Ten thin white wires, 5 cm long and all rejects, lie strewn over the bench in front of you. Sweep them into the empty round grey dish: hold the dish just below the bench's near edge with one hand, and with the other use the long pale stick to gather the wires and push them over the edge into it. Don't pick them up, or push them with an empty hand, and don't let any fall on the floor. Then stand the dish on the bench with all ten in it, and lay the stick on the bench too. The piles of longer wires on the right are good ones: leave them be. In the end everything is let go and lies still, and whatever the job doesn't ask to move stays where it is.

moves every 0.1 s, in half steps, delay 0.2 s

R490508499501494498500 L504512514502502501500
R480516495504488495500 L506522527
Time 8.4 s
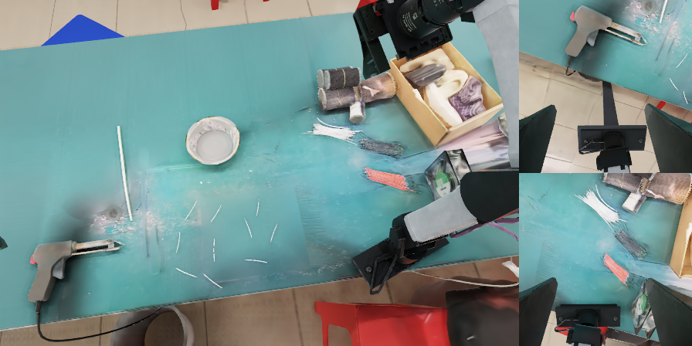C565 R553617357480588544589498545087 L395618273479588542588498548087

R456534492508470488494 L516550560508506503490
R437542487514456484494 L524568586511506506490
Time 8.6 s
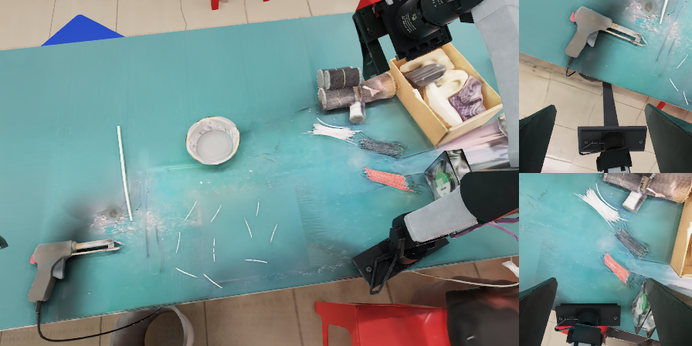C565 R552619357480589542588498547087 L395620275480588543588498547087

R427546479520448479492 L532584598511506504486
R427550479520444477495 L534586598511504504492
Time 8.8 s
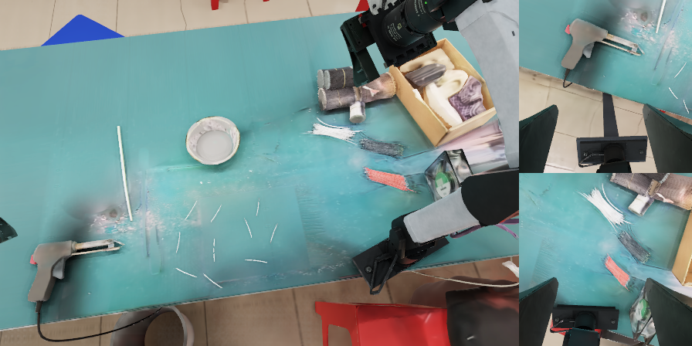C565 R546624356478589541582495557082 L396626284480586547590498543078

R427552479521444475491 L533586602511504504487
R427554484521444475494 L532594604509504503491
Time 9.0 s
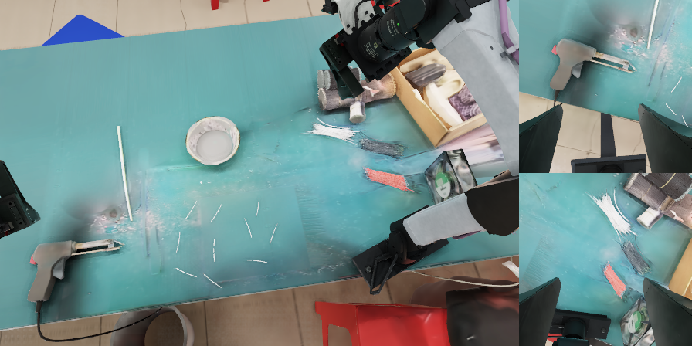C565 R539630354476588540571488569078 L399634293480583551592498539070

R427554484524442474491 L529604607507504504487
R429552486524442474494 L528608604505504504491
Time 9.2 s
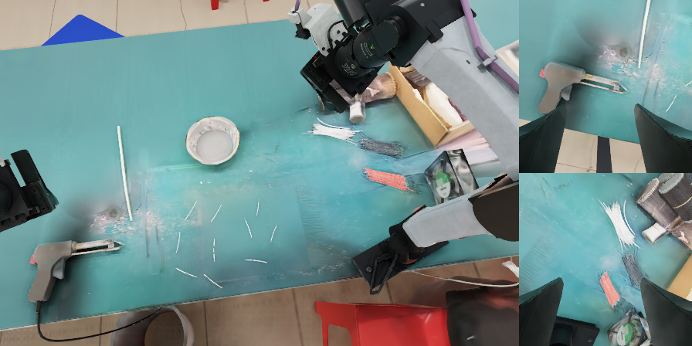C565 R530637352474588539555480581071 L402643306480579558593498536060

R427554486522442474492 L528604604505504504487
R425560490520442473495 L528604604507504504492
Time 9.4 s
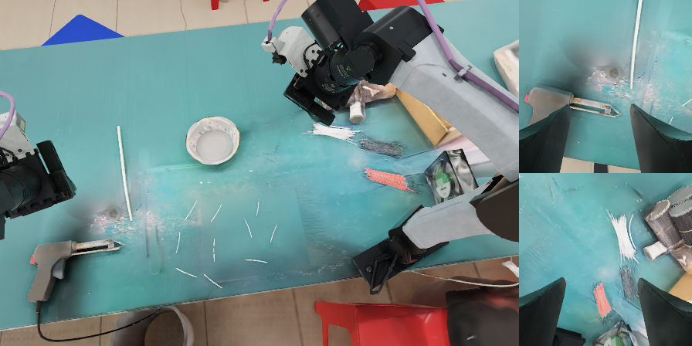C565 R523642350472588540539473588066 L404651316480577561594498533052

R423568491518440470491 L527604602507506504488
R422568488520440471494 L528606598507506504492
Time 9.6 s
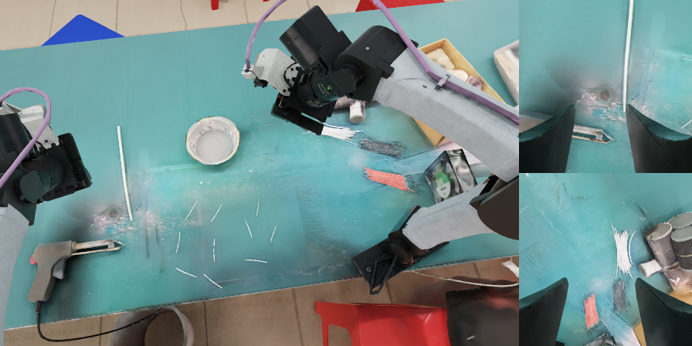C565 R516648349471588539522467592062 L406660327481574564595499530044

R420564488520438473492 L521608575503504503491
R420564488520438473495 L517608554501502503500
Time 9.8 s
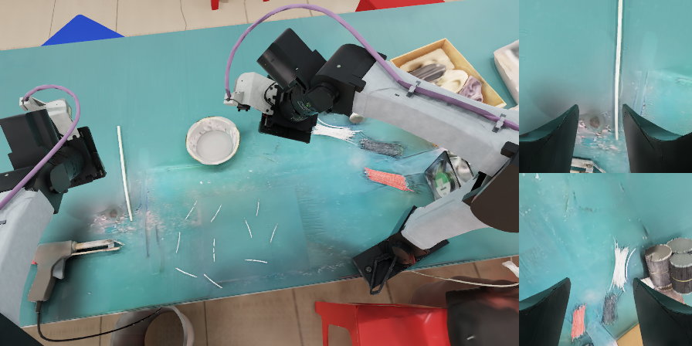C565 R509654347471588537505462593057 L408668336481572567596499528037

R419566489520438473491 L511602525
R419566489520438473494 L506598506
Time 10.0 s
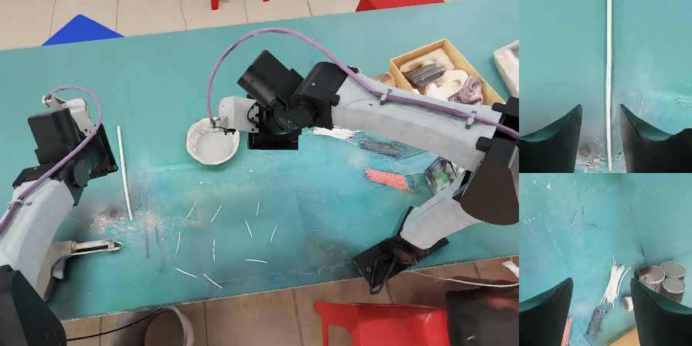C565 R504658347470588536491460591053 L409675340482571568596499527034

R424562489519440475493 L506582496
R428558488519442475500 L504568495
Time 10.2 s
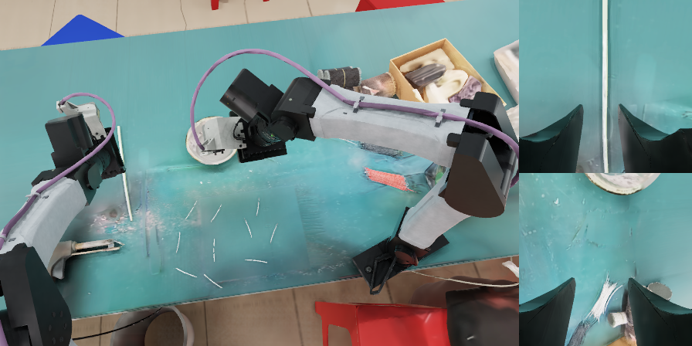C565 R495666345470589534470457585047 L410684341481571568596500527034

R437546491515450480495 L505550497
R445534494514458484500 L505540497
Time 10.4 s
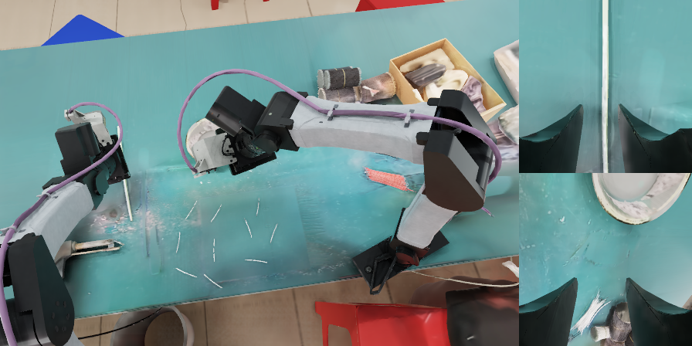C565 R490672344472590533455457578044 L410689341481571568596500527034

R453514501513470492500 L505526497
R456498504511478498500 L505518497
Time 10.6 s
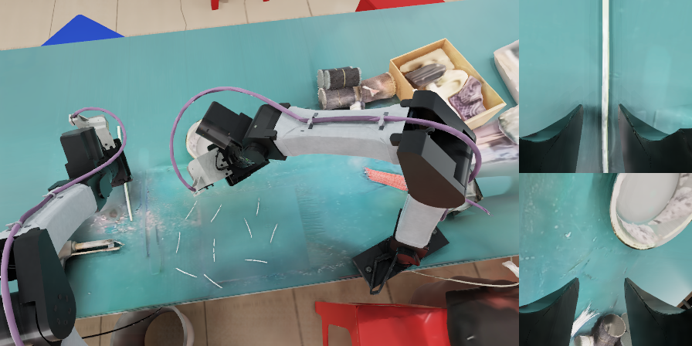C565 R488676343474591531446459574042 L410691341481571568596500527034

R464486507509486503500 L504512499
R468480508509492505500 L504510499
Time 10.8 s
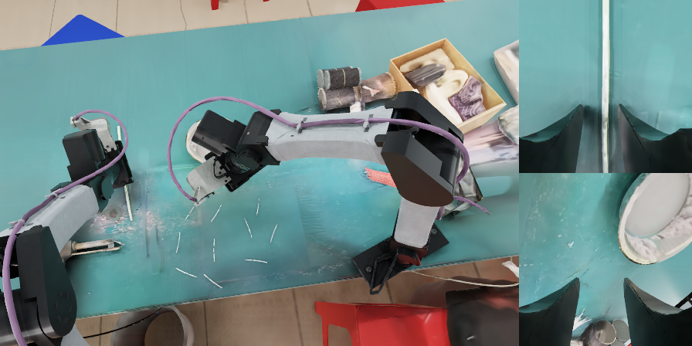C565 R487678342475592531440460570042 L410692340481572567596500527034

R472478507506496506500 L504510499
R473478506506496506500 L504510499
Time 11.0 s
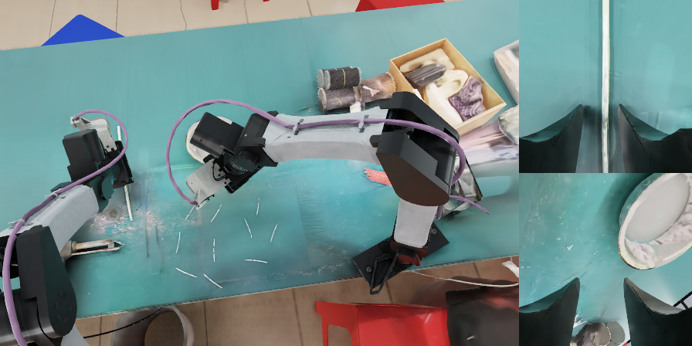C565 R486679342474592531439460568042 L410692341481571567596500527034

R475480506506498506500 L504510499
R475482504506498506500 L503510497
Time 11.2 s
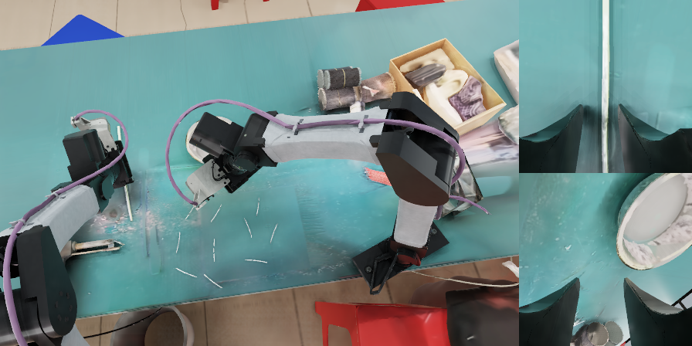C565 R486678343474591531438459568042 L410692341481571568596500527034

R480484504504498506500 L501510496
R489490502 L502510494
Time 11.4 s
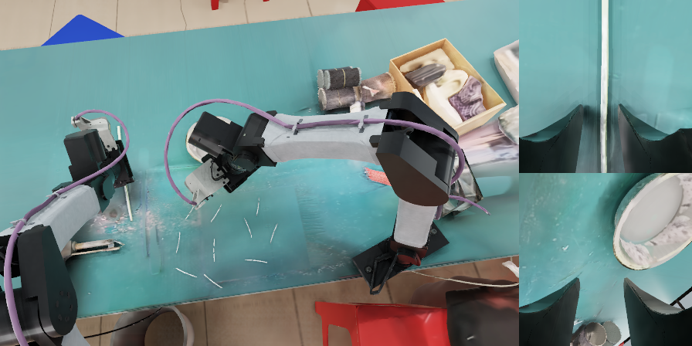C565 R484677343473591532439458567042 L410692341481571568596500528034

R495496503 L502510494
L502510494
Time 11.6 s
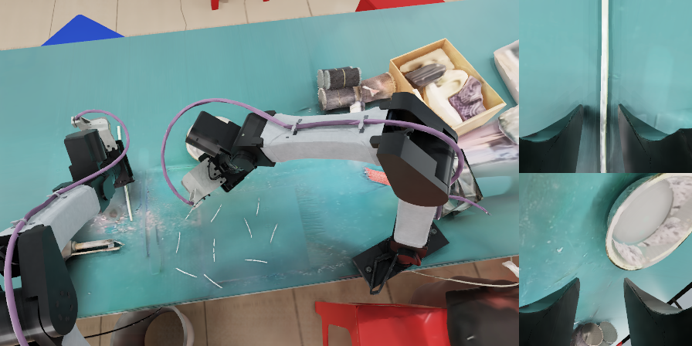C565 R483676343472590533439457566042 L410692341481571568596500528034

L502510494
L502508494
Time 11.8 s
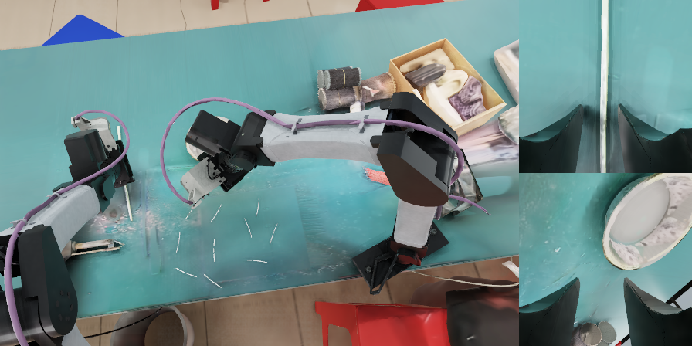C565 R483676343471590533439456566042 L410692341481571568596500528034

L502508494
L502508494
R497502514 L504500499497502501500
R495502526 L506492502497504501500
R497502533 L506490502
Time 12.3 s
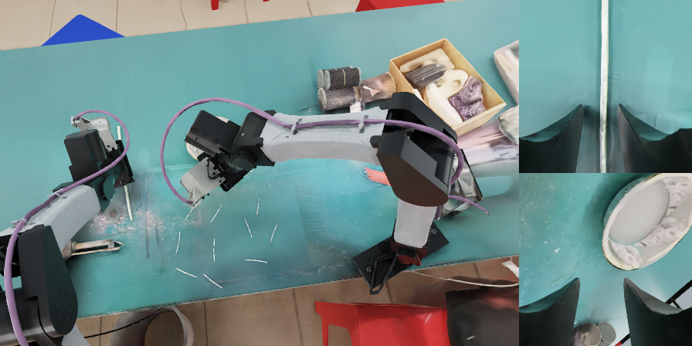C565 R482676344471590533438456565042 L410692341480571568596500528034

R501502534 L506490502
R498514531 L505486504
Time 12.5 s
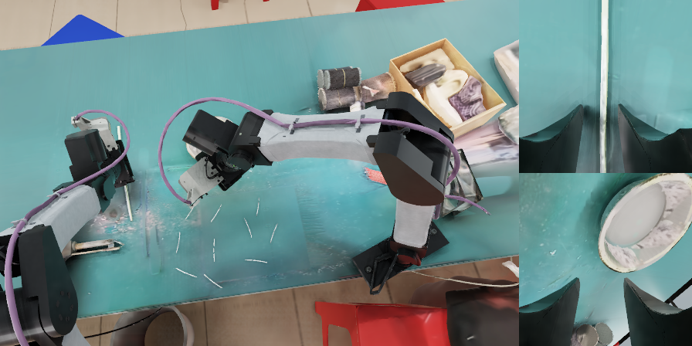C565 R481676345471590533438456565042 L410692341480571568596500528034

R494528525 L507482504
R492546523 L506482506
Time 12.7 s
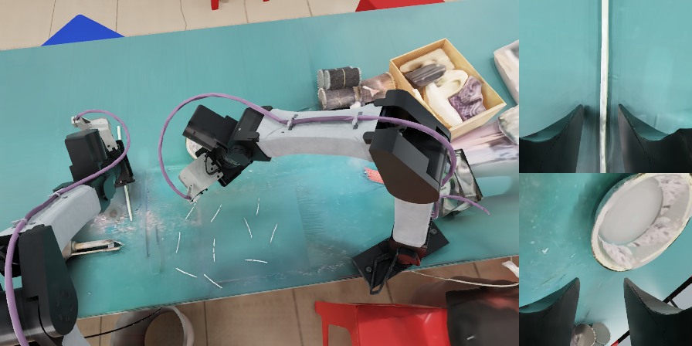C565 R481677348471589534438455565042 L410692341480571568596500528034

R492558525 L504482506
R494558523 L504482506
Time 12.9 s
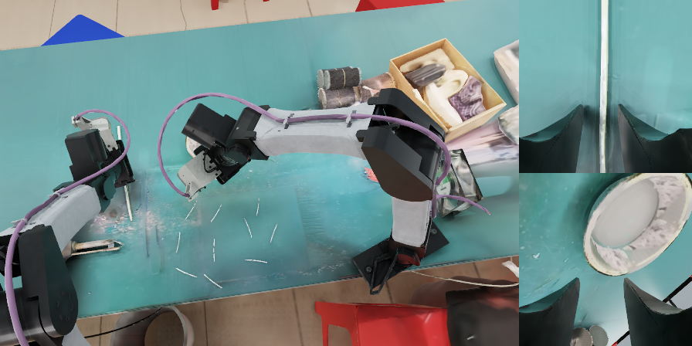C565 R479680350470589535439454564042 L410692341480571568596500528034

R495556520494502498500 L504482506
R497540516 L504482506
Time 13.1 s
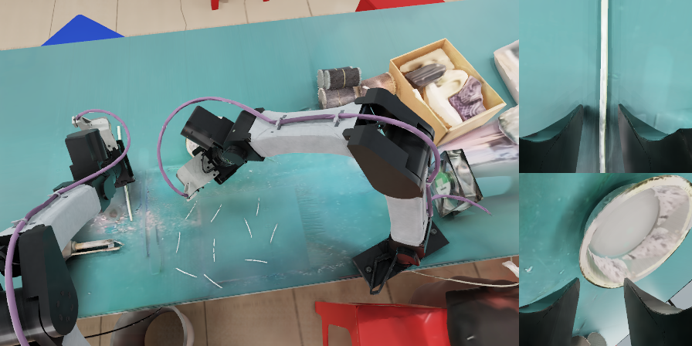C565 R478684351471589535438455564042 L410692341480571568596500528034

R498526512 L504484508
R501512511 L502484507
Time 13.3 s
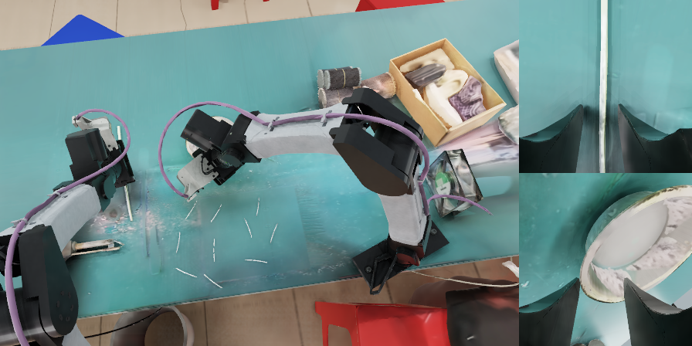C565 R478688352472589535438455565042 L410692341480572567596501528034

R502504507 L502484507
R503504505495500503460 L500486506
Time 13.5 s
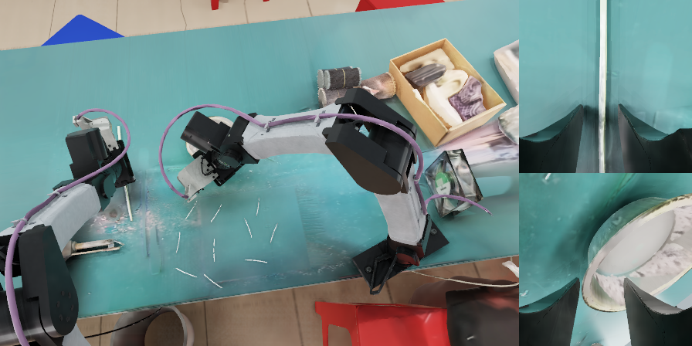C565 R477689353472590535438456565042 L410692341480572566596501527034

R503504505495500503460 L500486506
R503504505495500503479 L500486506
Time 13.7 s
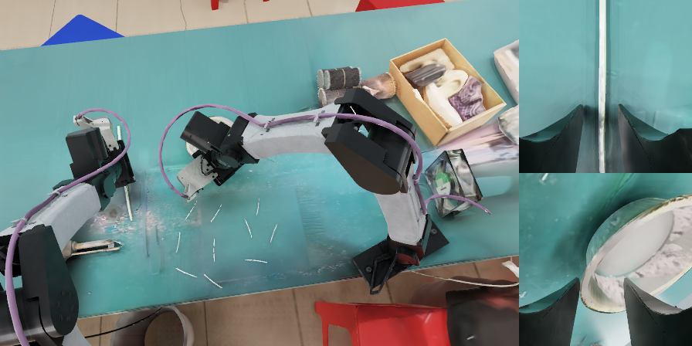C565 R477689353472589535438455565022 L410692340481572566596501527034

R504504506496502501492 L500486506
R505502504496502501492 L500486506
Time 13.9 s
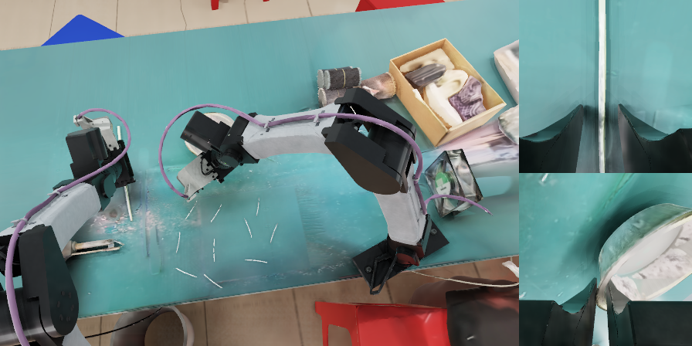C565 R477690353472590534438456565009 L410692341481572566596501527034

R502502501497500501492 L500486506
R501486498 L500490506
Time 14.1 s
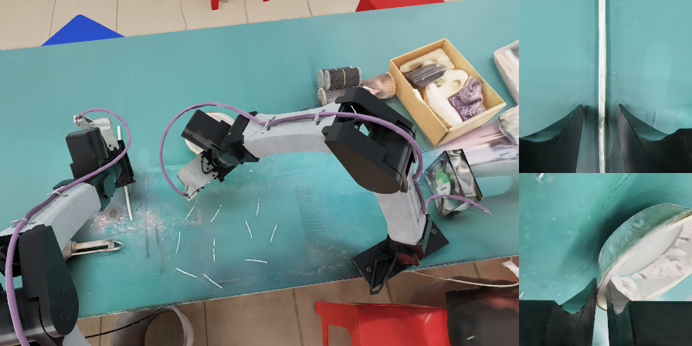C565 R477690354471590534439456565009 L410692340481573566596501527034

R501470498 L500494506
R501456498 L500494506
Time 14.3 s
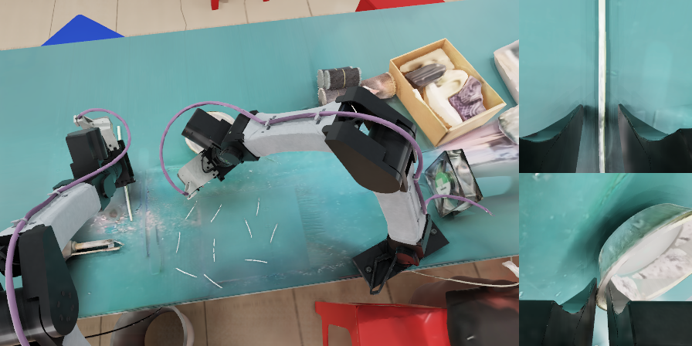C565 R477690354471590534439456565009 L410692340481573566596501527034

R497446501 L498494506
R495448503 L496494505
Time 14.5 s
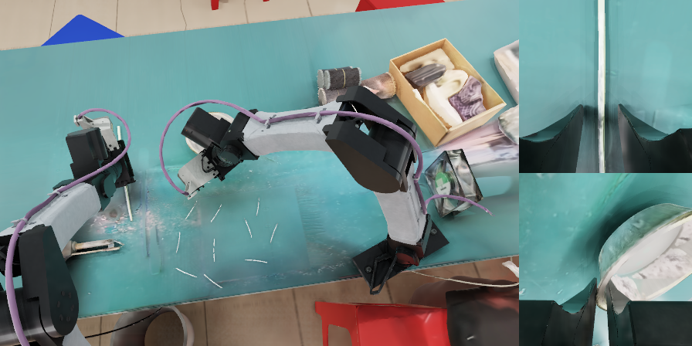C565 R478689353473591532437458566009 L411692341481573566597501526034

R494454504504502506492 L496494505
R496458505504502506492 L494494504
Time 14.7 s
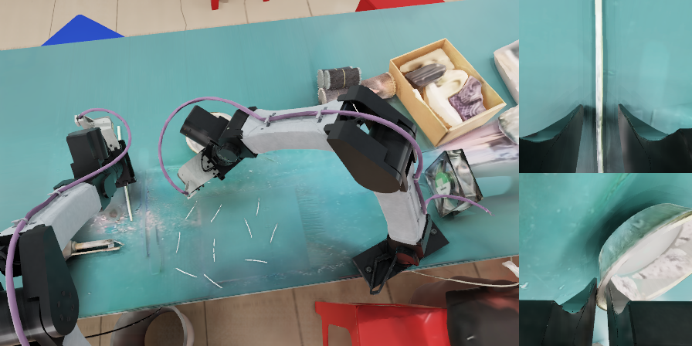C565 R478688353474591531437459566009 L411692341482573566597501526034

R496460505504502508492 L494494504
R497462503504502508492 L494494504
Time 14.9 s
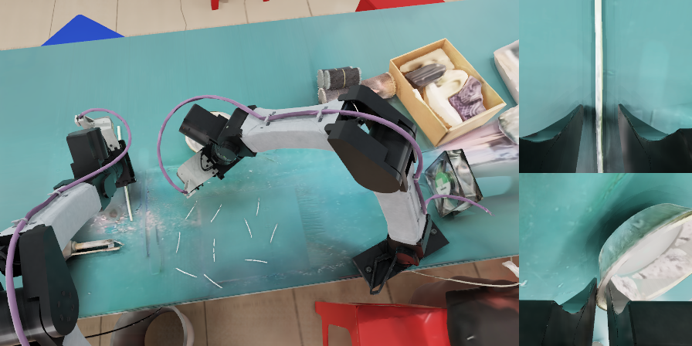C565 R478687353474591531437460566009 L411692341482573566597501526034

R499464504504502506492 L494496504
R499468504504502506492 L495496503
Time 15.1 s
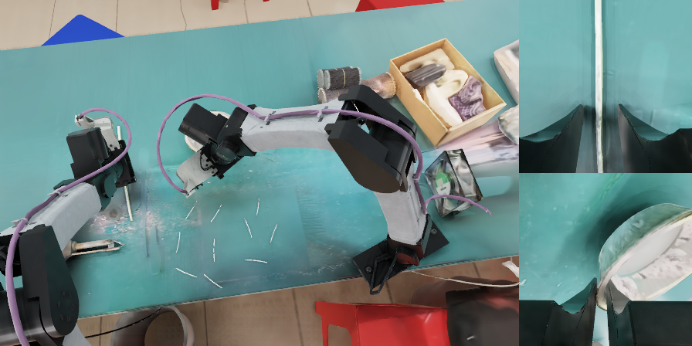C565 R478687353474591531437459566009 L411692341482573566597501526034

R497476503504500506492 L495496503
R499488502 L496498501
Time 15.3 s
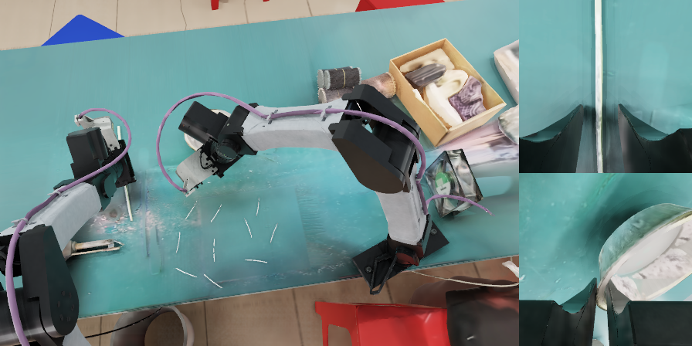C565 R478684353472591532438458566009 L411692341482572567597501526034

hold
hold
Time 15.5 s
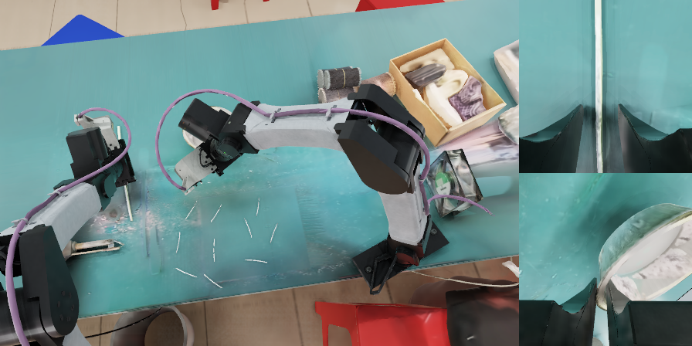C565 R477682353471590532439456566009 L411692341481572567597501526034

R502504501
R501504498
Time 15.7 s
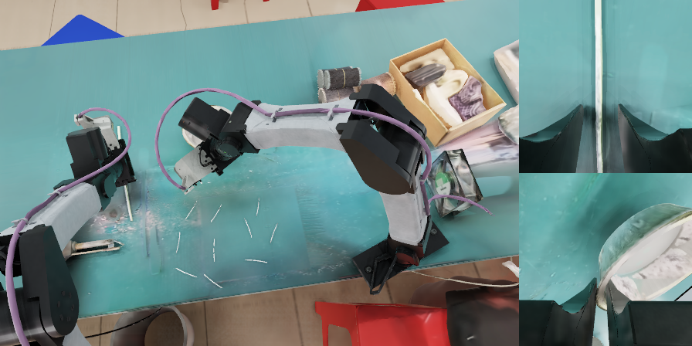C565 R477682353471590533439456566009 L411692341481572567597501526034

R503504499
R503506499
R503506499
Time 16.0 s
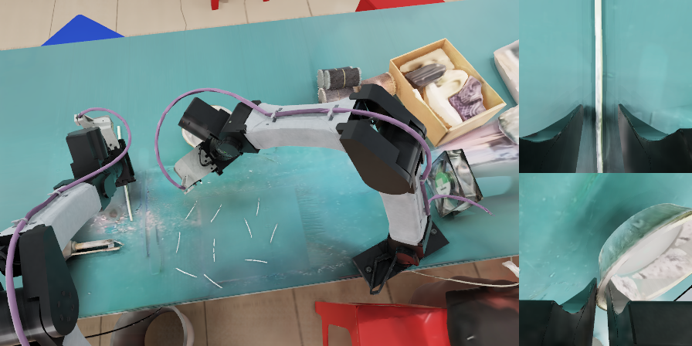C565 R477682353470590533439456566009 L411691341481572567597501526034

R505506497
R505506497
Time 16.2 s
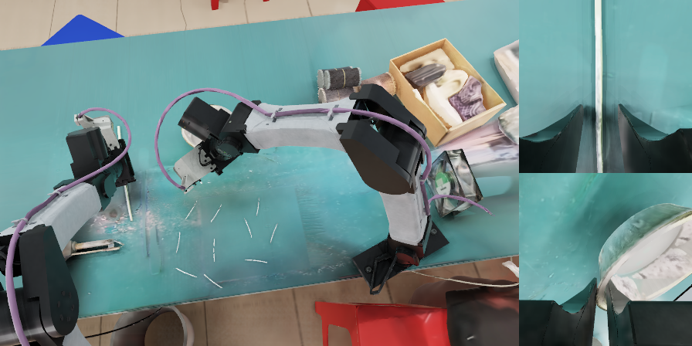C565 R477682353470590533439456566009 L411691341481572567597501526034

R505506497
R503504497
hold
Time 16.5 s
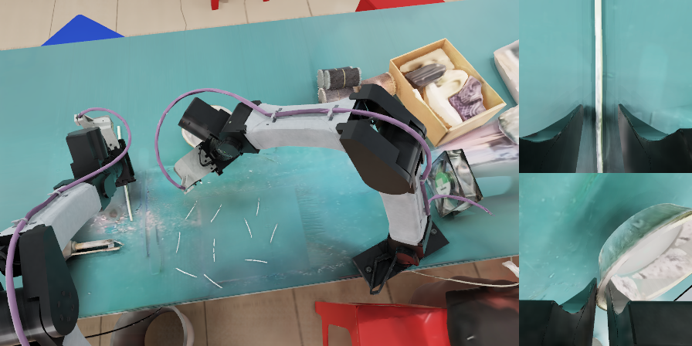C565 R477682353470590533439456566009 L411691341481572567597501526034

hold
hold
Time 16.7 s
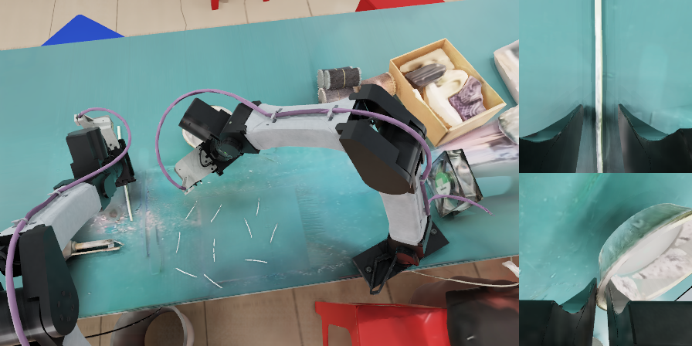C565 R477683353471590533439456566009 L411691341481572567597501526034

R506502481501502498492 L500500500500500500467
R513500462 L500500500500500500467
R529498421501506498492 L500500500500500500486
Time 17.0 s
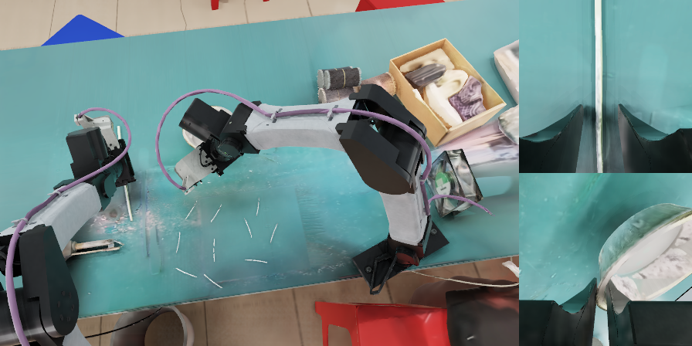C565 R478683353471590532438457566009 L411691341481572567597501526015

R535494385503506499492 L501500498498500499494
R539492365504508499492 L501500498498500499494
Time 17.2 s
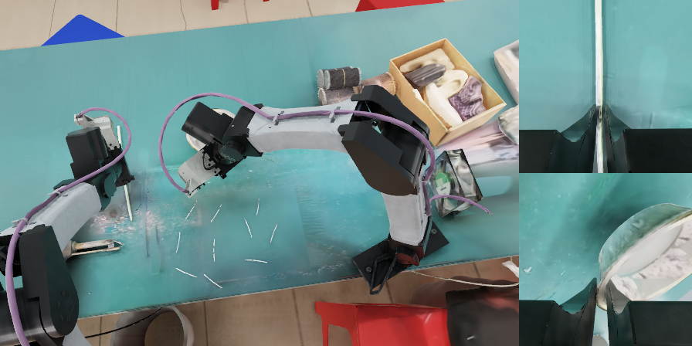C565 R482683345473591532437458566009 L411691341481572567597501526008

R544494365504512501492 L500500500500500500494
R549496369504516499492 L500486500
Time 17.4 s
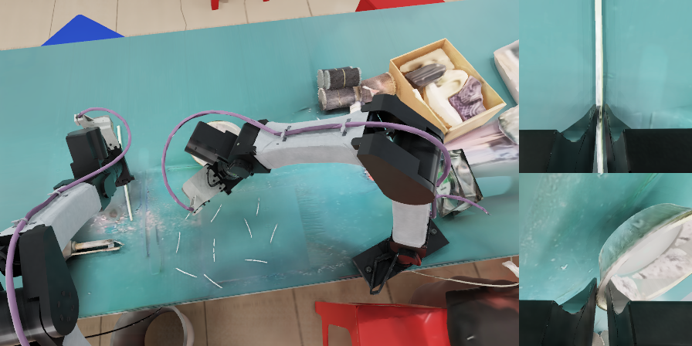C565 R484682333473591532436458565009 L411691341481572567597501526008

R555498369505518497492 L500472500
R555500369506520500492 L510452482
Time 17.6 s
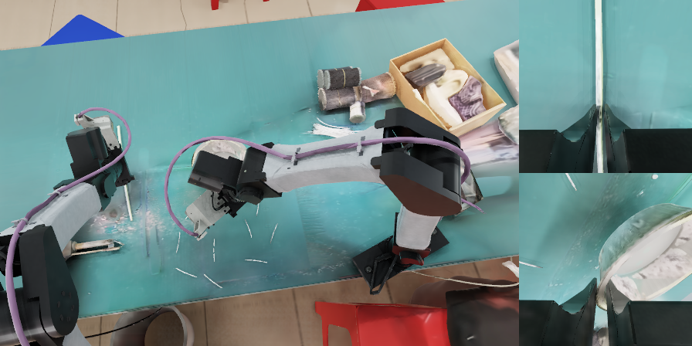C565 R487682324473591533436458565009 L411691341481572567597501526008

R554500371506522500492 L520434471
R556500373506522502492 L538446439
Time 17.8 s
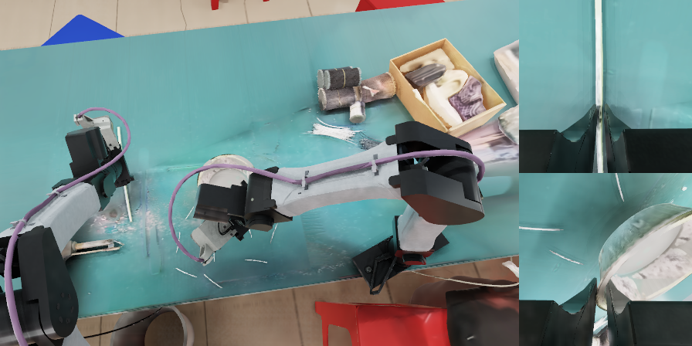C565 R492682309476591534436459565009 L411687340481572567597501526008

R554498373506522502492 L559480406
R554498373507524504492 L569514384494500498494
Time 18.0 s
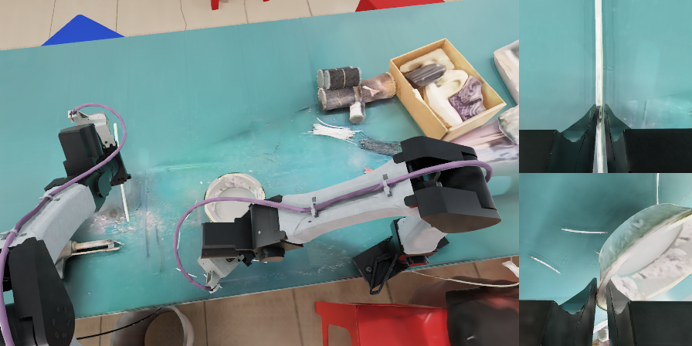C565 R496682300477591535436459565009 L413681337482570569597500525008

R548498371506524506492 L566524381494500500494
R537496367506524508492 L561518383
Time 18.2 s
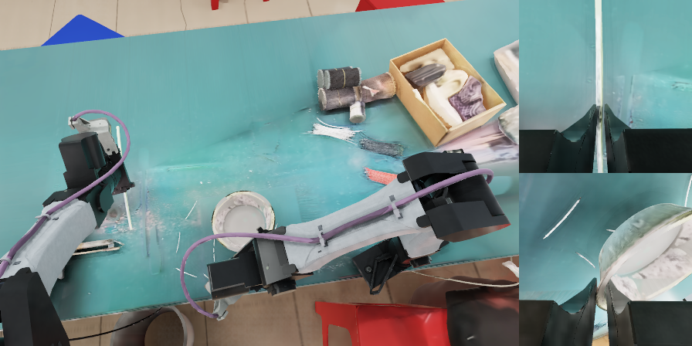C565 R502682289481591537436460565009 L420681328483571569597500524008

R532500361506524508492 L559512387
R535504360504524508492 L559510389
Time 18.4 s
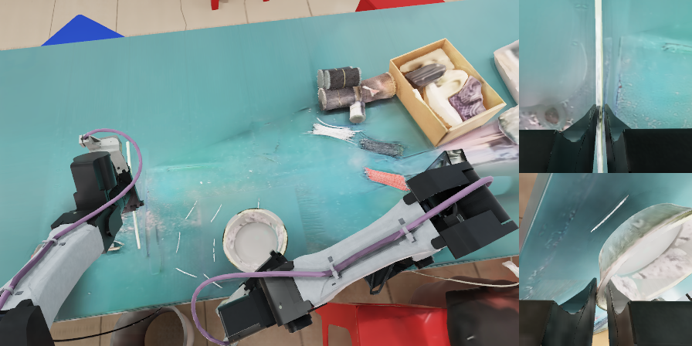C565 R506681278481590539437459566009 L425682318485571568598500522008

R535506358504522508492 L557512388497494501494
R536508356502522507492 L549522394496492501494
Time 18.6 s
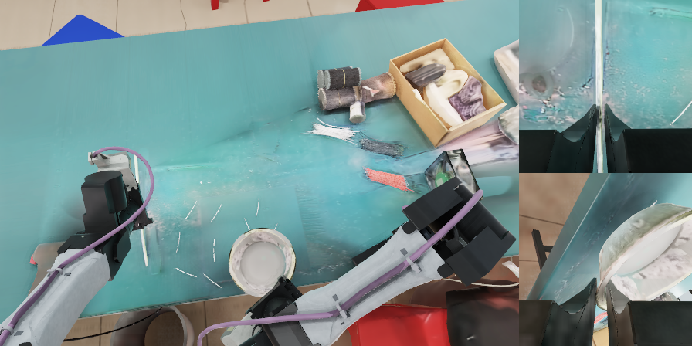C565 R510680266483590541438458566009 L431681309485571569598500521008

R539510353503522505492 L540530402496492501494
R541536368501520504492 L519542431495490503494
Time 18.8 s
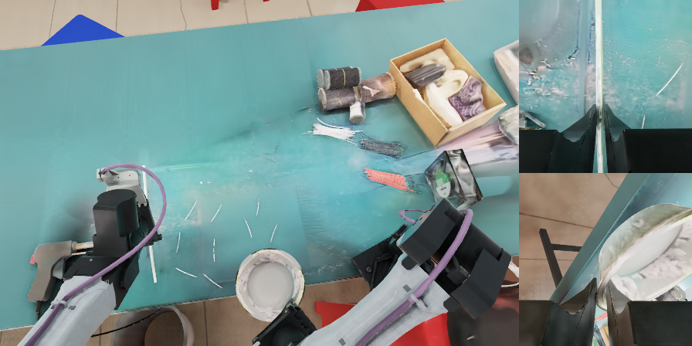C565 R513680255483589543440456567009 L437680301487570570598499519008

R538562382499520504492 L505548455495490503494
R528594429502516501492 L494544475492490504494
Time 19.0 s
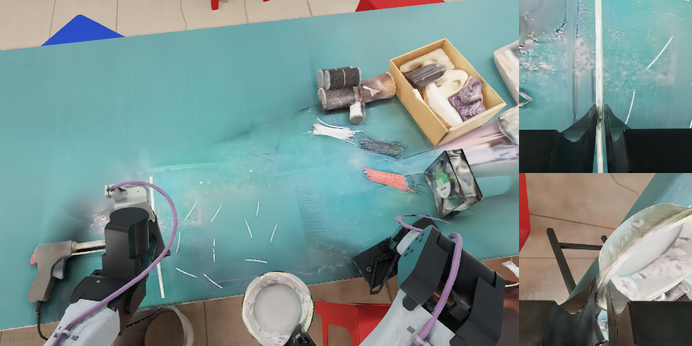C565 R517682241482588543443455569009 L441682295487570570598499520008

R517612468503512499492 L492538480492492504494
R508624494503510499492 L492532485492494504494
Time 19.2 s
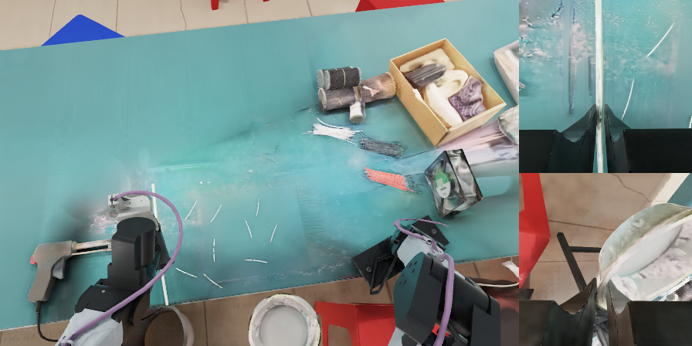C565 R518689235483589543446455571009 L441683294485569571598499522008

R514628513508506494492 L493534483492496504494
R514612539511504491492 L493532483490498503494
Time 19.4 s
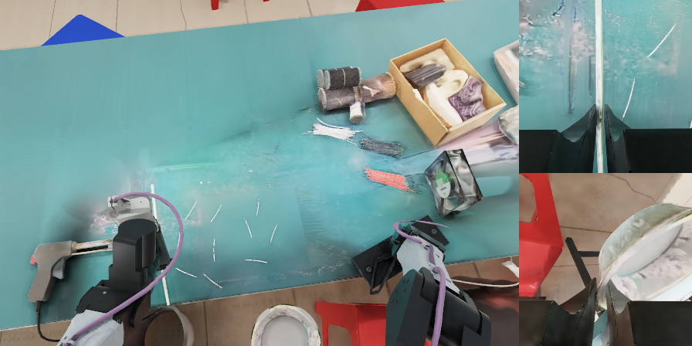C565 R518698233482589541448456573009 L441684294485569571597498522008

R512594559511502491492 L493532483490498505494
R505552578511502493492 L493530483490498505494
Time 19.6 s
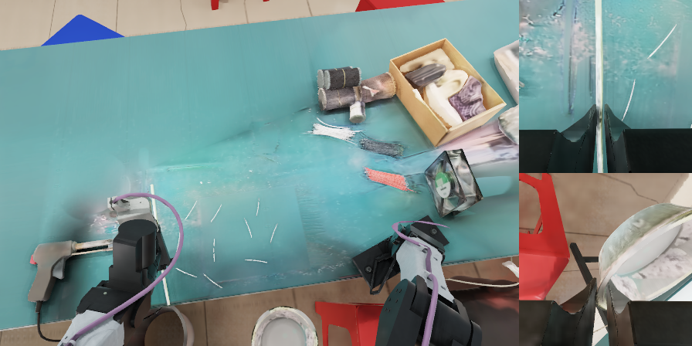C565 R518705234482589541448456573009 L441684294485569571597498522008

R499522590511500493492 L493530483490498505494
R494500591510498495492 L494522485492498504494
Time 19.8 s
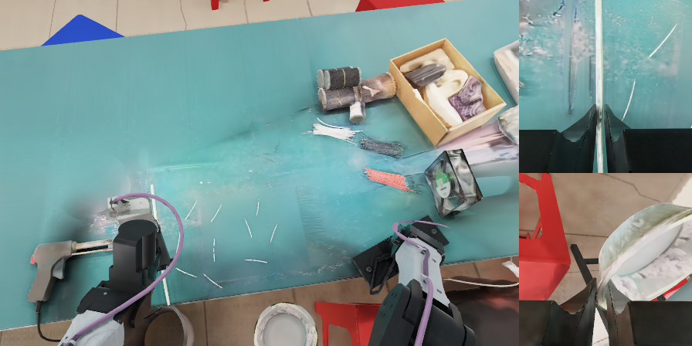C565 R519711241485589543448456573009 L440685293484570570597499523008

R486482578504496499492 L496512492
R482478553504494501492 L499506497
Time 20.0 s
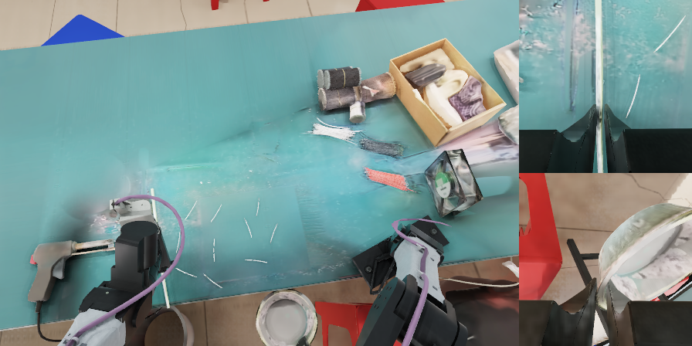C565 R520712247487589544448456573009 L440687292484571568597500523008

R486484542506494500492
R492492525506494500492
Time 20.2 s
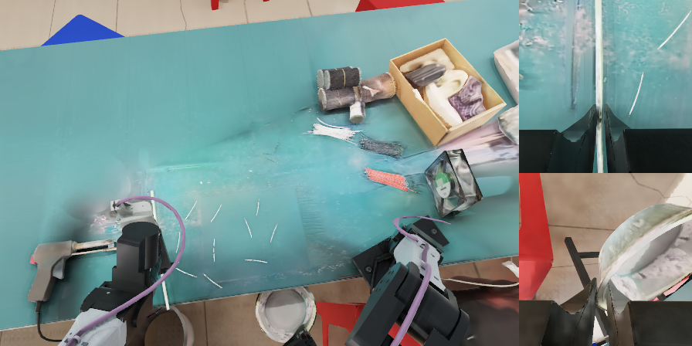C565 R519710252487589543449457574009 L440687292483571568597501523008

R494496517506496500492
R494496511506496502492
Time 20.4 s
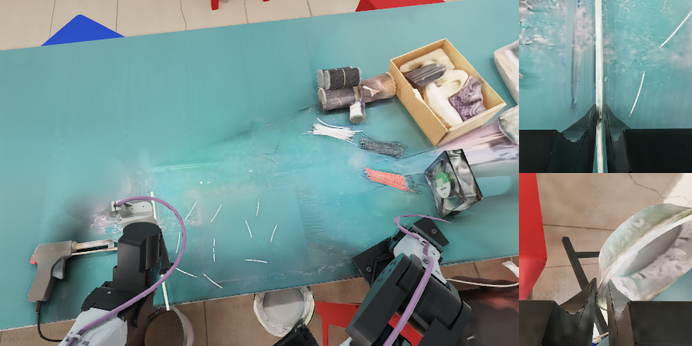C565 R519709254487589544447457573009 L440688292483571568597501523008

R492496510
R492496510
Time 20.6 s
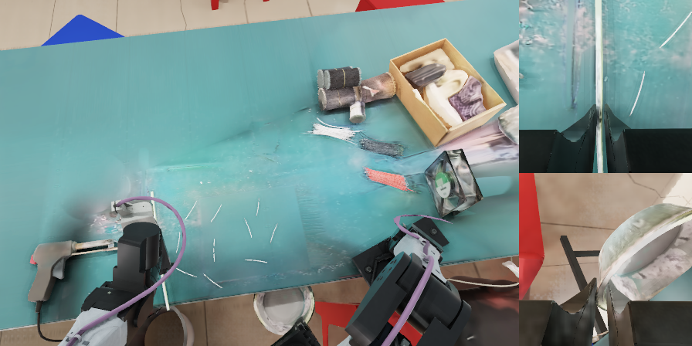C565 R519709254487589544447457573009 L440688292483571568597501523008

R493496508
R493498508
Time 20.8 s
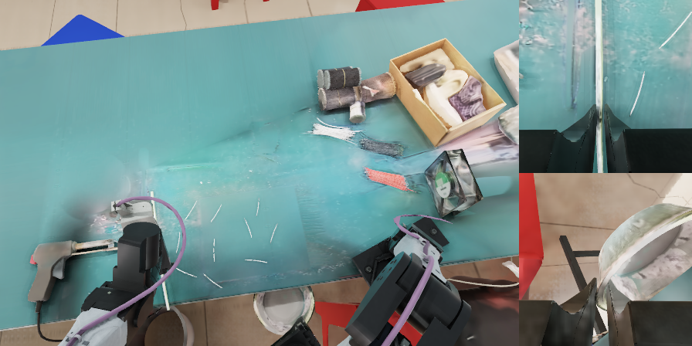C565 R519709254487589544447456572009 L440688292483571568597501523008

R496498507
R496498507
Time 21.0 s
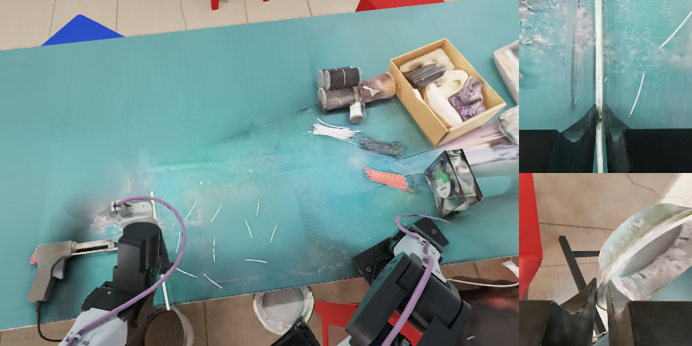C565 R518709254486589544447456572009 L440688292483571568597501523008

R496498505
R497498503
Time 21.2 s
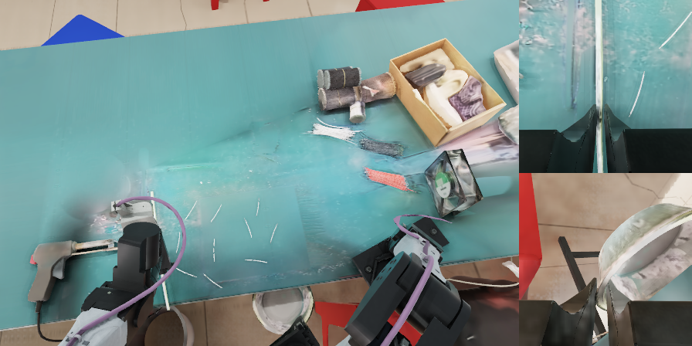C565 R518709254486589544447455572009 L440688292483571568597501523008

hold
hold
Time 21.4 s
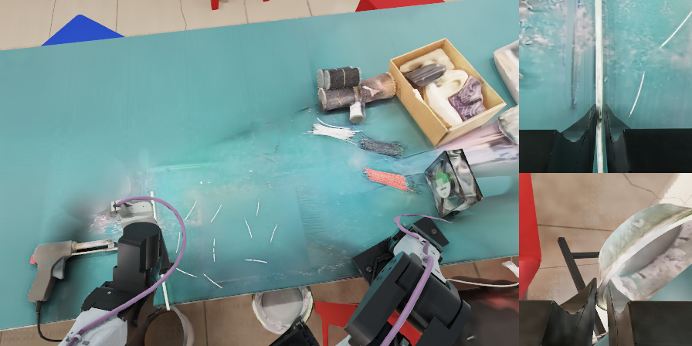C565 R518709254486588544447455572009 L440688292483571568597501523008

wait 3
L500512500
L500524500
L501526496
L504520495
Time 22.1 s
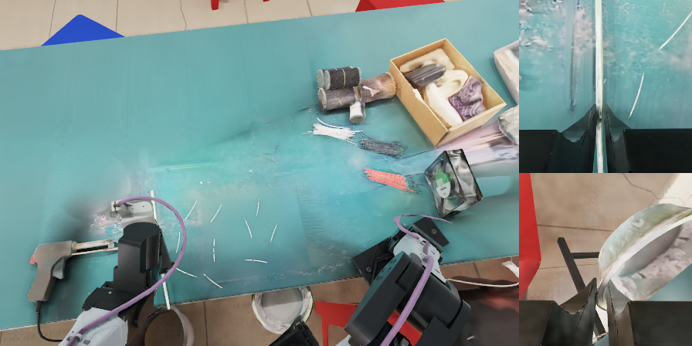C565 R518709254486588545447455572009 L440690292483571568597501523008

L510506501
L515500505
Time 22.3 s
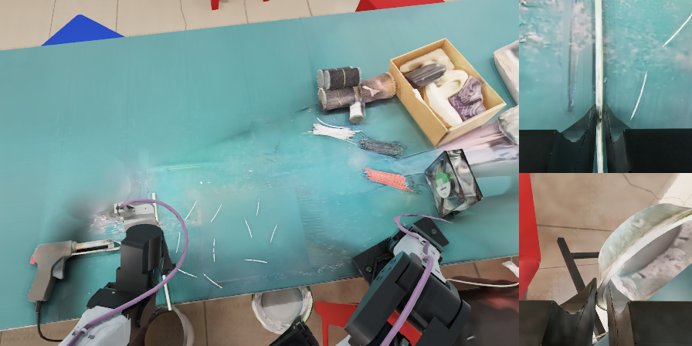C565 R518709254485588545447455572009 L441691292483572568597501523008

L521496507
L530494510
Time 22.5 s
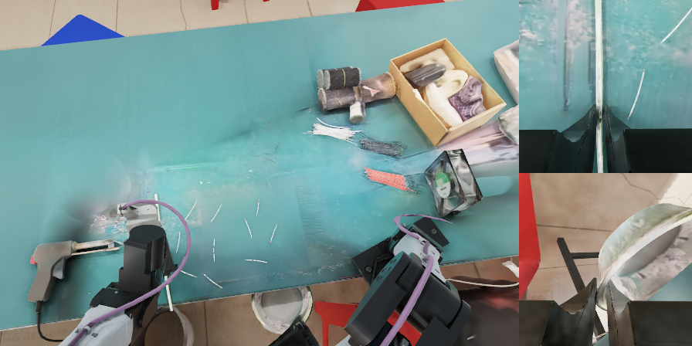C565 R518709254485588545447455572009 L441692292483571568597502523008

L543492517
L551490519
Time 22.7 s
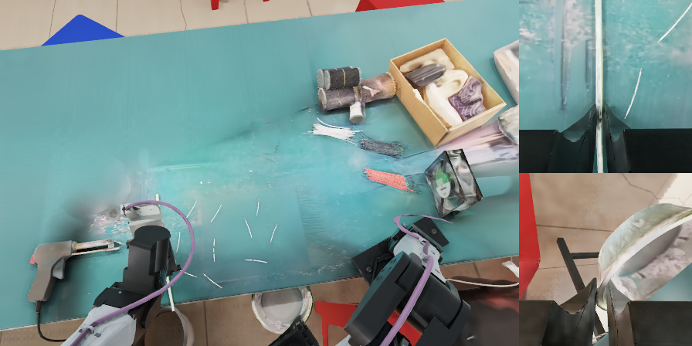C565 R518709254485588545447455572009 L443692292482571568597503523008

L558490522
L564490524
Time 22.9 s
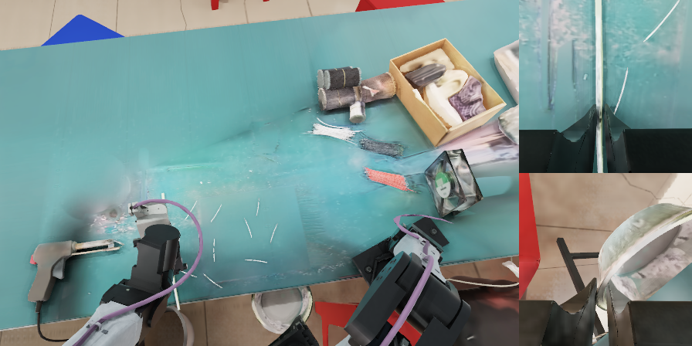C565 R518709254485588545447455572009 L448692293483571568598503522008

L568490525501496496494
L568492525502494494494
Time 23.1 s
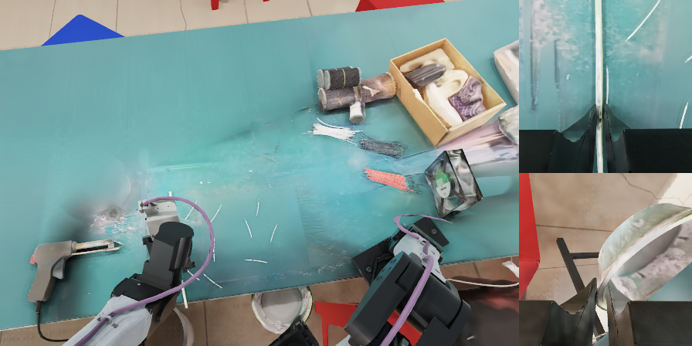C565 R518709254485588545447455572009 L452692294483571568598504521008

L569492526503494492494
L568492525504494495494
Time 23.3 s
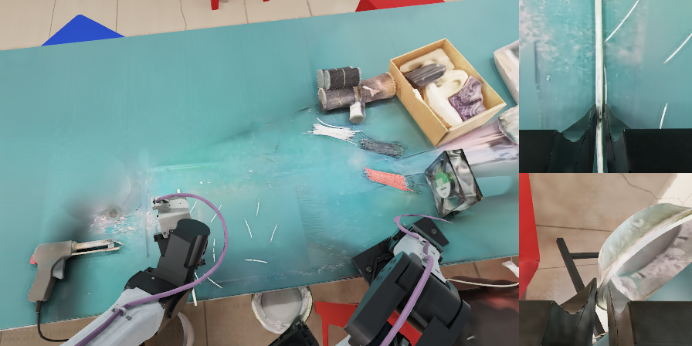C565 R518709254485588545447455572009 L457692295483572568598504521008

L566492524503494497494
L568492525503494497494
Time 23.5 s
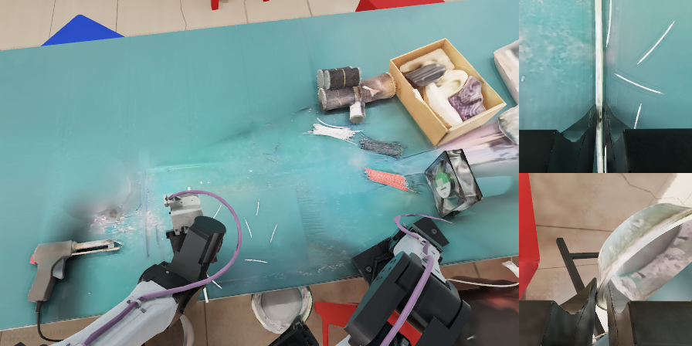C565 R517709254485588545447455572009 L464692297483571568598503521008

L568492525501494496494
L568492525501494496494
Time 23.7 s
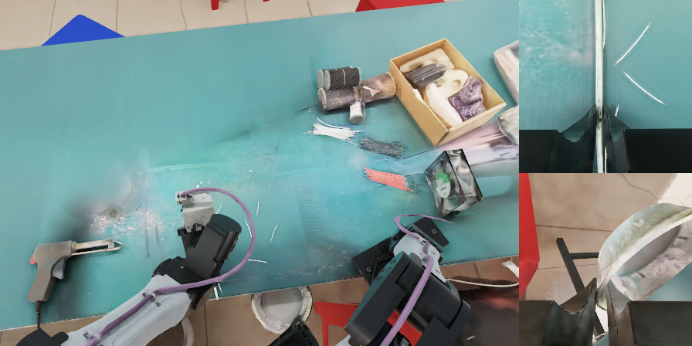C565 R517709254485588545447455572009 L470692298483571568598503521008

L568494525501496496494
L570494524504496495494
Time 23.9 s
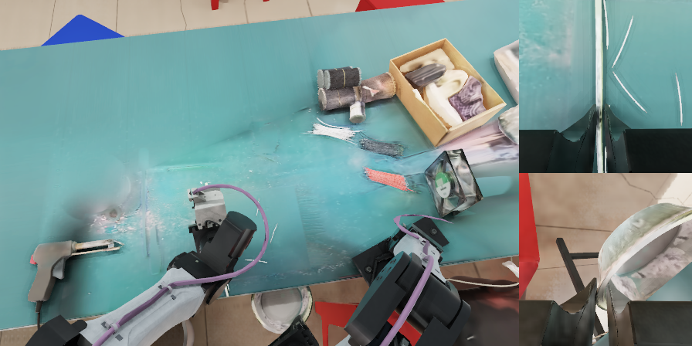C565 R517709254485588545447455572009 L473692299482571568598504522008

L575494523502498494494
L575496521502498494494
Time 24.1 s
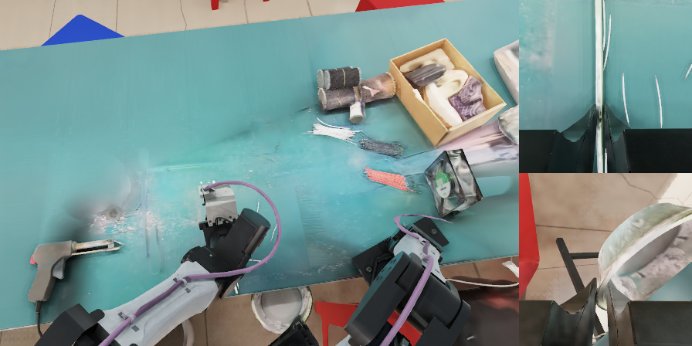C565 R517709255485588545447455571009 L478692301482571568597504522008

L575496523502498494494
L577498522500498494494
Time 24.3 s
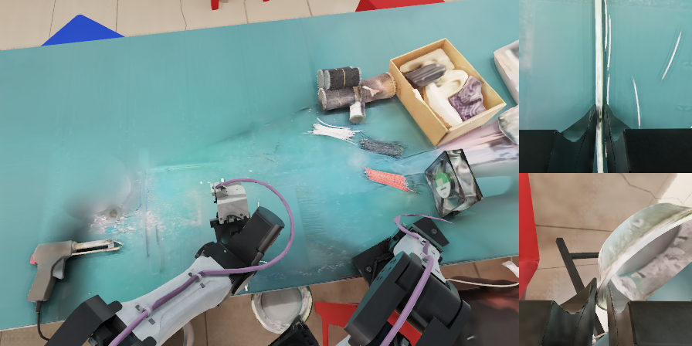C565 R517709255485588545447455571009 L484692302482571568597504522008

L577498522500496494494
L580500521500498494494
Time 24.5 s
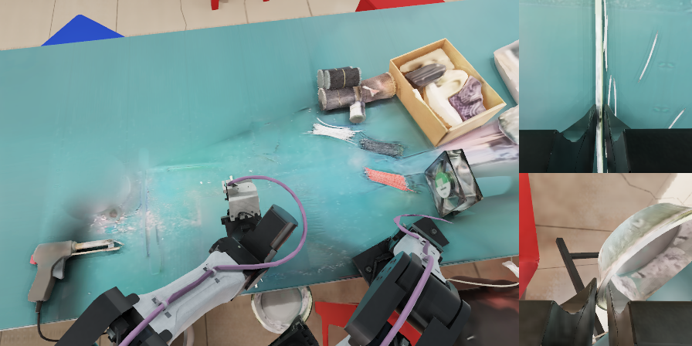C565 R517709255485588545447455571009 L490692304481570569597505523008

L568500517500498494494
L559500514500498494494
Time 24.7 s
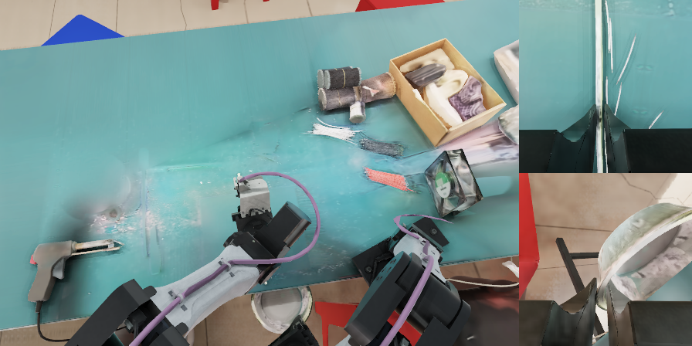C565 R517709255485588545447455571009 L495692306481570569597504523008

L539498509498498493494
L526494505
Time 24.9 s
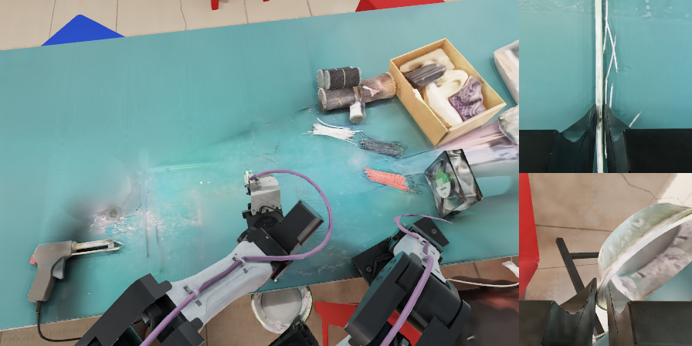C565 R517709255485588545447455571009 L499691307481570569597504523008

L514478503
L509460503
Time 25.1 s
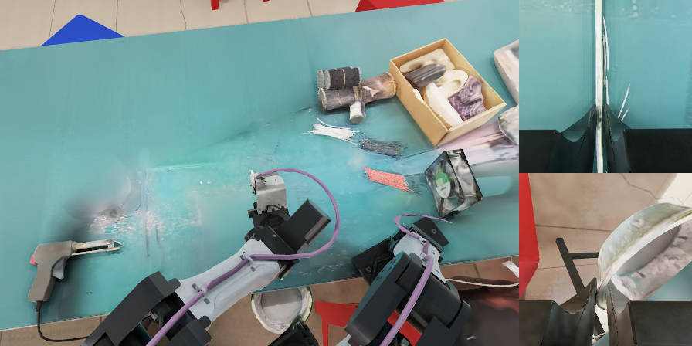C565 R517709255485588545447455571009 L500691307481570569597503524008

L497454509499518496494
L484448516500532494494
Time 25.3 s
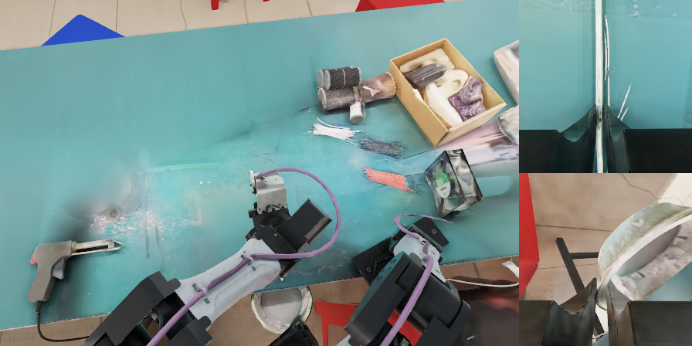C565 R517709255485588545447455571009 L500691306480571568597505524008

L463448515499556496494
L439456517500570500494
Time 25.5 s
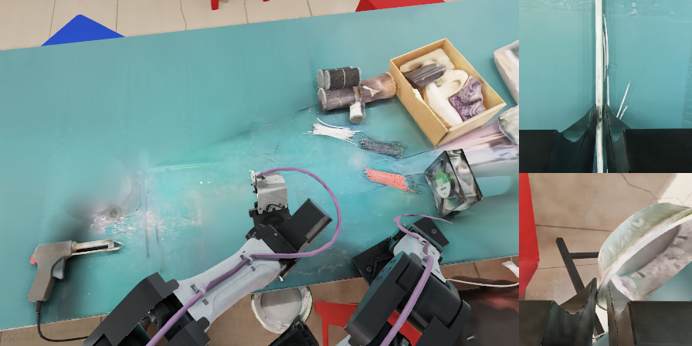C565 R517709255485588545447455571009 L500688307489571570599501516008

L435472512498580506494
L442484504495588509494
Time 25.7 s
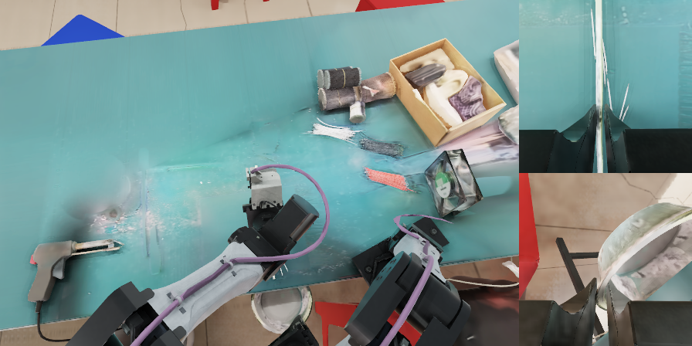C565 R517709255485588545447455571009 L494686309500569572600498502008

L465488499496578507494
L482484498499564504494
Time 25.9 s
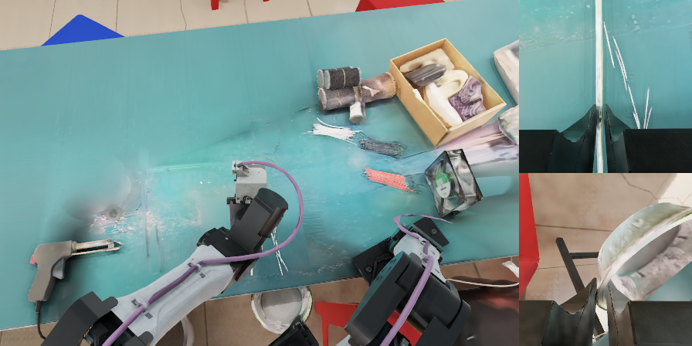C565 R517709255485588545447455571009 L488686310511571569599500485008

L503478499502546501494
L506476500503530497494
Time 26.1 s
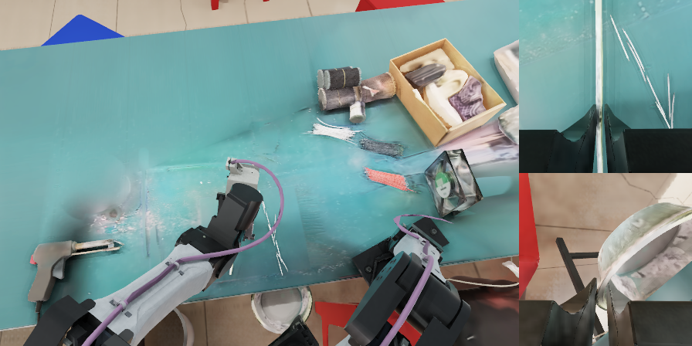C565 R517709255485588545447455571009 L485687309518573566596502471008

L505474504504518495494
L502472507506510496494
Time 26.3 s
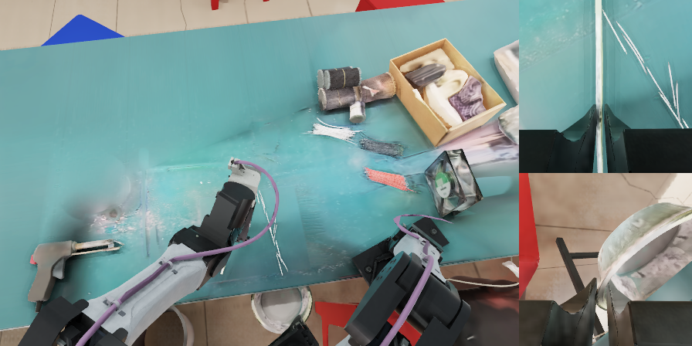C565 R517709255485588545447455571009 L486687309522574564594502466008

L499472508506506496494
L499472508506504496494
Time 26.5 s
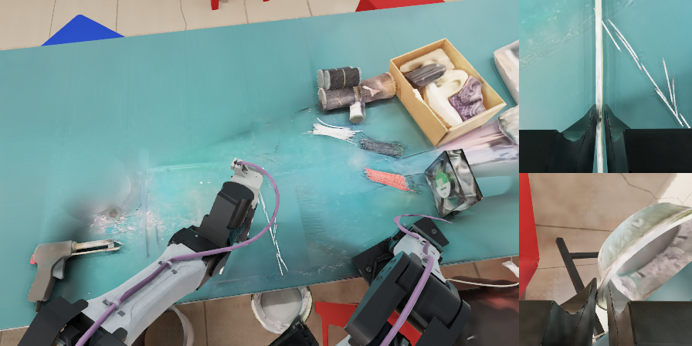C565 R517709255485588545447455571009 L486687309523574563593502463008

L497476508504502495494
L499488504
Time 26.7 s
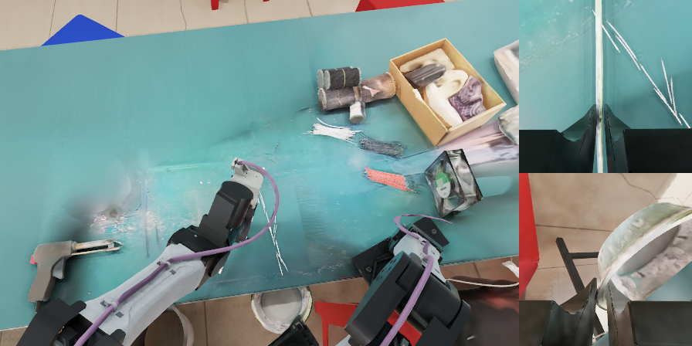C565 R517709255485588545447455571009 L486685309525572564593501462008

L499496502
hold
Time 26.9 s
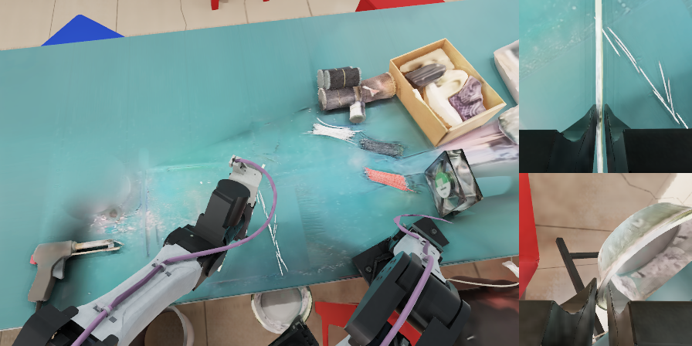C565 R517709255485588545447455571009 L486684310526572565592500462008

hold
hold
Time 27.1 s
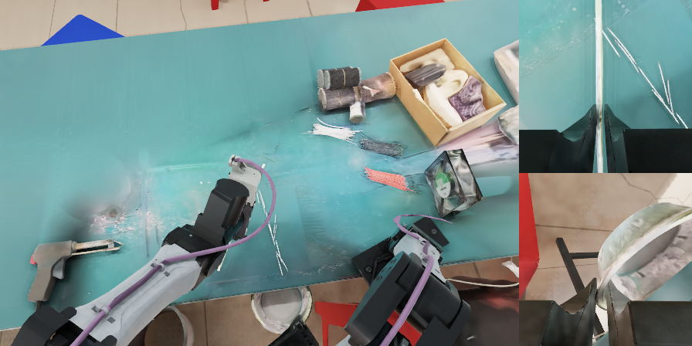C565 R517709255485588545447455571009 L486684310527572564592500462008

hold
L499498515500514500494
L497498527502526501494
L498496550502552501494
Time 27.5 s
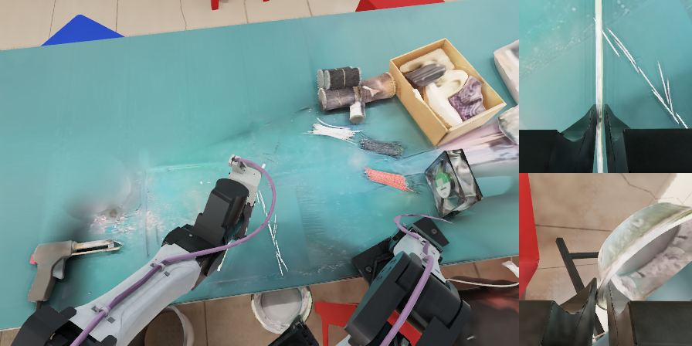C565 R517709255485588545447455571009 L486684310527572564592500461008

L504498569502572501494
L508506575499588502494
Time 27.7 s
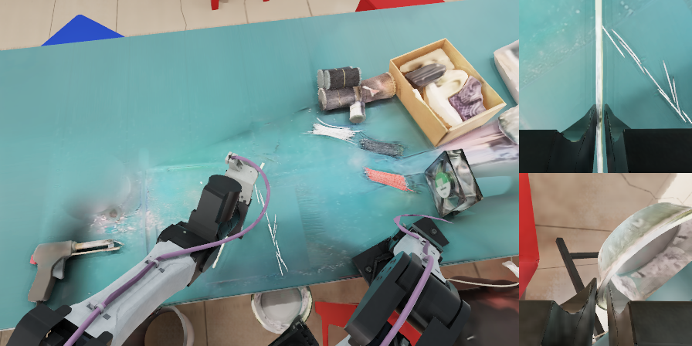C565 R517709255485588545447455571009 L484683313532571562589500454008

L513512568500598500494
L519508570503604497494
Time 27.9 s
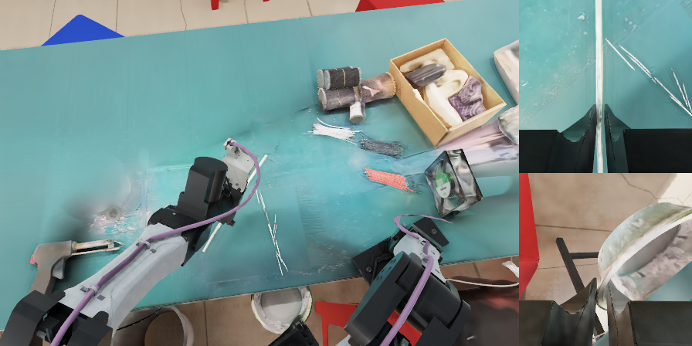C565 R517709255485588545447455571009 L481683322544574551576499436008

L522502573506606494494
L523506575511604491494
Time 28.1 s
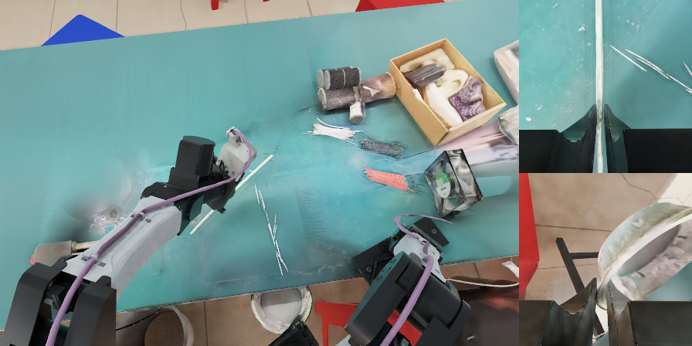C565 R517709255485588545447455571009 L480683326552576540564497423008

L522514577515600488494
L521528556517574487494
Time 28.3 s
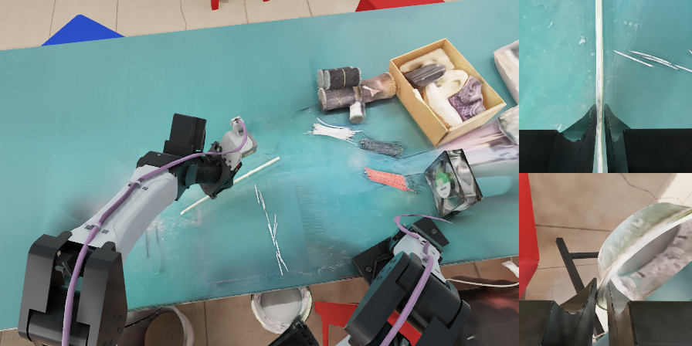C565 R517709255485588545447455571009 L480683331560576524544494410008

L521540537520546486494
L520546511510526489494
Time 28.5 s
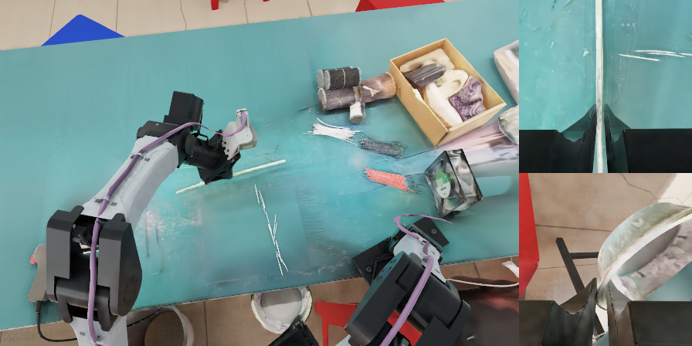C565 R517709255485588545447455571009 L480684337565575512524495403007

L518548504503514492494
L515558499497508495494
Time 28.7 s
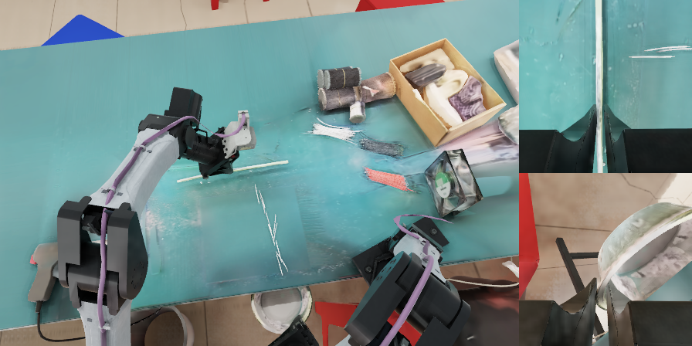C565 R517709255485588545447455571009 L481685339568573511517499401007

L511566491495506496494
L512564477491504497494
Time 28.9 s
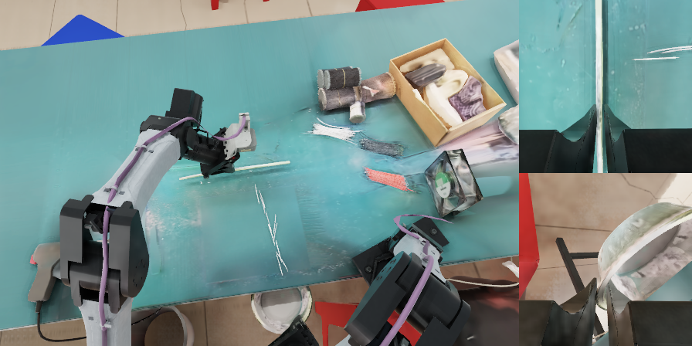C565 R517709255485588545447455571009 L482687340569572512515503401007

L512562466489504496494
L513550456489504496494
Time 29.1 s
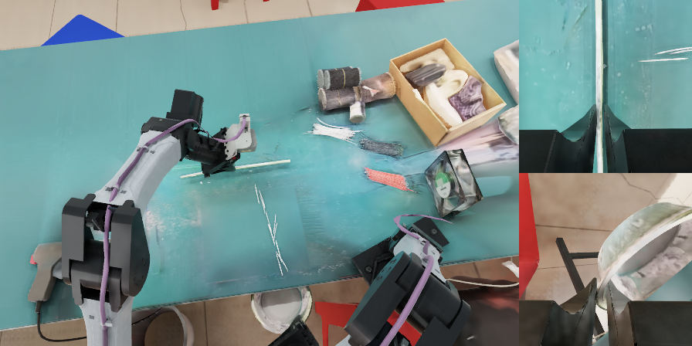C565 R517709255485588545447455571009 L482689340569572512515503401007

L515534448491504497494
L516526434490502499494
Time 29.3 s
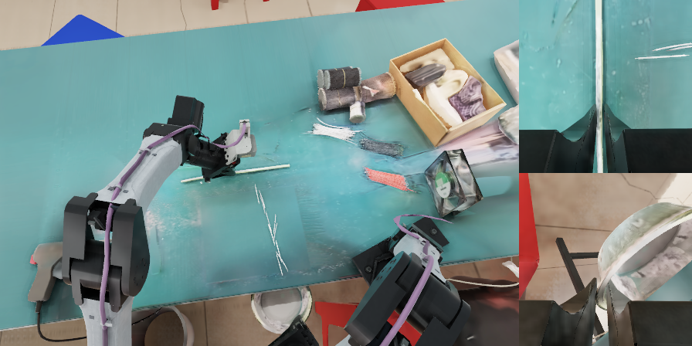C565 R517709255485588545447455571009 L482692339569571512514503401008

L516526423487502500494
L519526413487502502494
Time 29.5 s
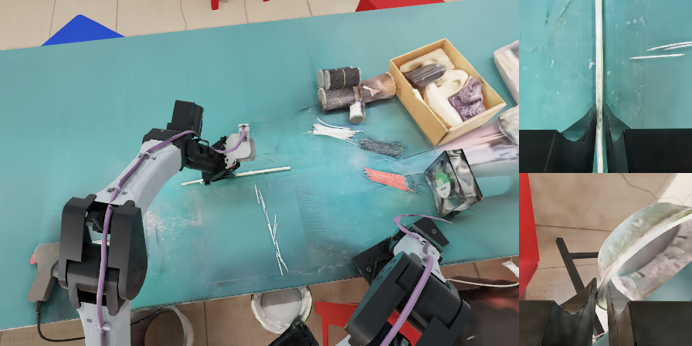C565 R517709255485588545447455571009 L482692336570570513514504401008

L523526408487502502494
L525526403487500502494
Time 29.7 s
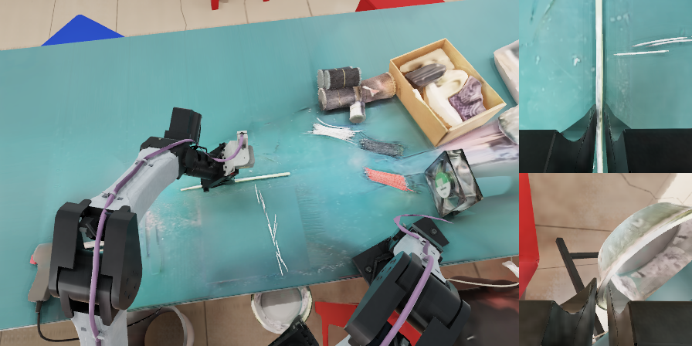C565 R517709255485588545447455571009 L482692330571570513514504401008

L523526402487500502494
L521526401486500504494
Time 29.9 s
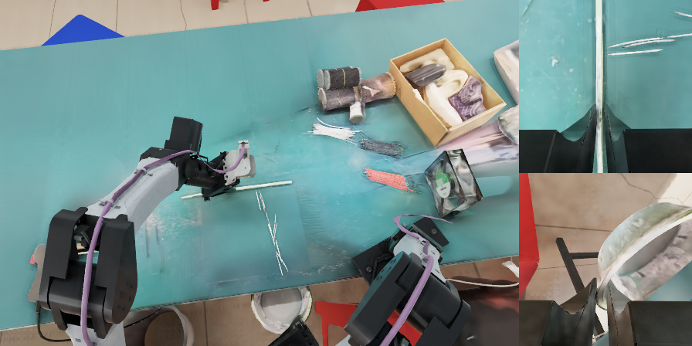C565 R517709255485588545447455571009 L483692324571569513513505401008

L520526403486500504494
L518526405486498504494
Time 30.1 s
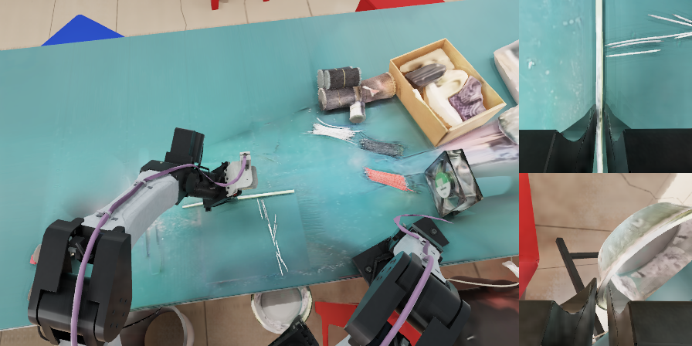C565 R517709255485588545447455571009 L484692319571569512513504401008

L518524405486498504494
L516524404485498506494
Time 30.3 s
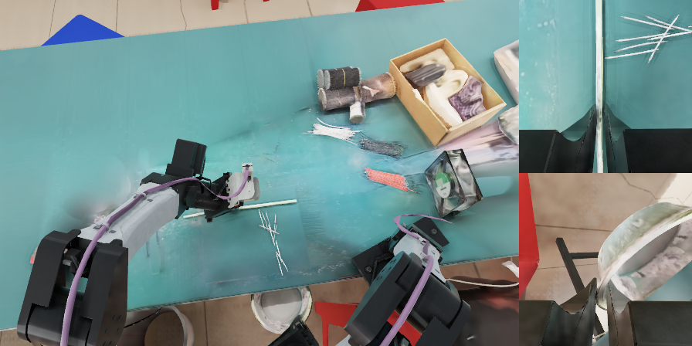C565 R517709255485588545447455571009 L485692313572569512513505401008

L516524404487498506494
L513524405487498506494
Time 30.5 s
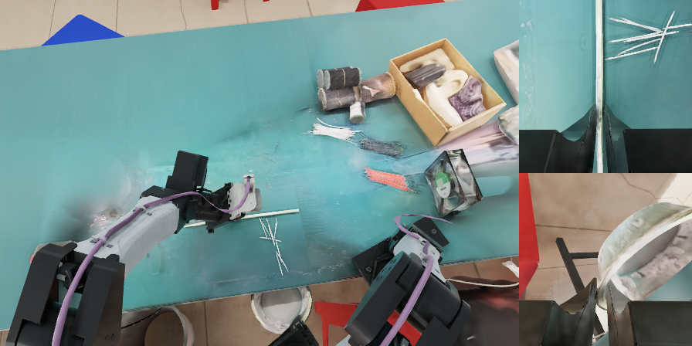C565 R517709255485588545447455571009 L486692307572569512513504401008

L512524407487498506494
L512524409488498504494
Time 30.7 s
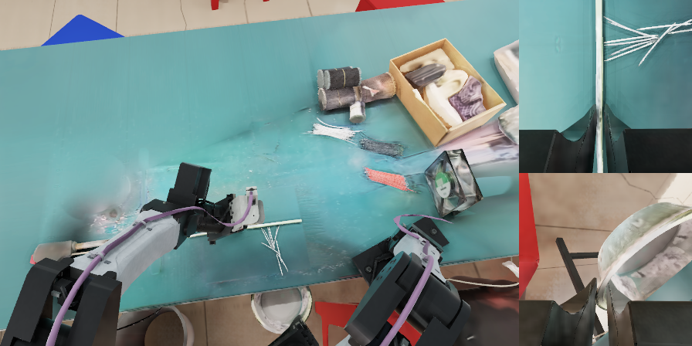C565 R517709255485588545447455571009 L487692301571569511512504401008

L510524408488496504494
L509524406487496506494
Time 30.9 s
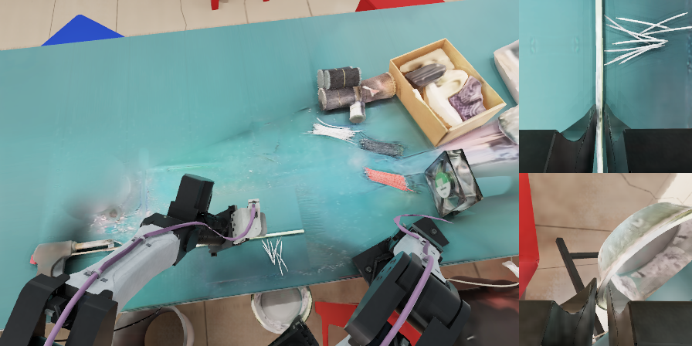C565 R517709255485588545447455571009 L488692295572569511512504401008

L509524406487496506494
L509524406487496506494
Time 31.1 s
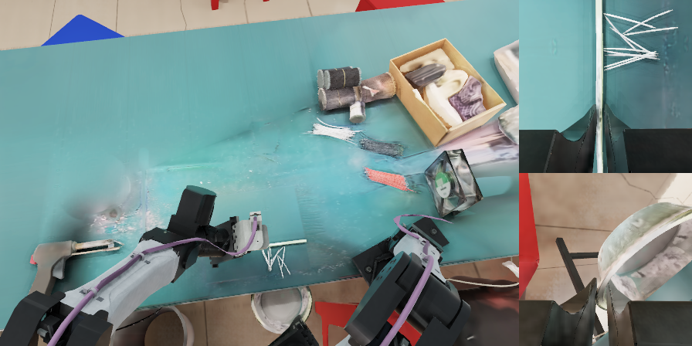C565 R517709255485588545447455571009 L489692289572569512512504401008

L506524407487496506494
L504524413487496506494
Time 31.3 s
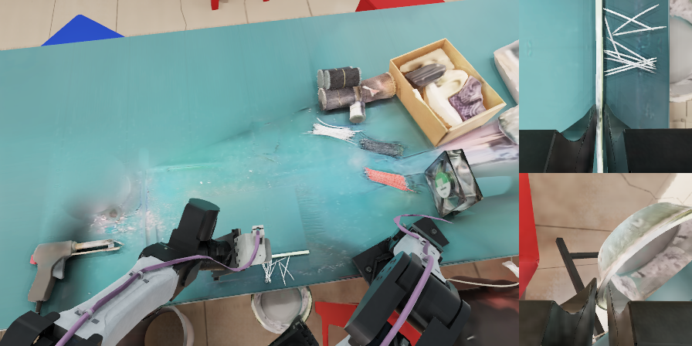C565 R517709255485588545447455571009 L491692281572568511512504401008

L502524418487496508494
L502524427487496508494
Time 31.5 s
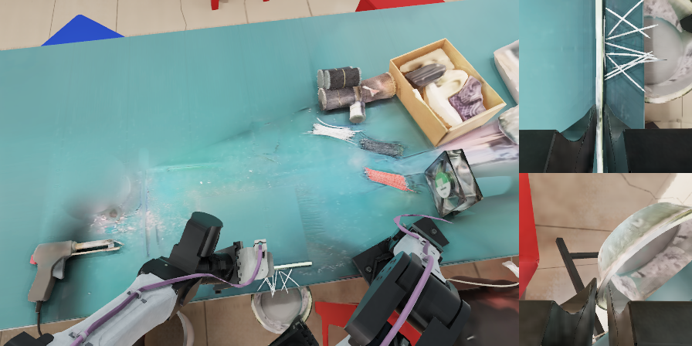C565 R517709255485588545447455571009 L491692275572568511511504401008

L500524432489494507494
L499522441489494507494
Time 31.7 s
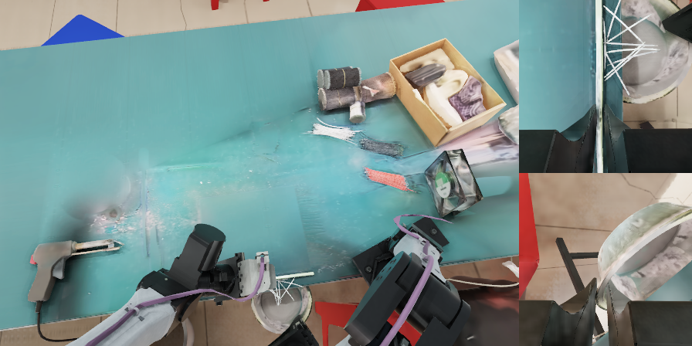C565 R517709255485588545447455571009 L492692272572569510511503401008

L497524446489496507494
L496502461489496507494
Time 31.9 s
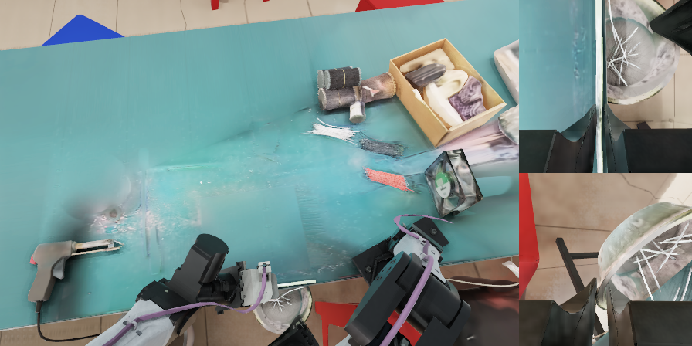C565 R517709255485588545447455571009 L493692268572569511512503401008

L496480469491496508494
L501474485
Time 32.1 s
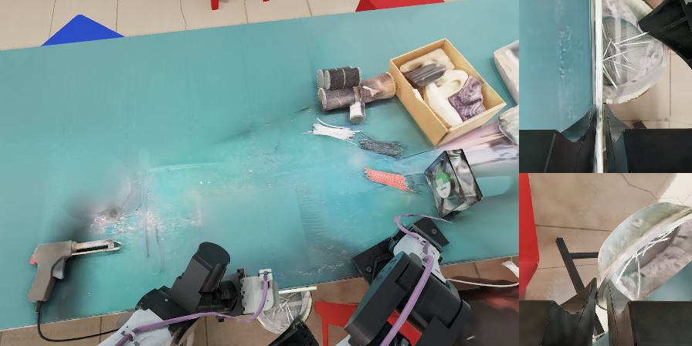C565 R517709255485588545447455571009 L491692264570571509512500401007

L509482499
L511492504
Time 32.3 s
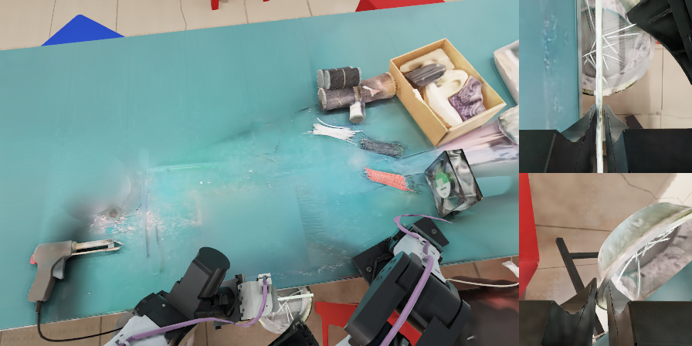C565 R517709255485588545447455571009 L491690262570571509513500401007

L510496501
L510496501
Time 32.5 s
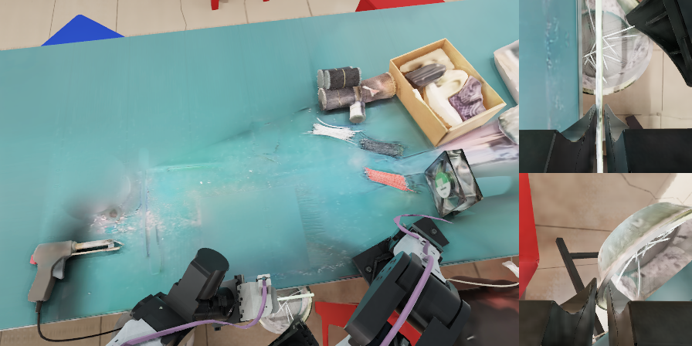C565 R517709255485588545447455571009 L491690262570571509513500401007

L510496501
L508498503
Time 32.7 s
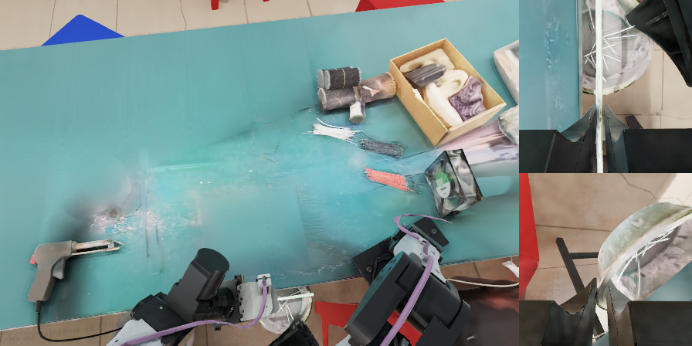C565 R517709255485588545447455571009 L491690262570571509513500401007

hold
hold
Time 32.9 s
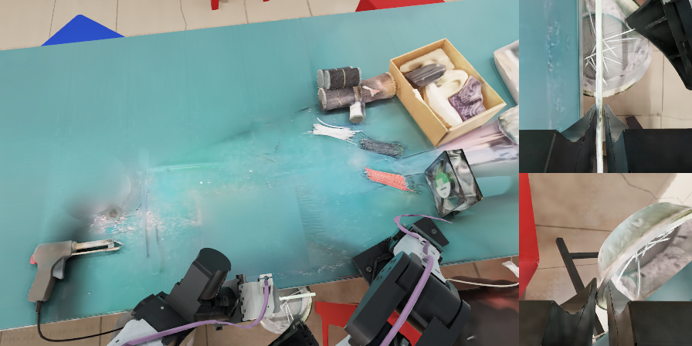C565 R517709255485588545447455571009 L492689263570571510513500401007

L499504497
L499504497
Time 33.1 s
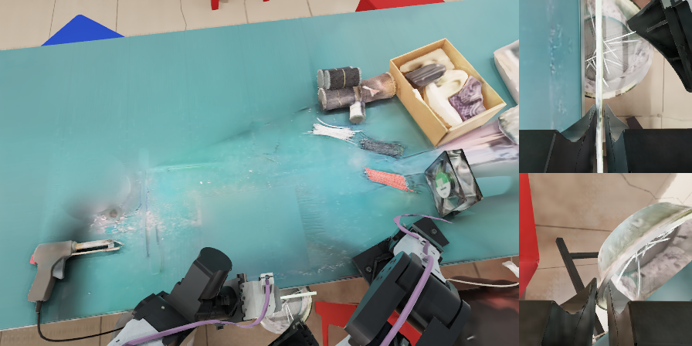C565 R517709255485588545447455571009 L492689263570571510514500401007

hold
hold
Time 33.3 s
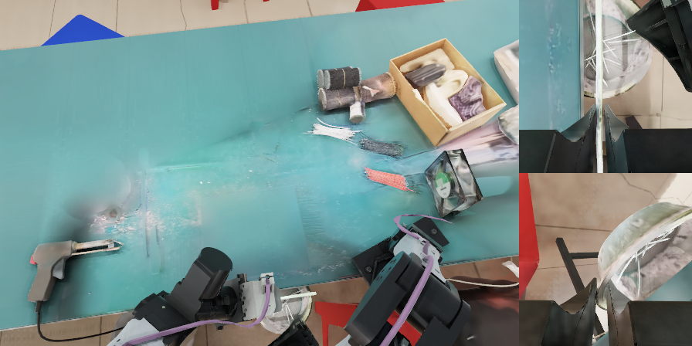C565 R517709255485588545447455571009 L492689263569571509514500401007

hold
hold
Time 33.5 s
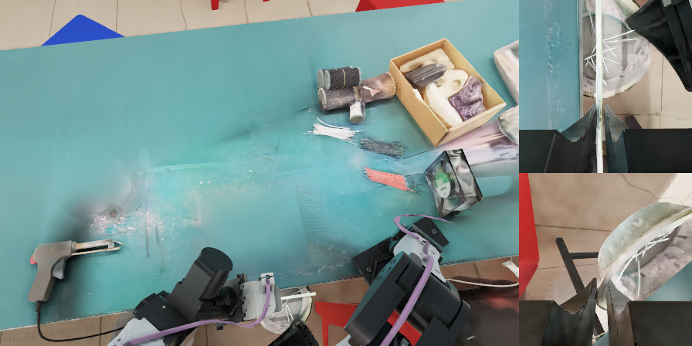C565 R517709255485588545447455571009 L492689263569572509514499401007

hold
R503502486 L500488500
R505502472 L500474500
R510504440 L501448503
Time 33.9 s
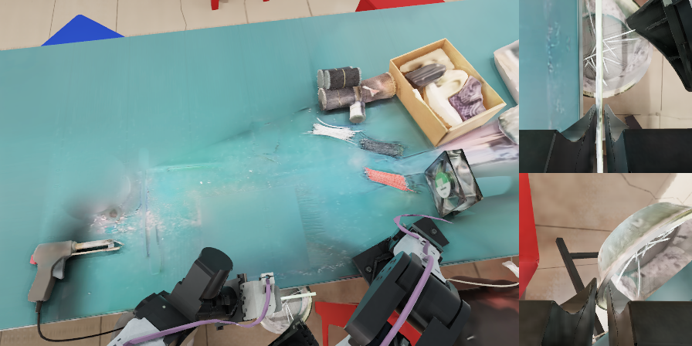C565 R517709254485588545447454571009 L492689262568573508514498401007

R515506412 L506424508506500496494
R520500393 L495426547509500492494
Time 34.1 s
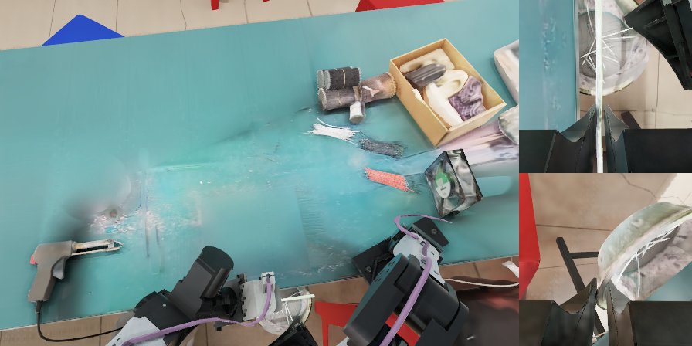C565 R517709252486588546447454571009 L491688261567574506514496401007

R520494391495504503492 L479444580509500492494
R517458425493508502492 L462472607506502494494
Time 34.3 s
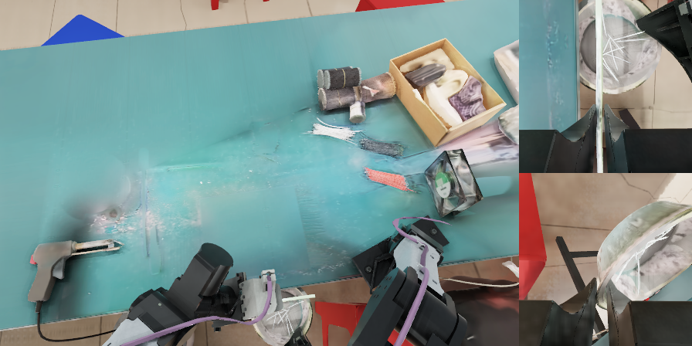C565 R518708244484587547445453569009 L491681263568573507514497401007

R513426460491508501492 L455492614504508495494
R511400487492508499492 L454498617506512494494
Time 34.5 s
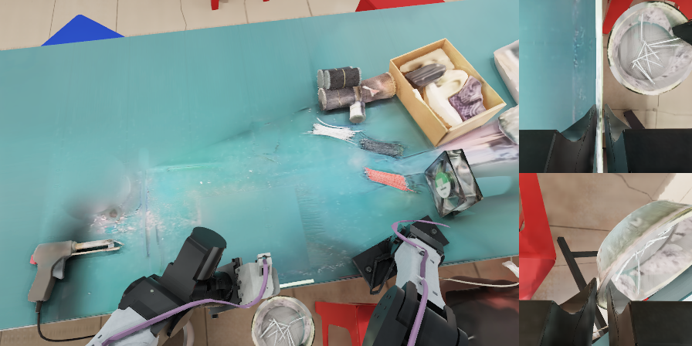C565 R519704238484586549445452568009 L487678275567574510518496402007

R503378486487508502492 L456496618510514491494
R494378500483512507492 L457494621510512491494
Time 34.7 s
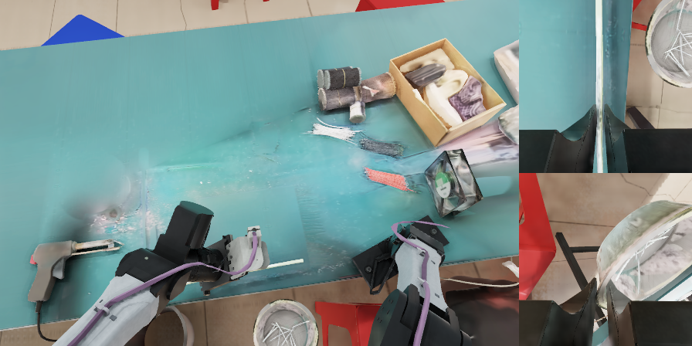C565 R520696239486585551444451566009 L482679285566574509519495402007

R489392526484518505492 L455496620510512491494
R484432571486528504492 L454496622510512491494
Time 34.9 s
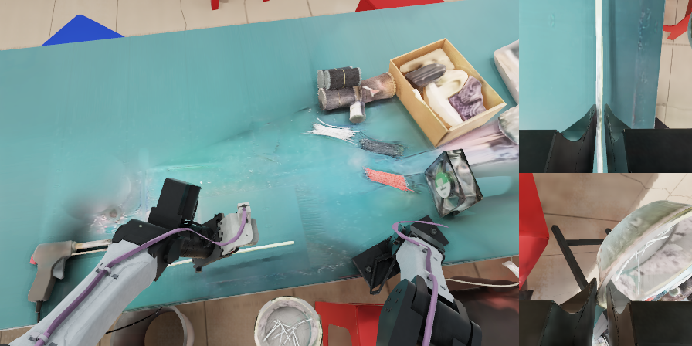C565 R519688239485585550445451568009 L479679292566574509518495402007

R481468599489536502492 L453498621510510491494
R487492620492536499492 L452498623510510491494
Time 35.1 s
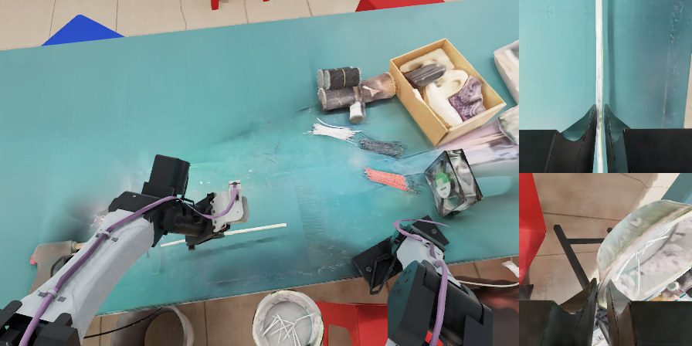C565 R517680246488587549453452574009 L474680305567574508517495402007

R491502626495536496492 L452500623509508492494
R489502625494534498492 L458516604509506492494
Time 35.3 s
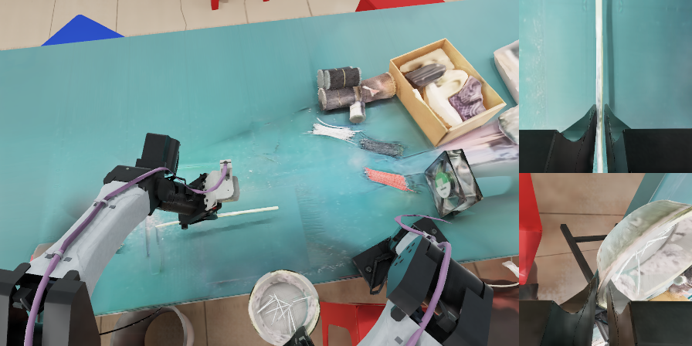C565 R515680257494587549462452579009 L470680315567574507516495401007

R487500625494532500492 L465534583509506492494
R489510613496528501492 L479548544505506491494
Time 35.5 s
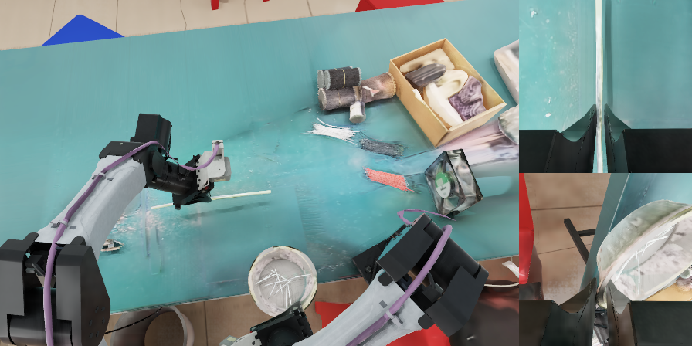C565 R513681268500587549471453583009 L467681325567574509515498401007

R491520602497524501492 L490558518501504492494
R498536561498512499492 L495544503501502492494
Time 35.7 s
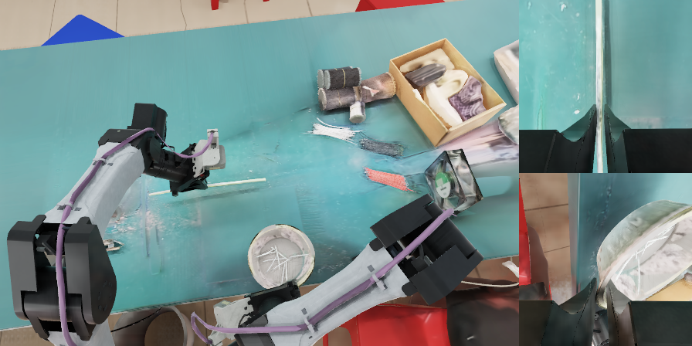C565 R512681276503588548478454586009 L465685328567573508514498401007

R506544527 L496534499501502492494
R509540503 L497524490498502493494
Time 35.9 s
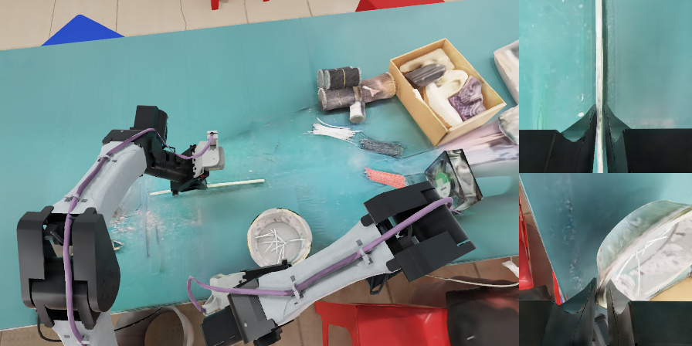C565 R510684283506588548484454587009 L465688330568573509513499401007

R513536498497498495492 L496524486496500492494
R513526498498498493492 L494522485494500492527
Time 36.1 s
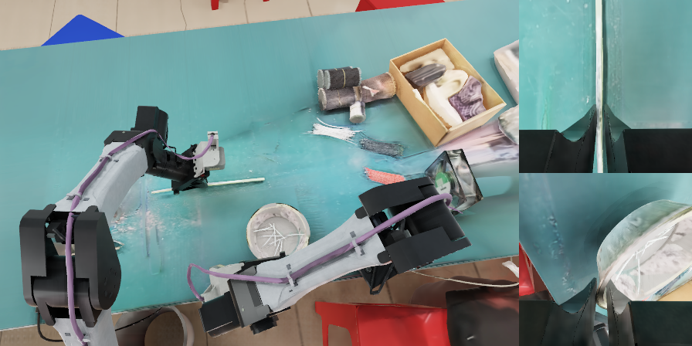C565 R510686284504588547484454587009 L465688330568573509513501401007

R513520498498498493492 L495518484494500492527
R514516496 L494516485494500492520
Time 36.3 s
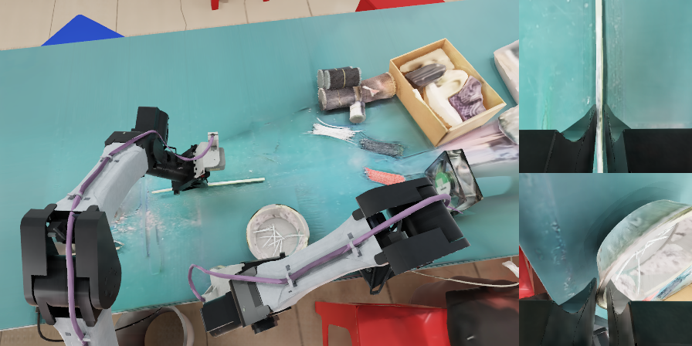C565 R510687284504588547483454587009 L466689330568573509513501401023

R512516496 L494516485494500494500
R512516496 L495514490496500494500
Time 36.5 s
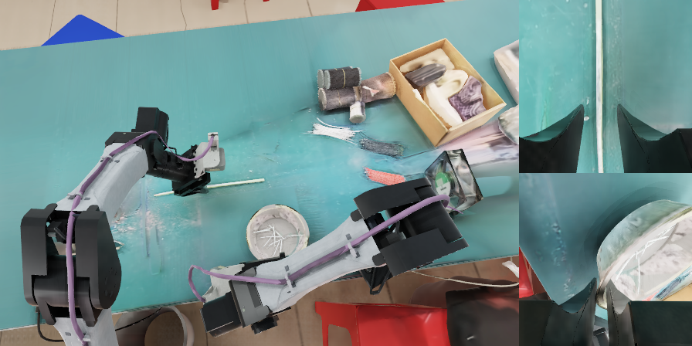C565 R510687284505588548483454587009 L466689330568572509513500401033

R512516496 L498510493
R512514496 L499506496
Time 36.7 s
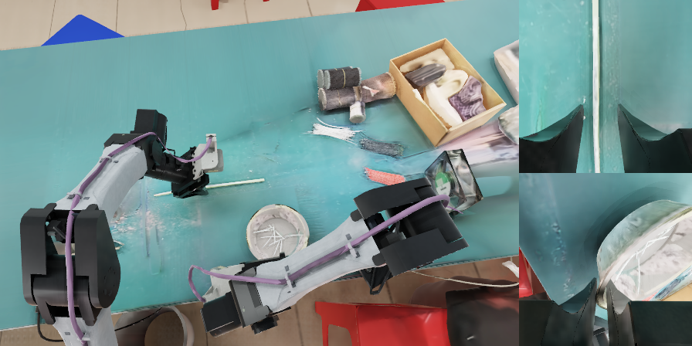C565 R510688284505588548483454587009 L465691329570571508513498401033

R508508496499502497522
R504504495498502499522
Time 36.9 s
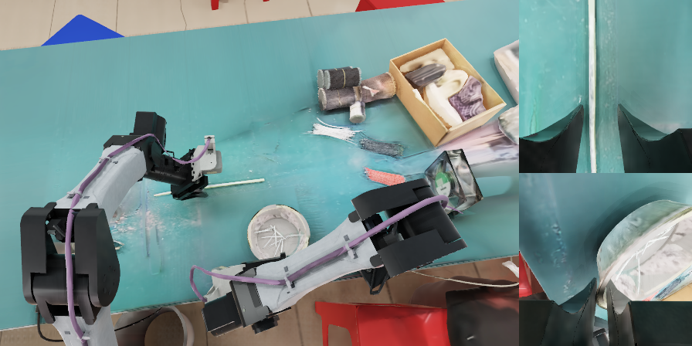C565 R511689285506588548482454587011 L465691328570571507513498401033

R502502494498502499517
R502502494
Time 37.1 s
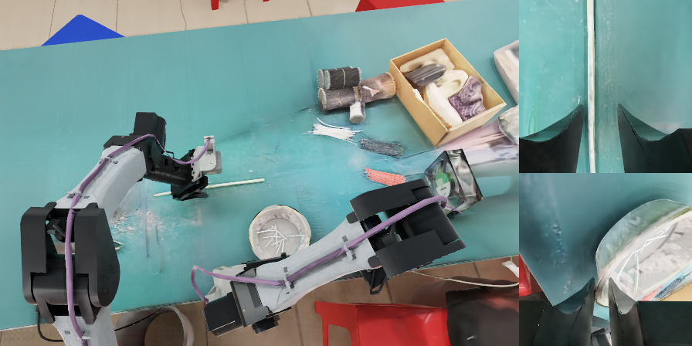C565 R511689285506588548482454587029 L465691328570571507513498401033

R502502494
R501502496
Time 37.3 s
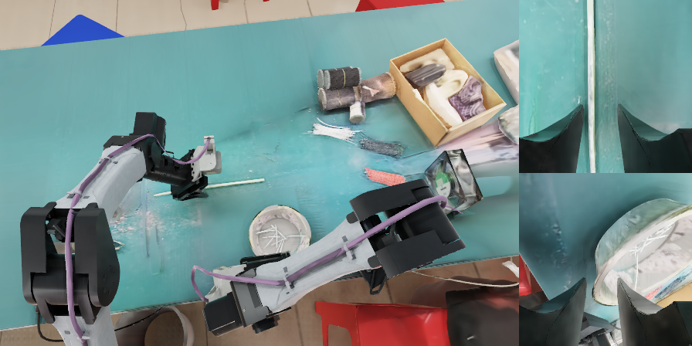C565 R511689284506588548482454587029 L465691328570571508513498401033

L494488500
L490478499
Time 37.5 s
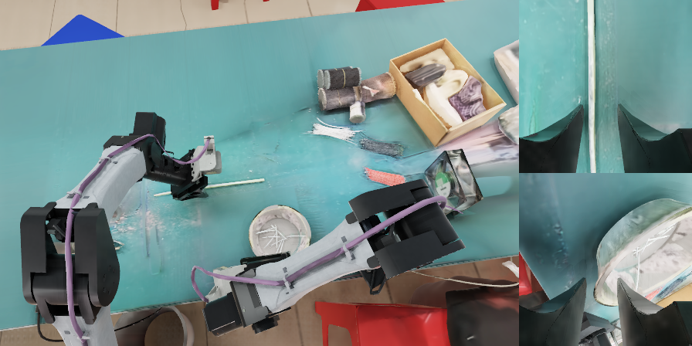C565 R512689284507588547482454587029 L465691328570571508513498401033

R500490494 L480446497
R499480489 L470416500
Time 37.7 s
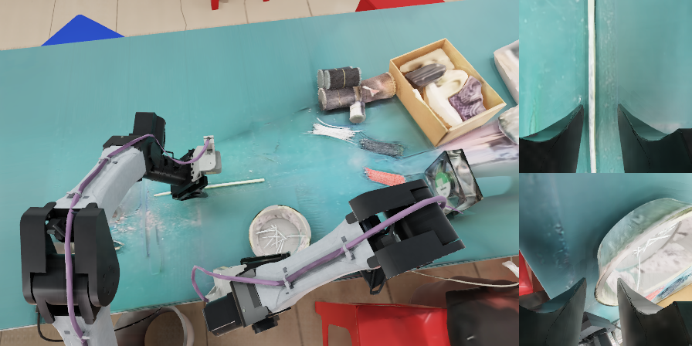C565 R512689284507588547483455587029 L464691328570571507513497401033

R494454475 L465386516513500500500
R486428461 L464368524519502500500
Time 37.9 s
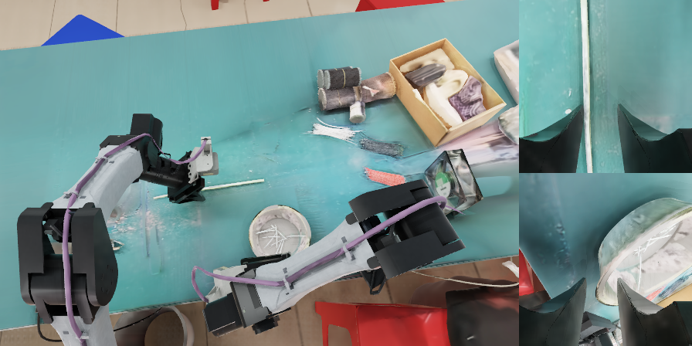C565 R513689284508588548482454587029 L462689325570571503513490401033

R474414451496500511500 L473376525521502501500
R475410449496500513500 L483390526523504501500
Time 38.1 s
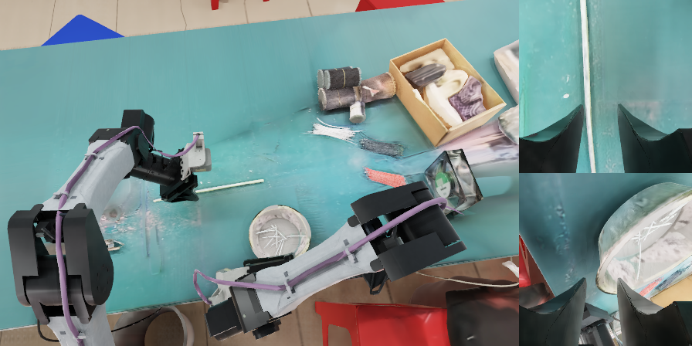C565 R514684282511587549480454586029 L458684325570571502514489402033

R478426459494502513500 L494418519521504501500
R481442468494502513500 L497438514517502499500
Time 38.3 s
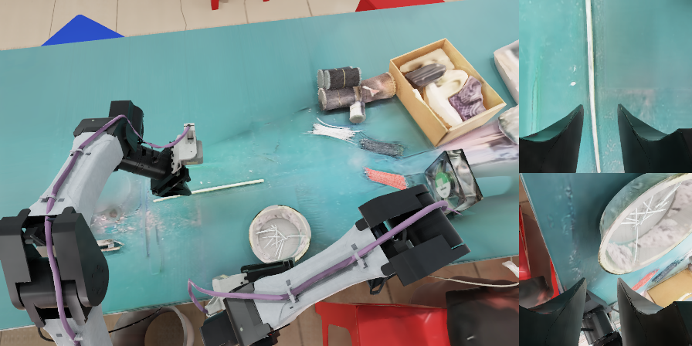C565 R512677277510586549479453586029 L456677326570571504514492401033

R485460482494504511500 L501446511515502501500
R487472489494502511500 L501446511515500501500
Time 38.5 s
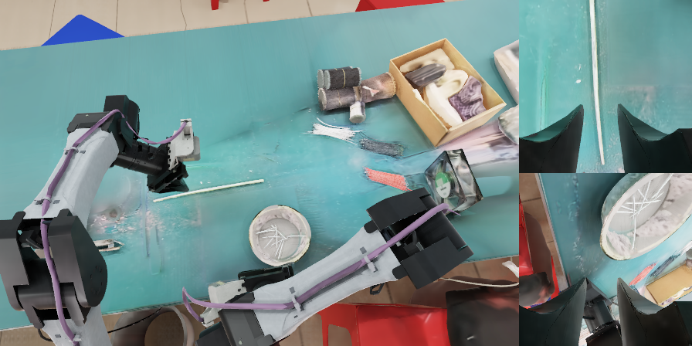C565 R512674275509587549480454586029 L456677327570571504513493401033

R488478492497502509500 L501446511515500501500
R489480494497500509500 L501448511515500501500
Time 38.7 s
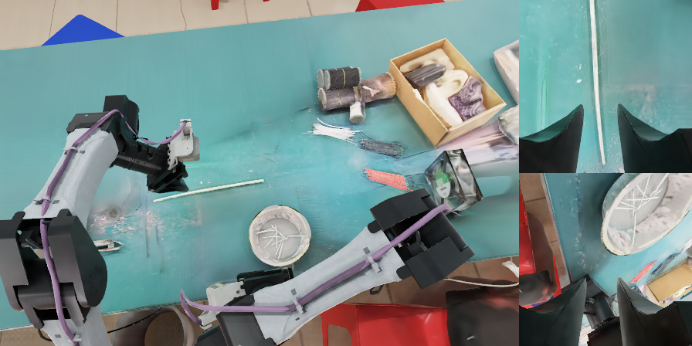C565 R511673275509587548481454587029 L456677327570571504513493401033

R489480494497500509500 L501452511513500500500
R489480496497500509500 L500468506508500501500
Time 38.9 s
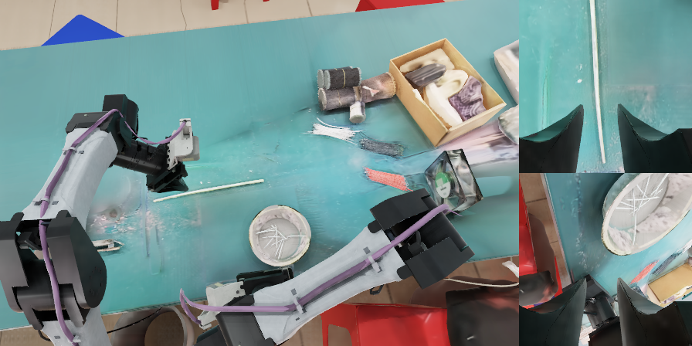C565 R512673275509587548481454587029 L456674327570571506513495401033

R491480497497500508500 L501490503
R494484498498500506500
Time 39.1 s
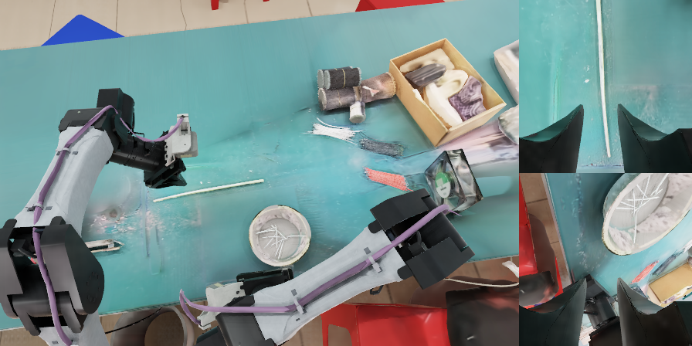C565 R511673274508587548482454587029 L456670328570571509513499401033

R496490499 L501506498
R500496500 L501506498
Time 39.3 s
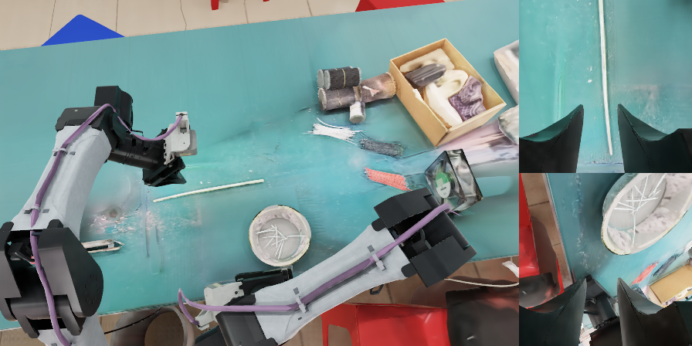C565 R510671274506588547483454587029 L456669328570571509513500401033

L501504498
L501504498
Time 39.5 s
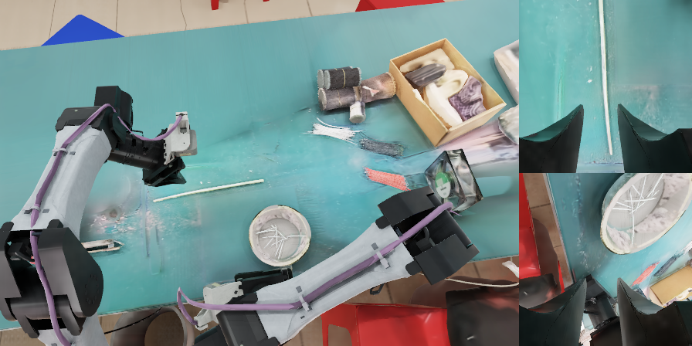C565 R510671274506588547483455587029 L456669328570571509513500401033

L501504498
L501504498
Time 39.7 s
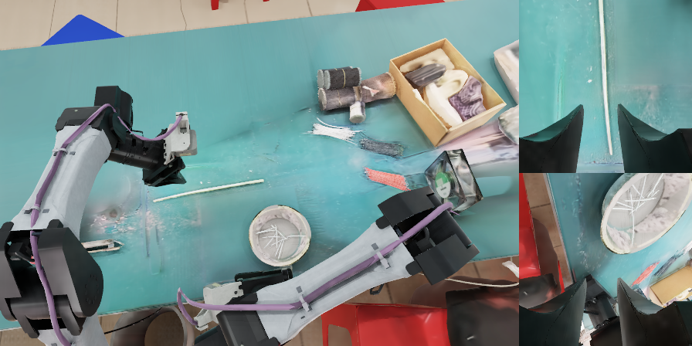C565 R510671274506588547483454587029 L456669328570571509513500401033

L501504498
L501504498
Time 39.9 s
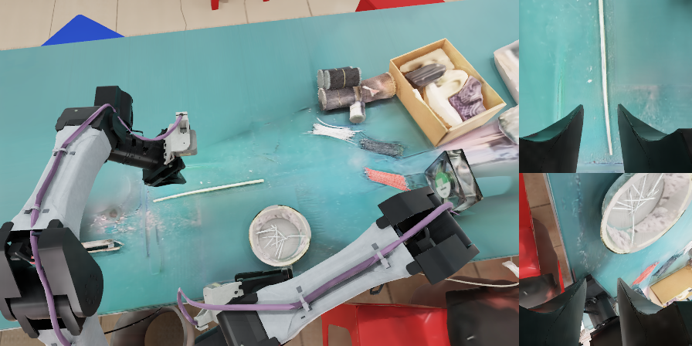C565 R510671274506588547483454587029 L456669328570571509513500401033

L501504498
L501504498
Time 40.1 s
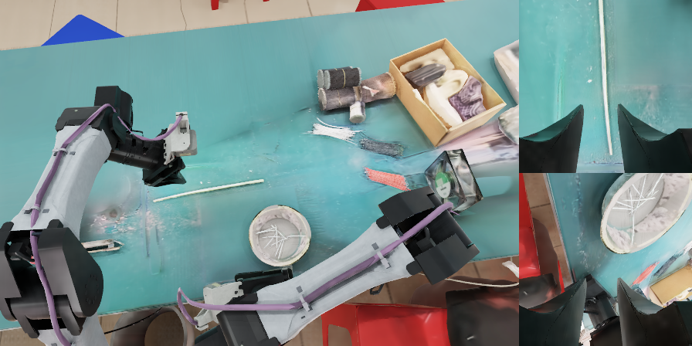C565 R510671274506588547483454587029 L456669328570571509513500401033

L501504498
L501504498
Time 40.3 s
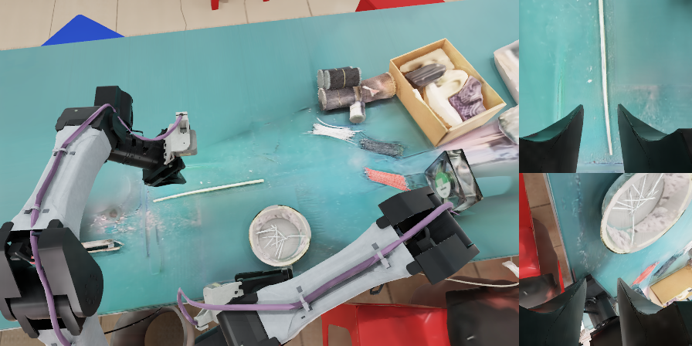C565 R510671274506588547483454587029 L456669328570571509513500401033

L501504498
L501504498
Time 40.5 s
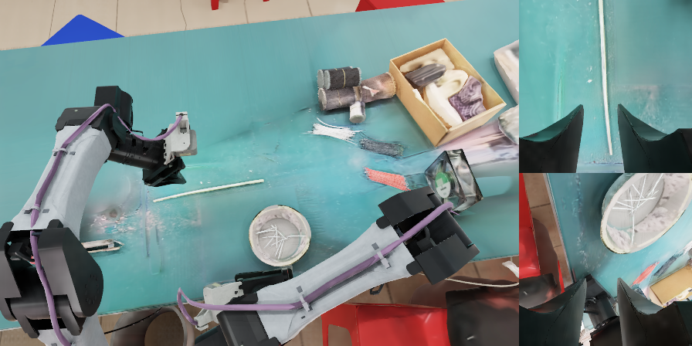C565 R510671274506588547483454587029 L456669328570571509513500401033

L501504498
L501504498
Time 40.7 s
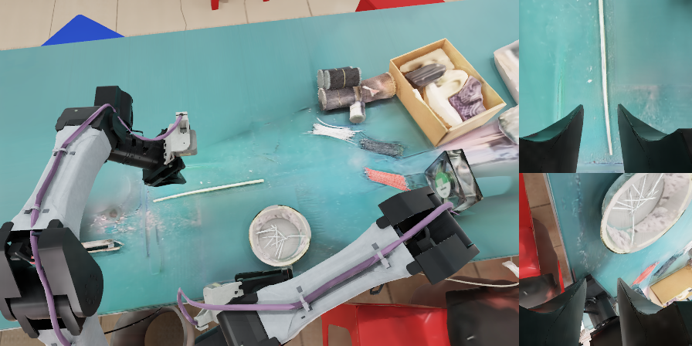C565 R510671274506588547483454587029 L456669328570571509513500401033

L501504498
L501504498
L501504498
done
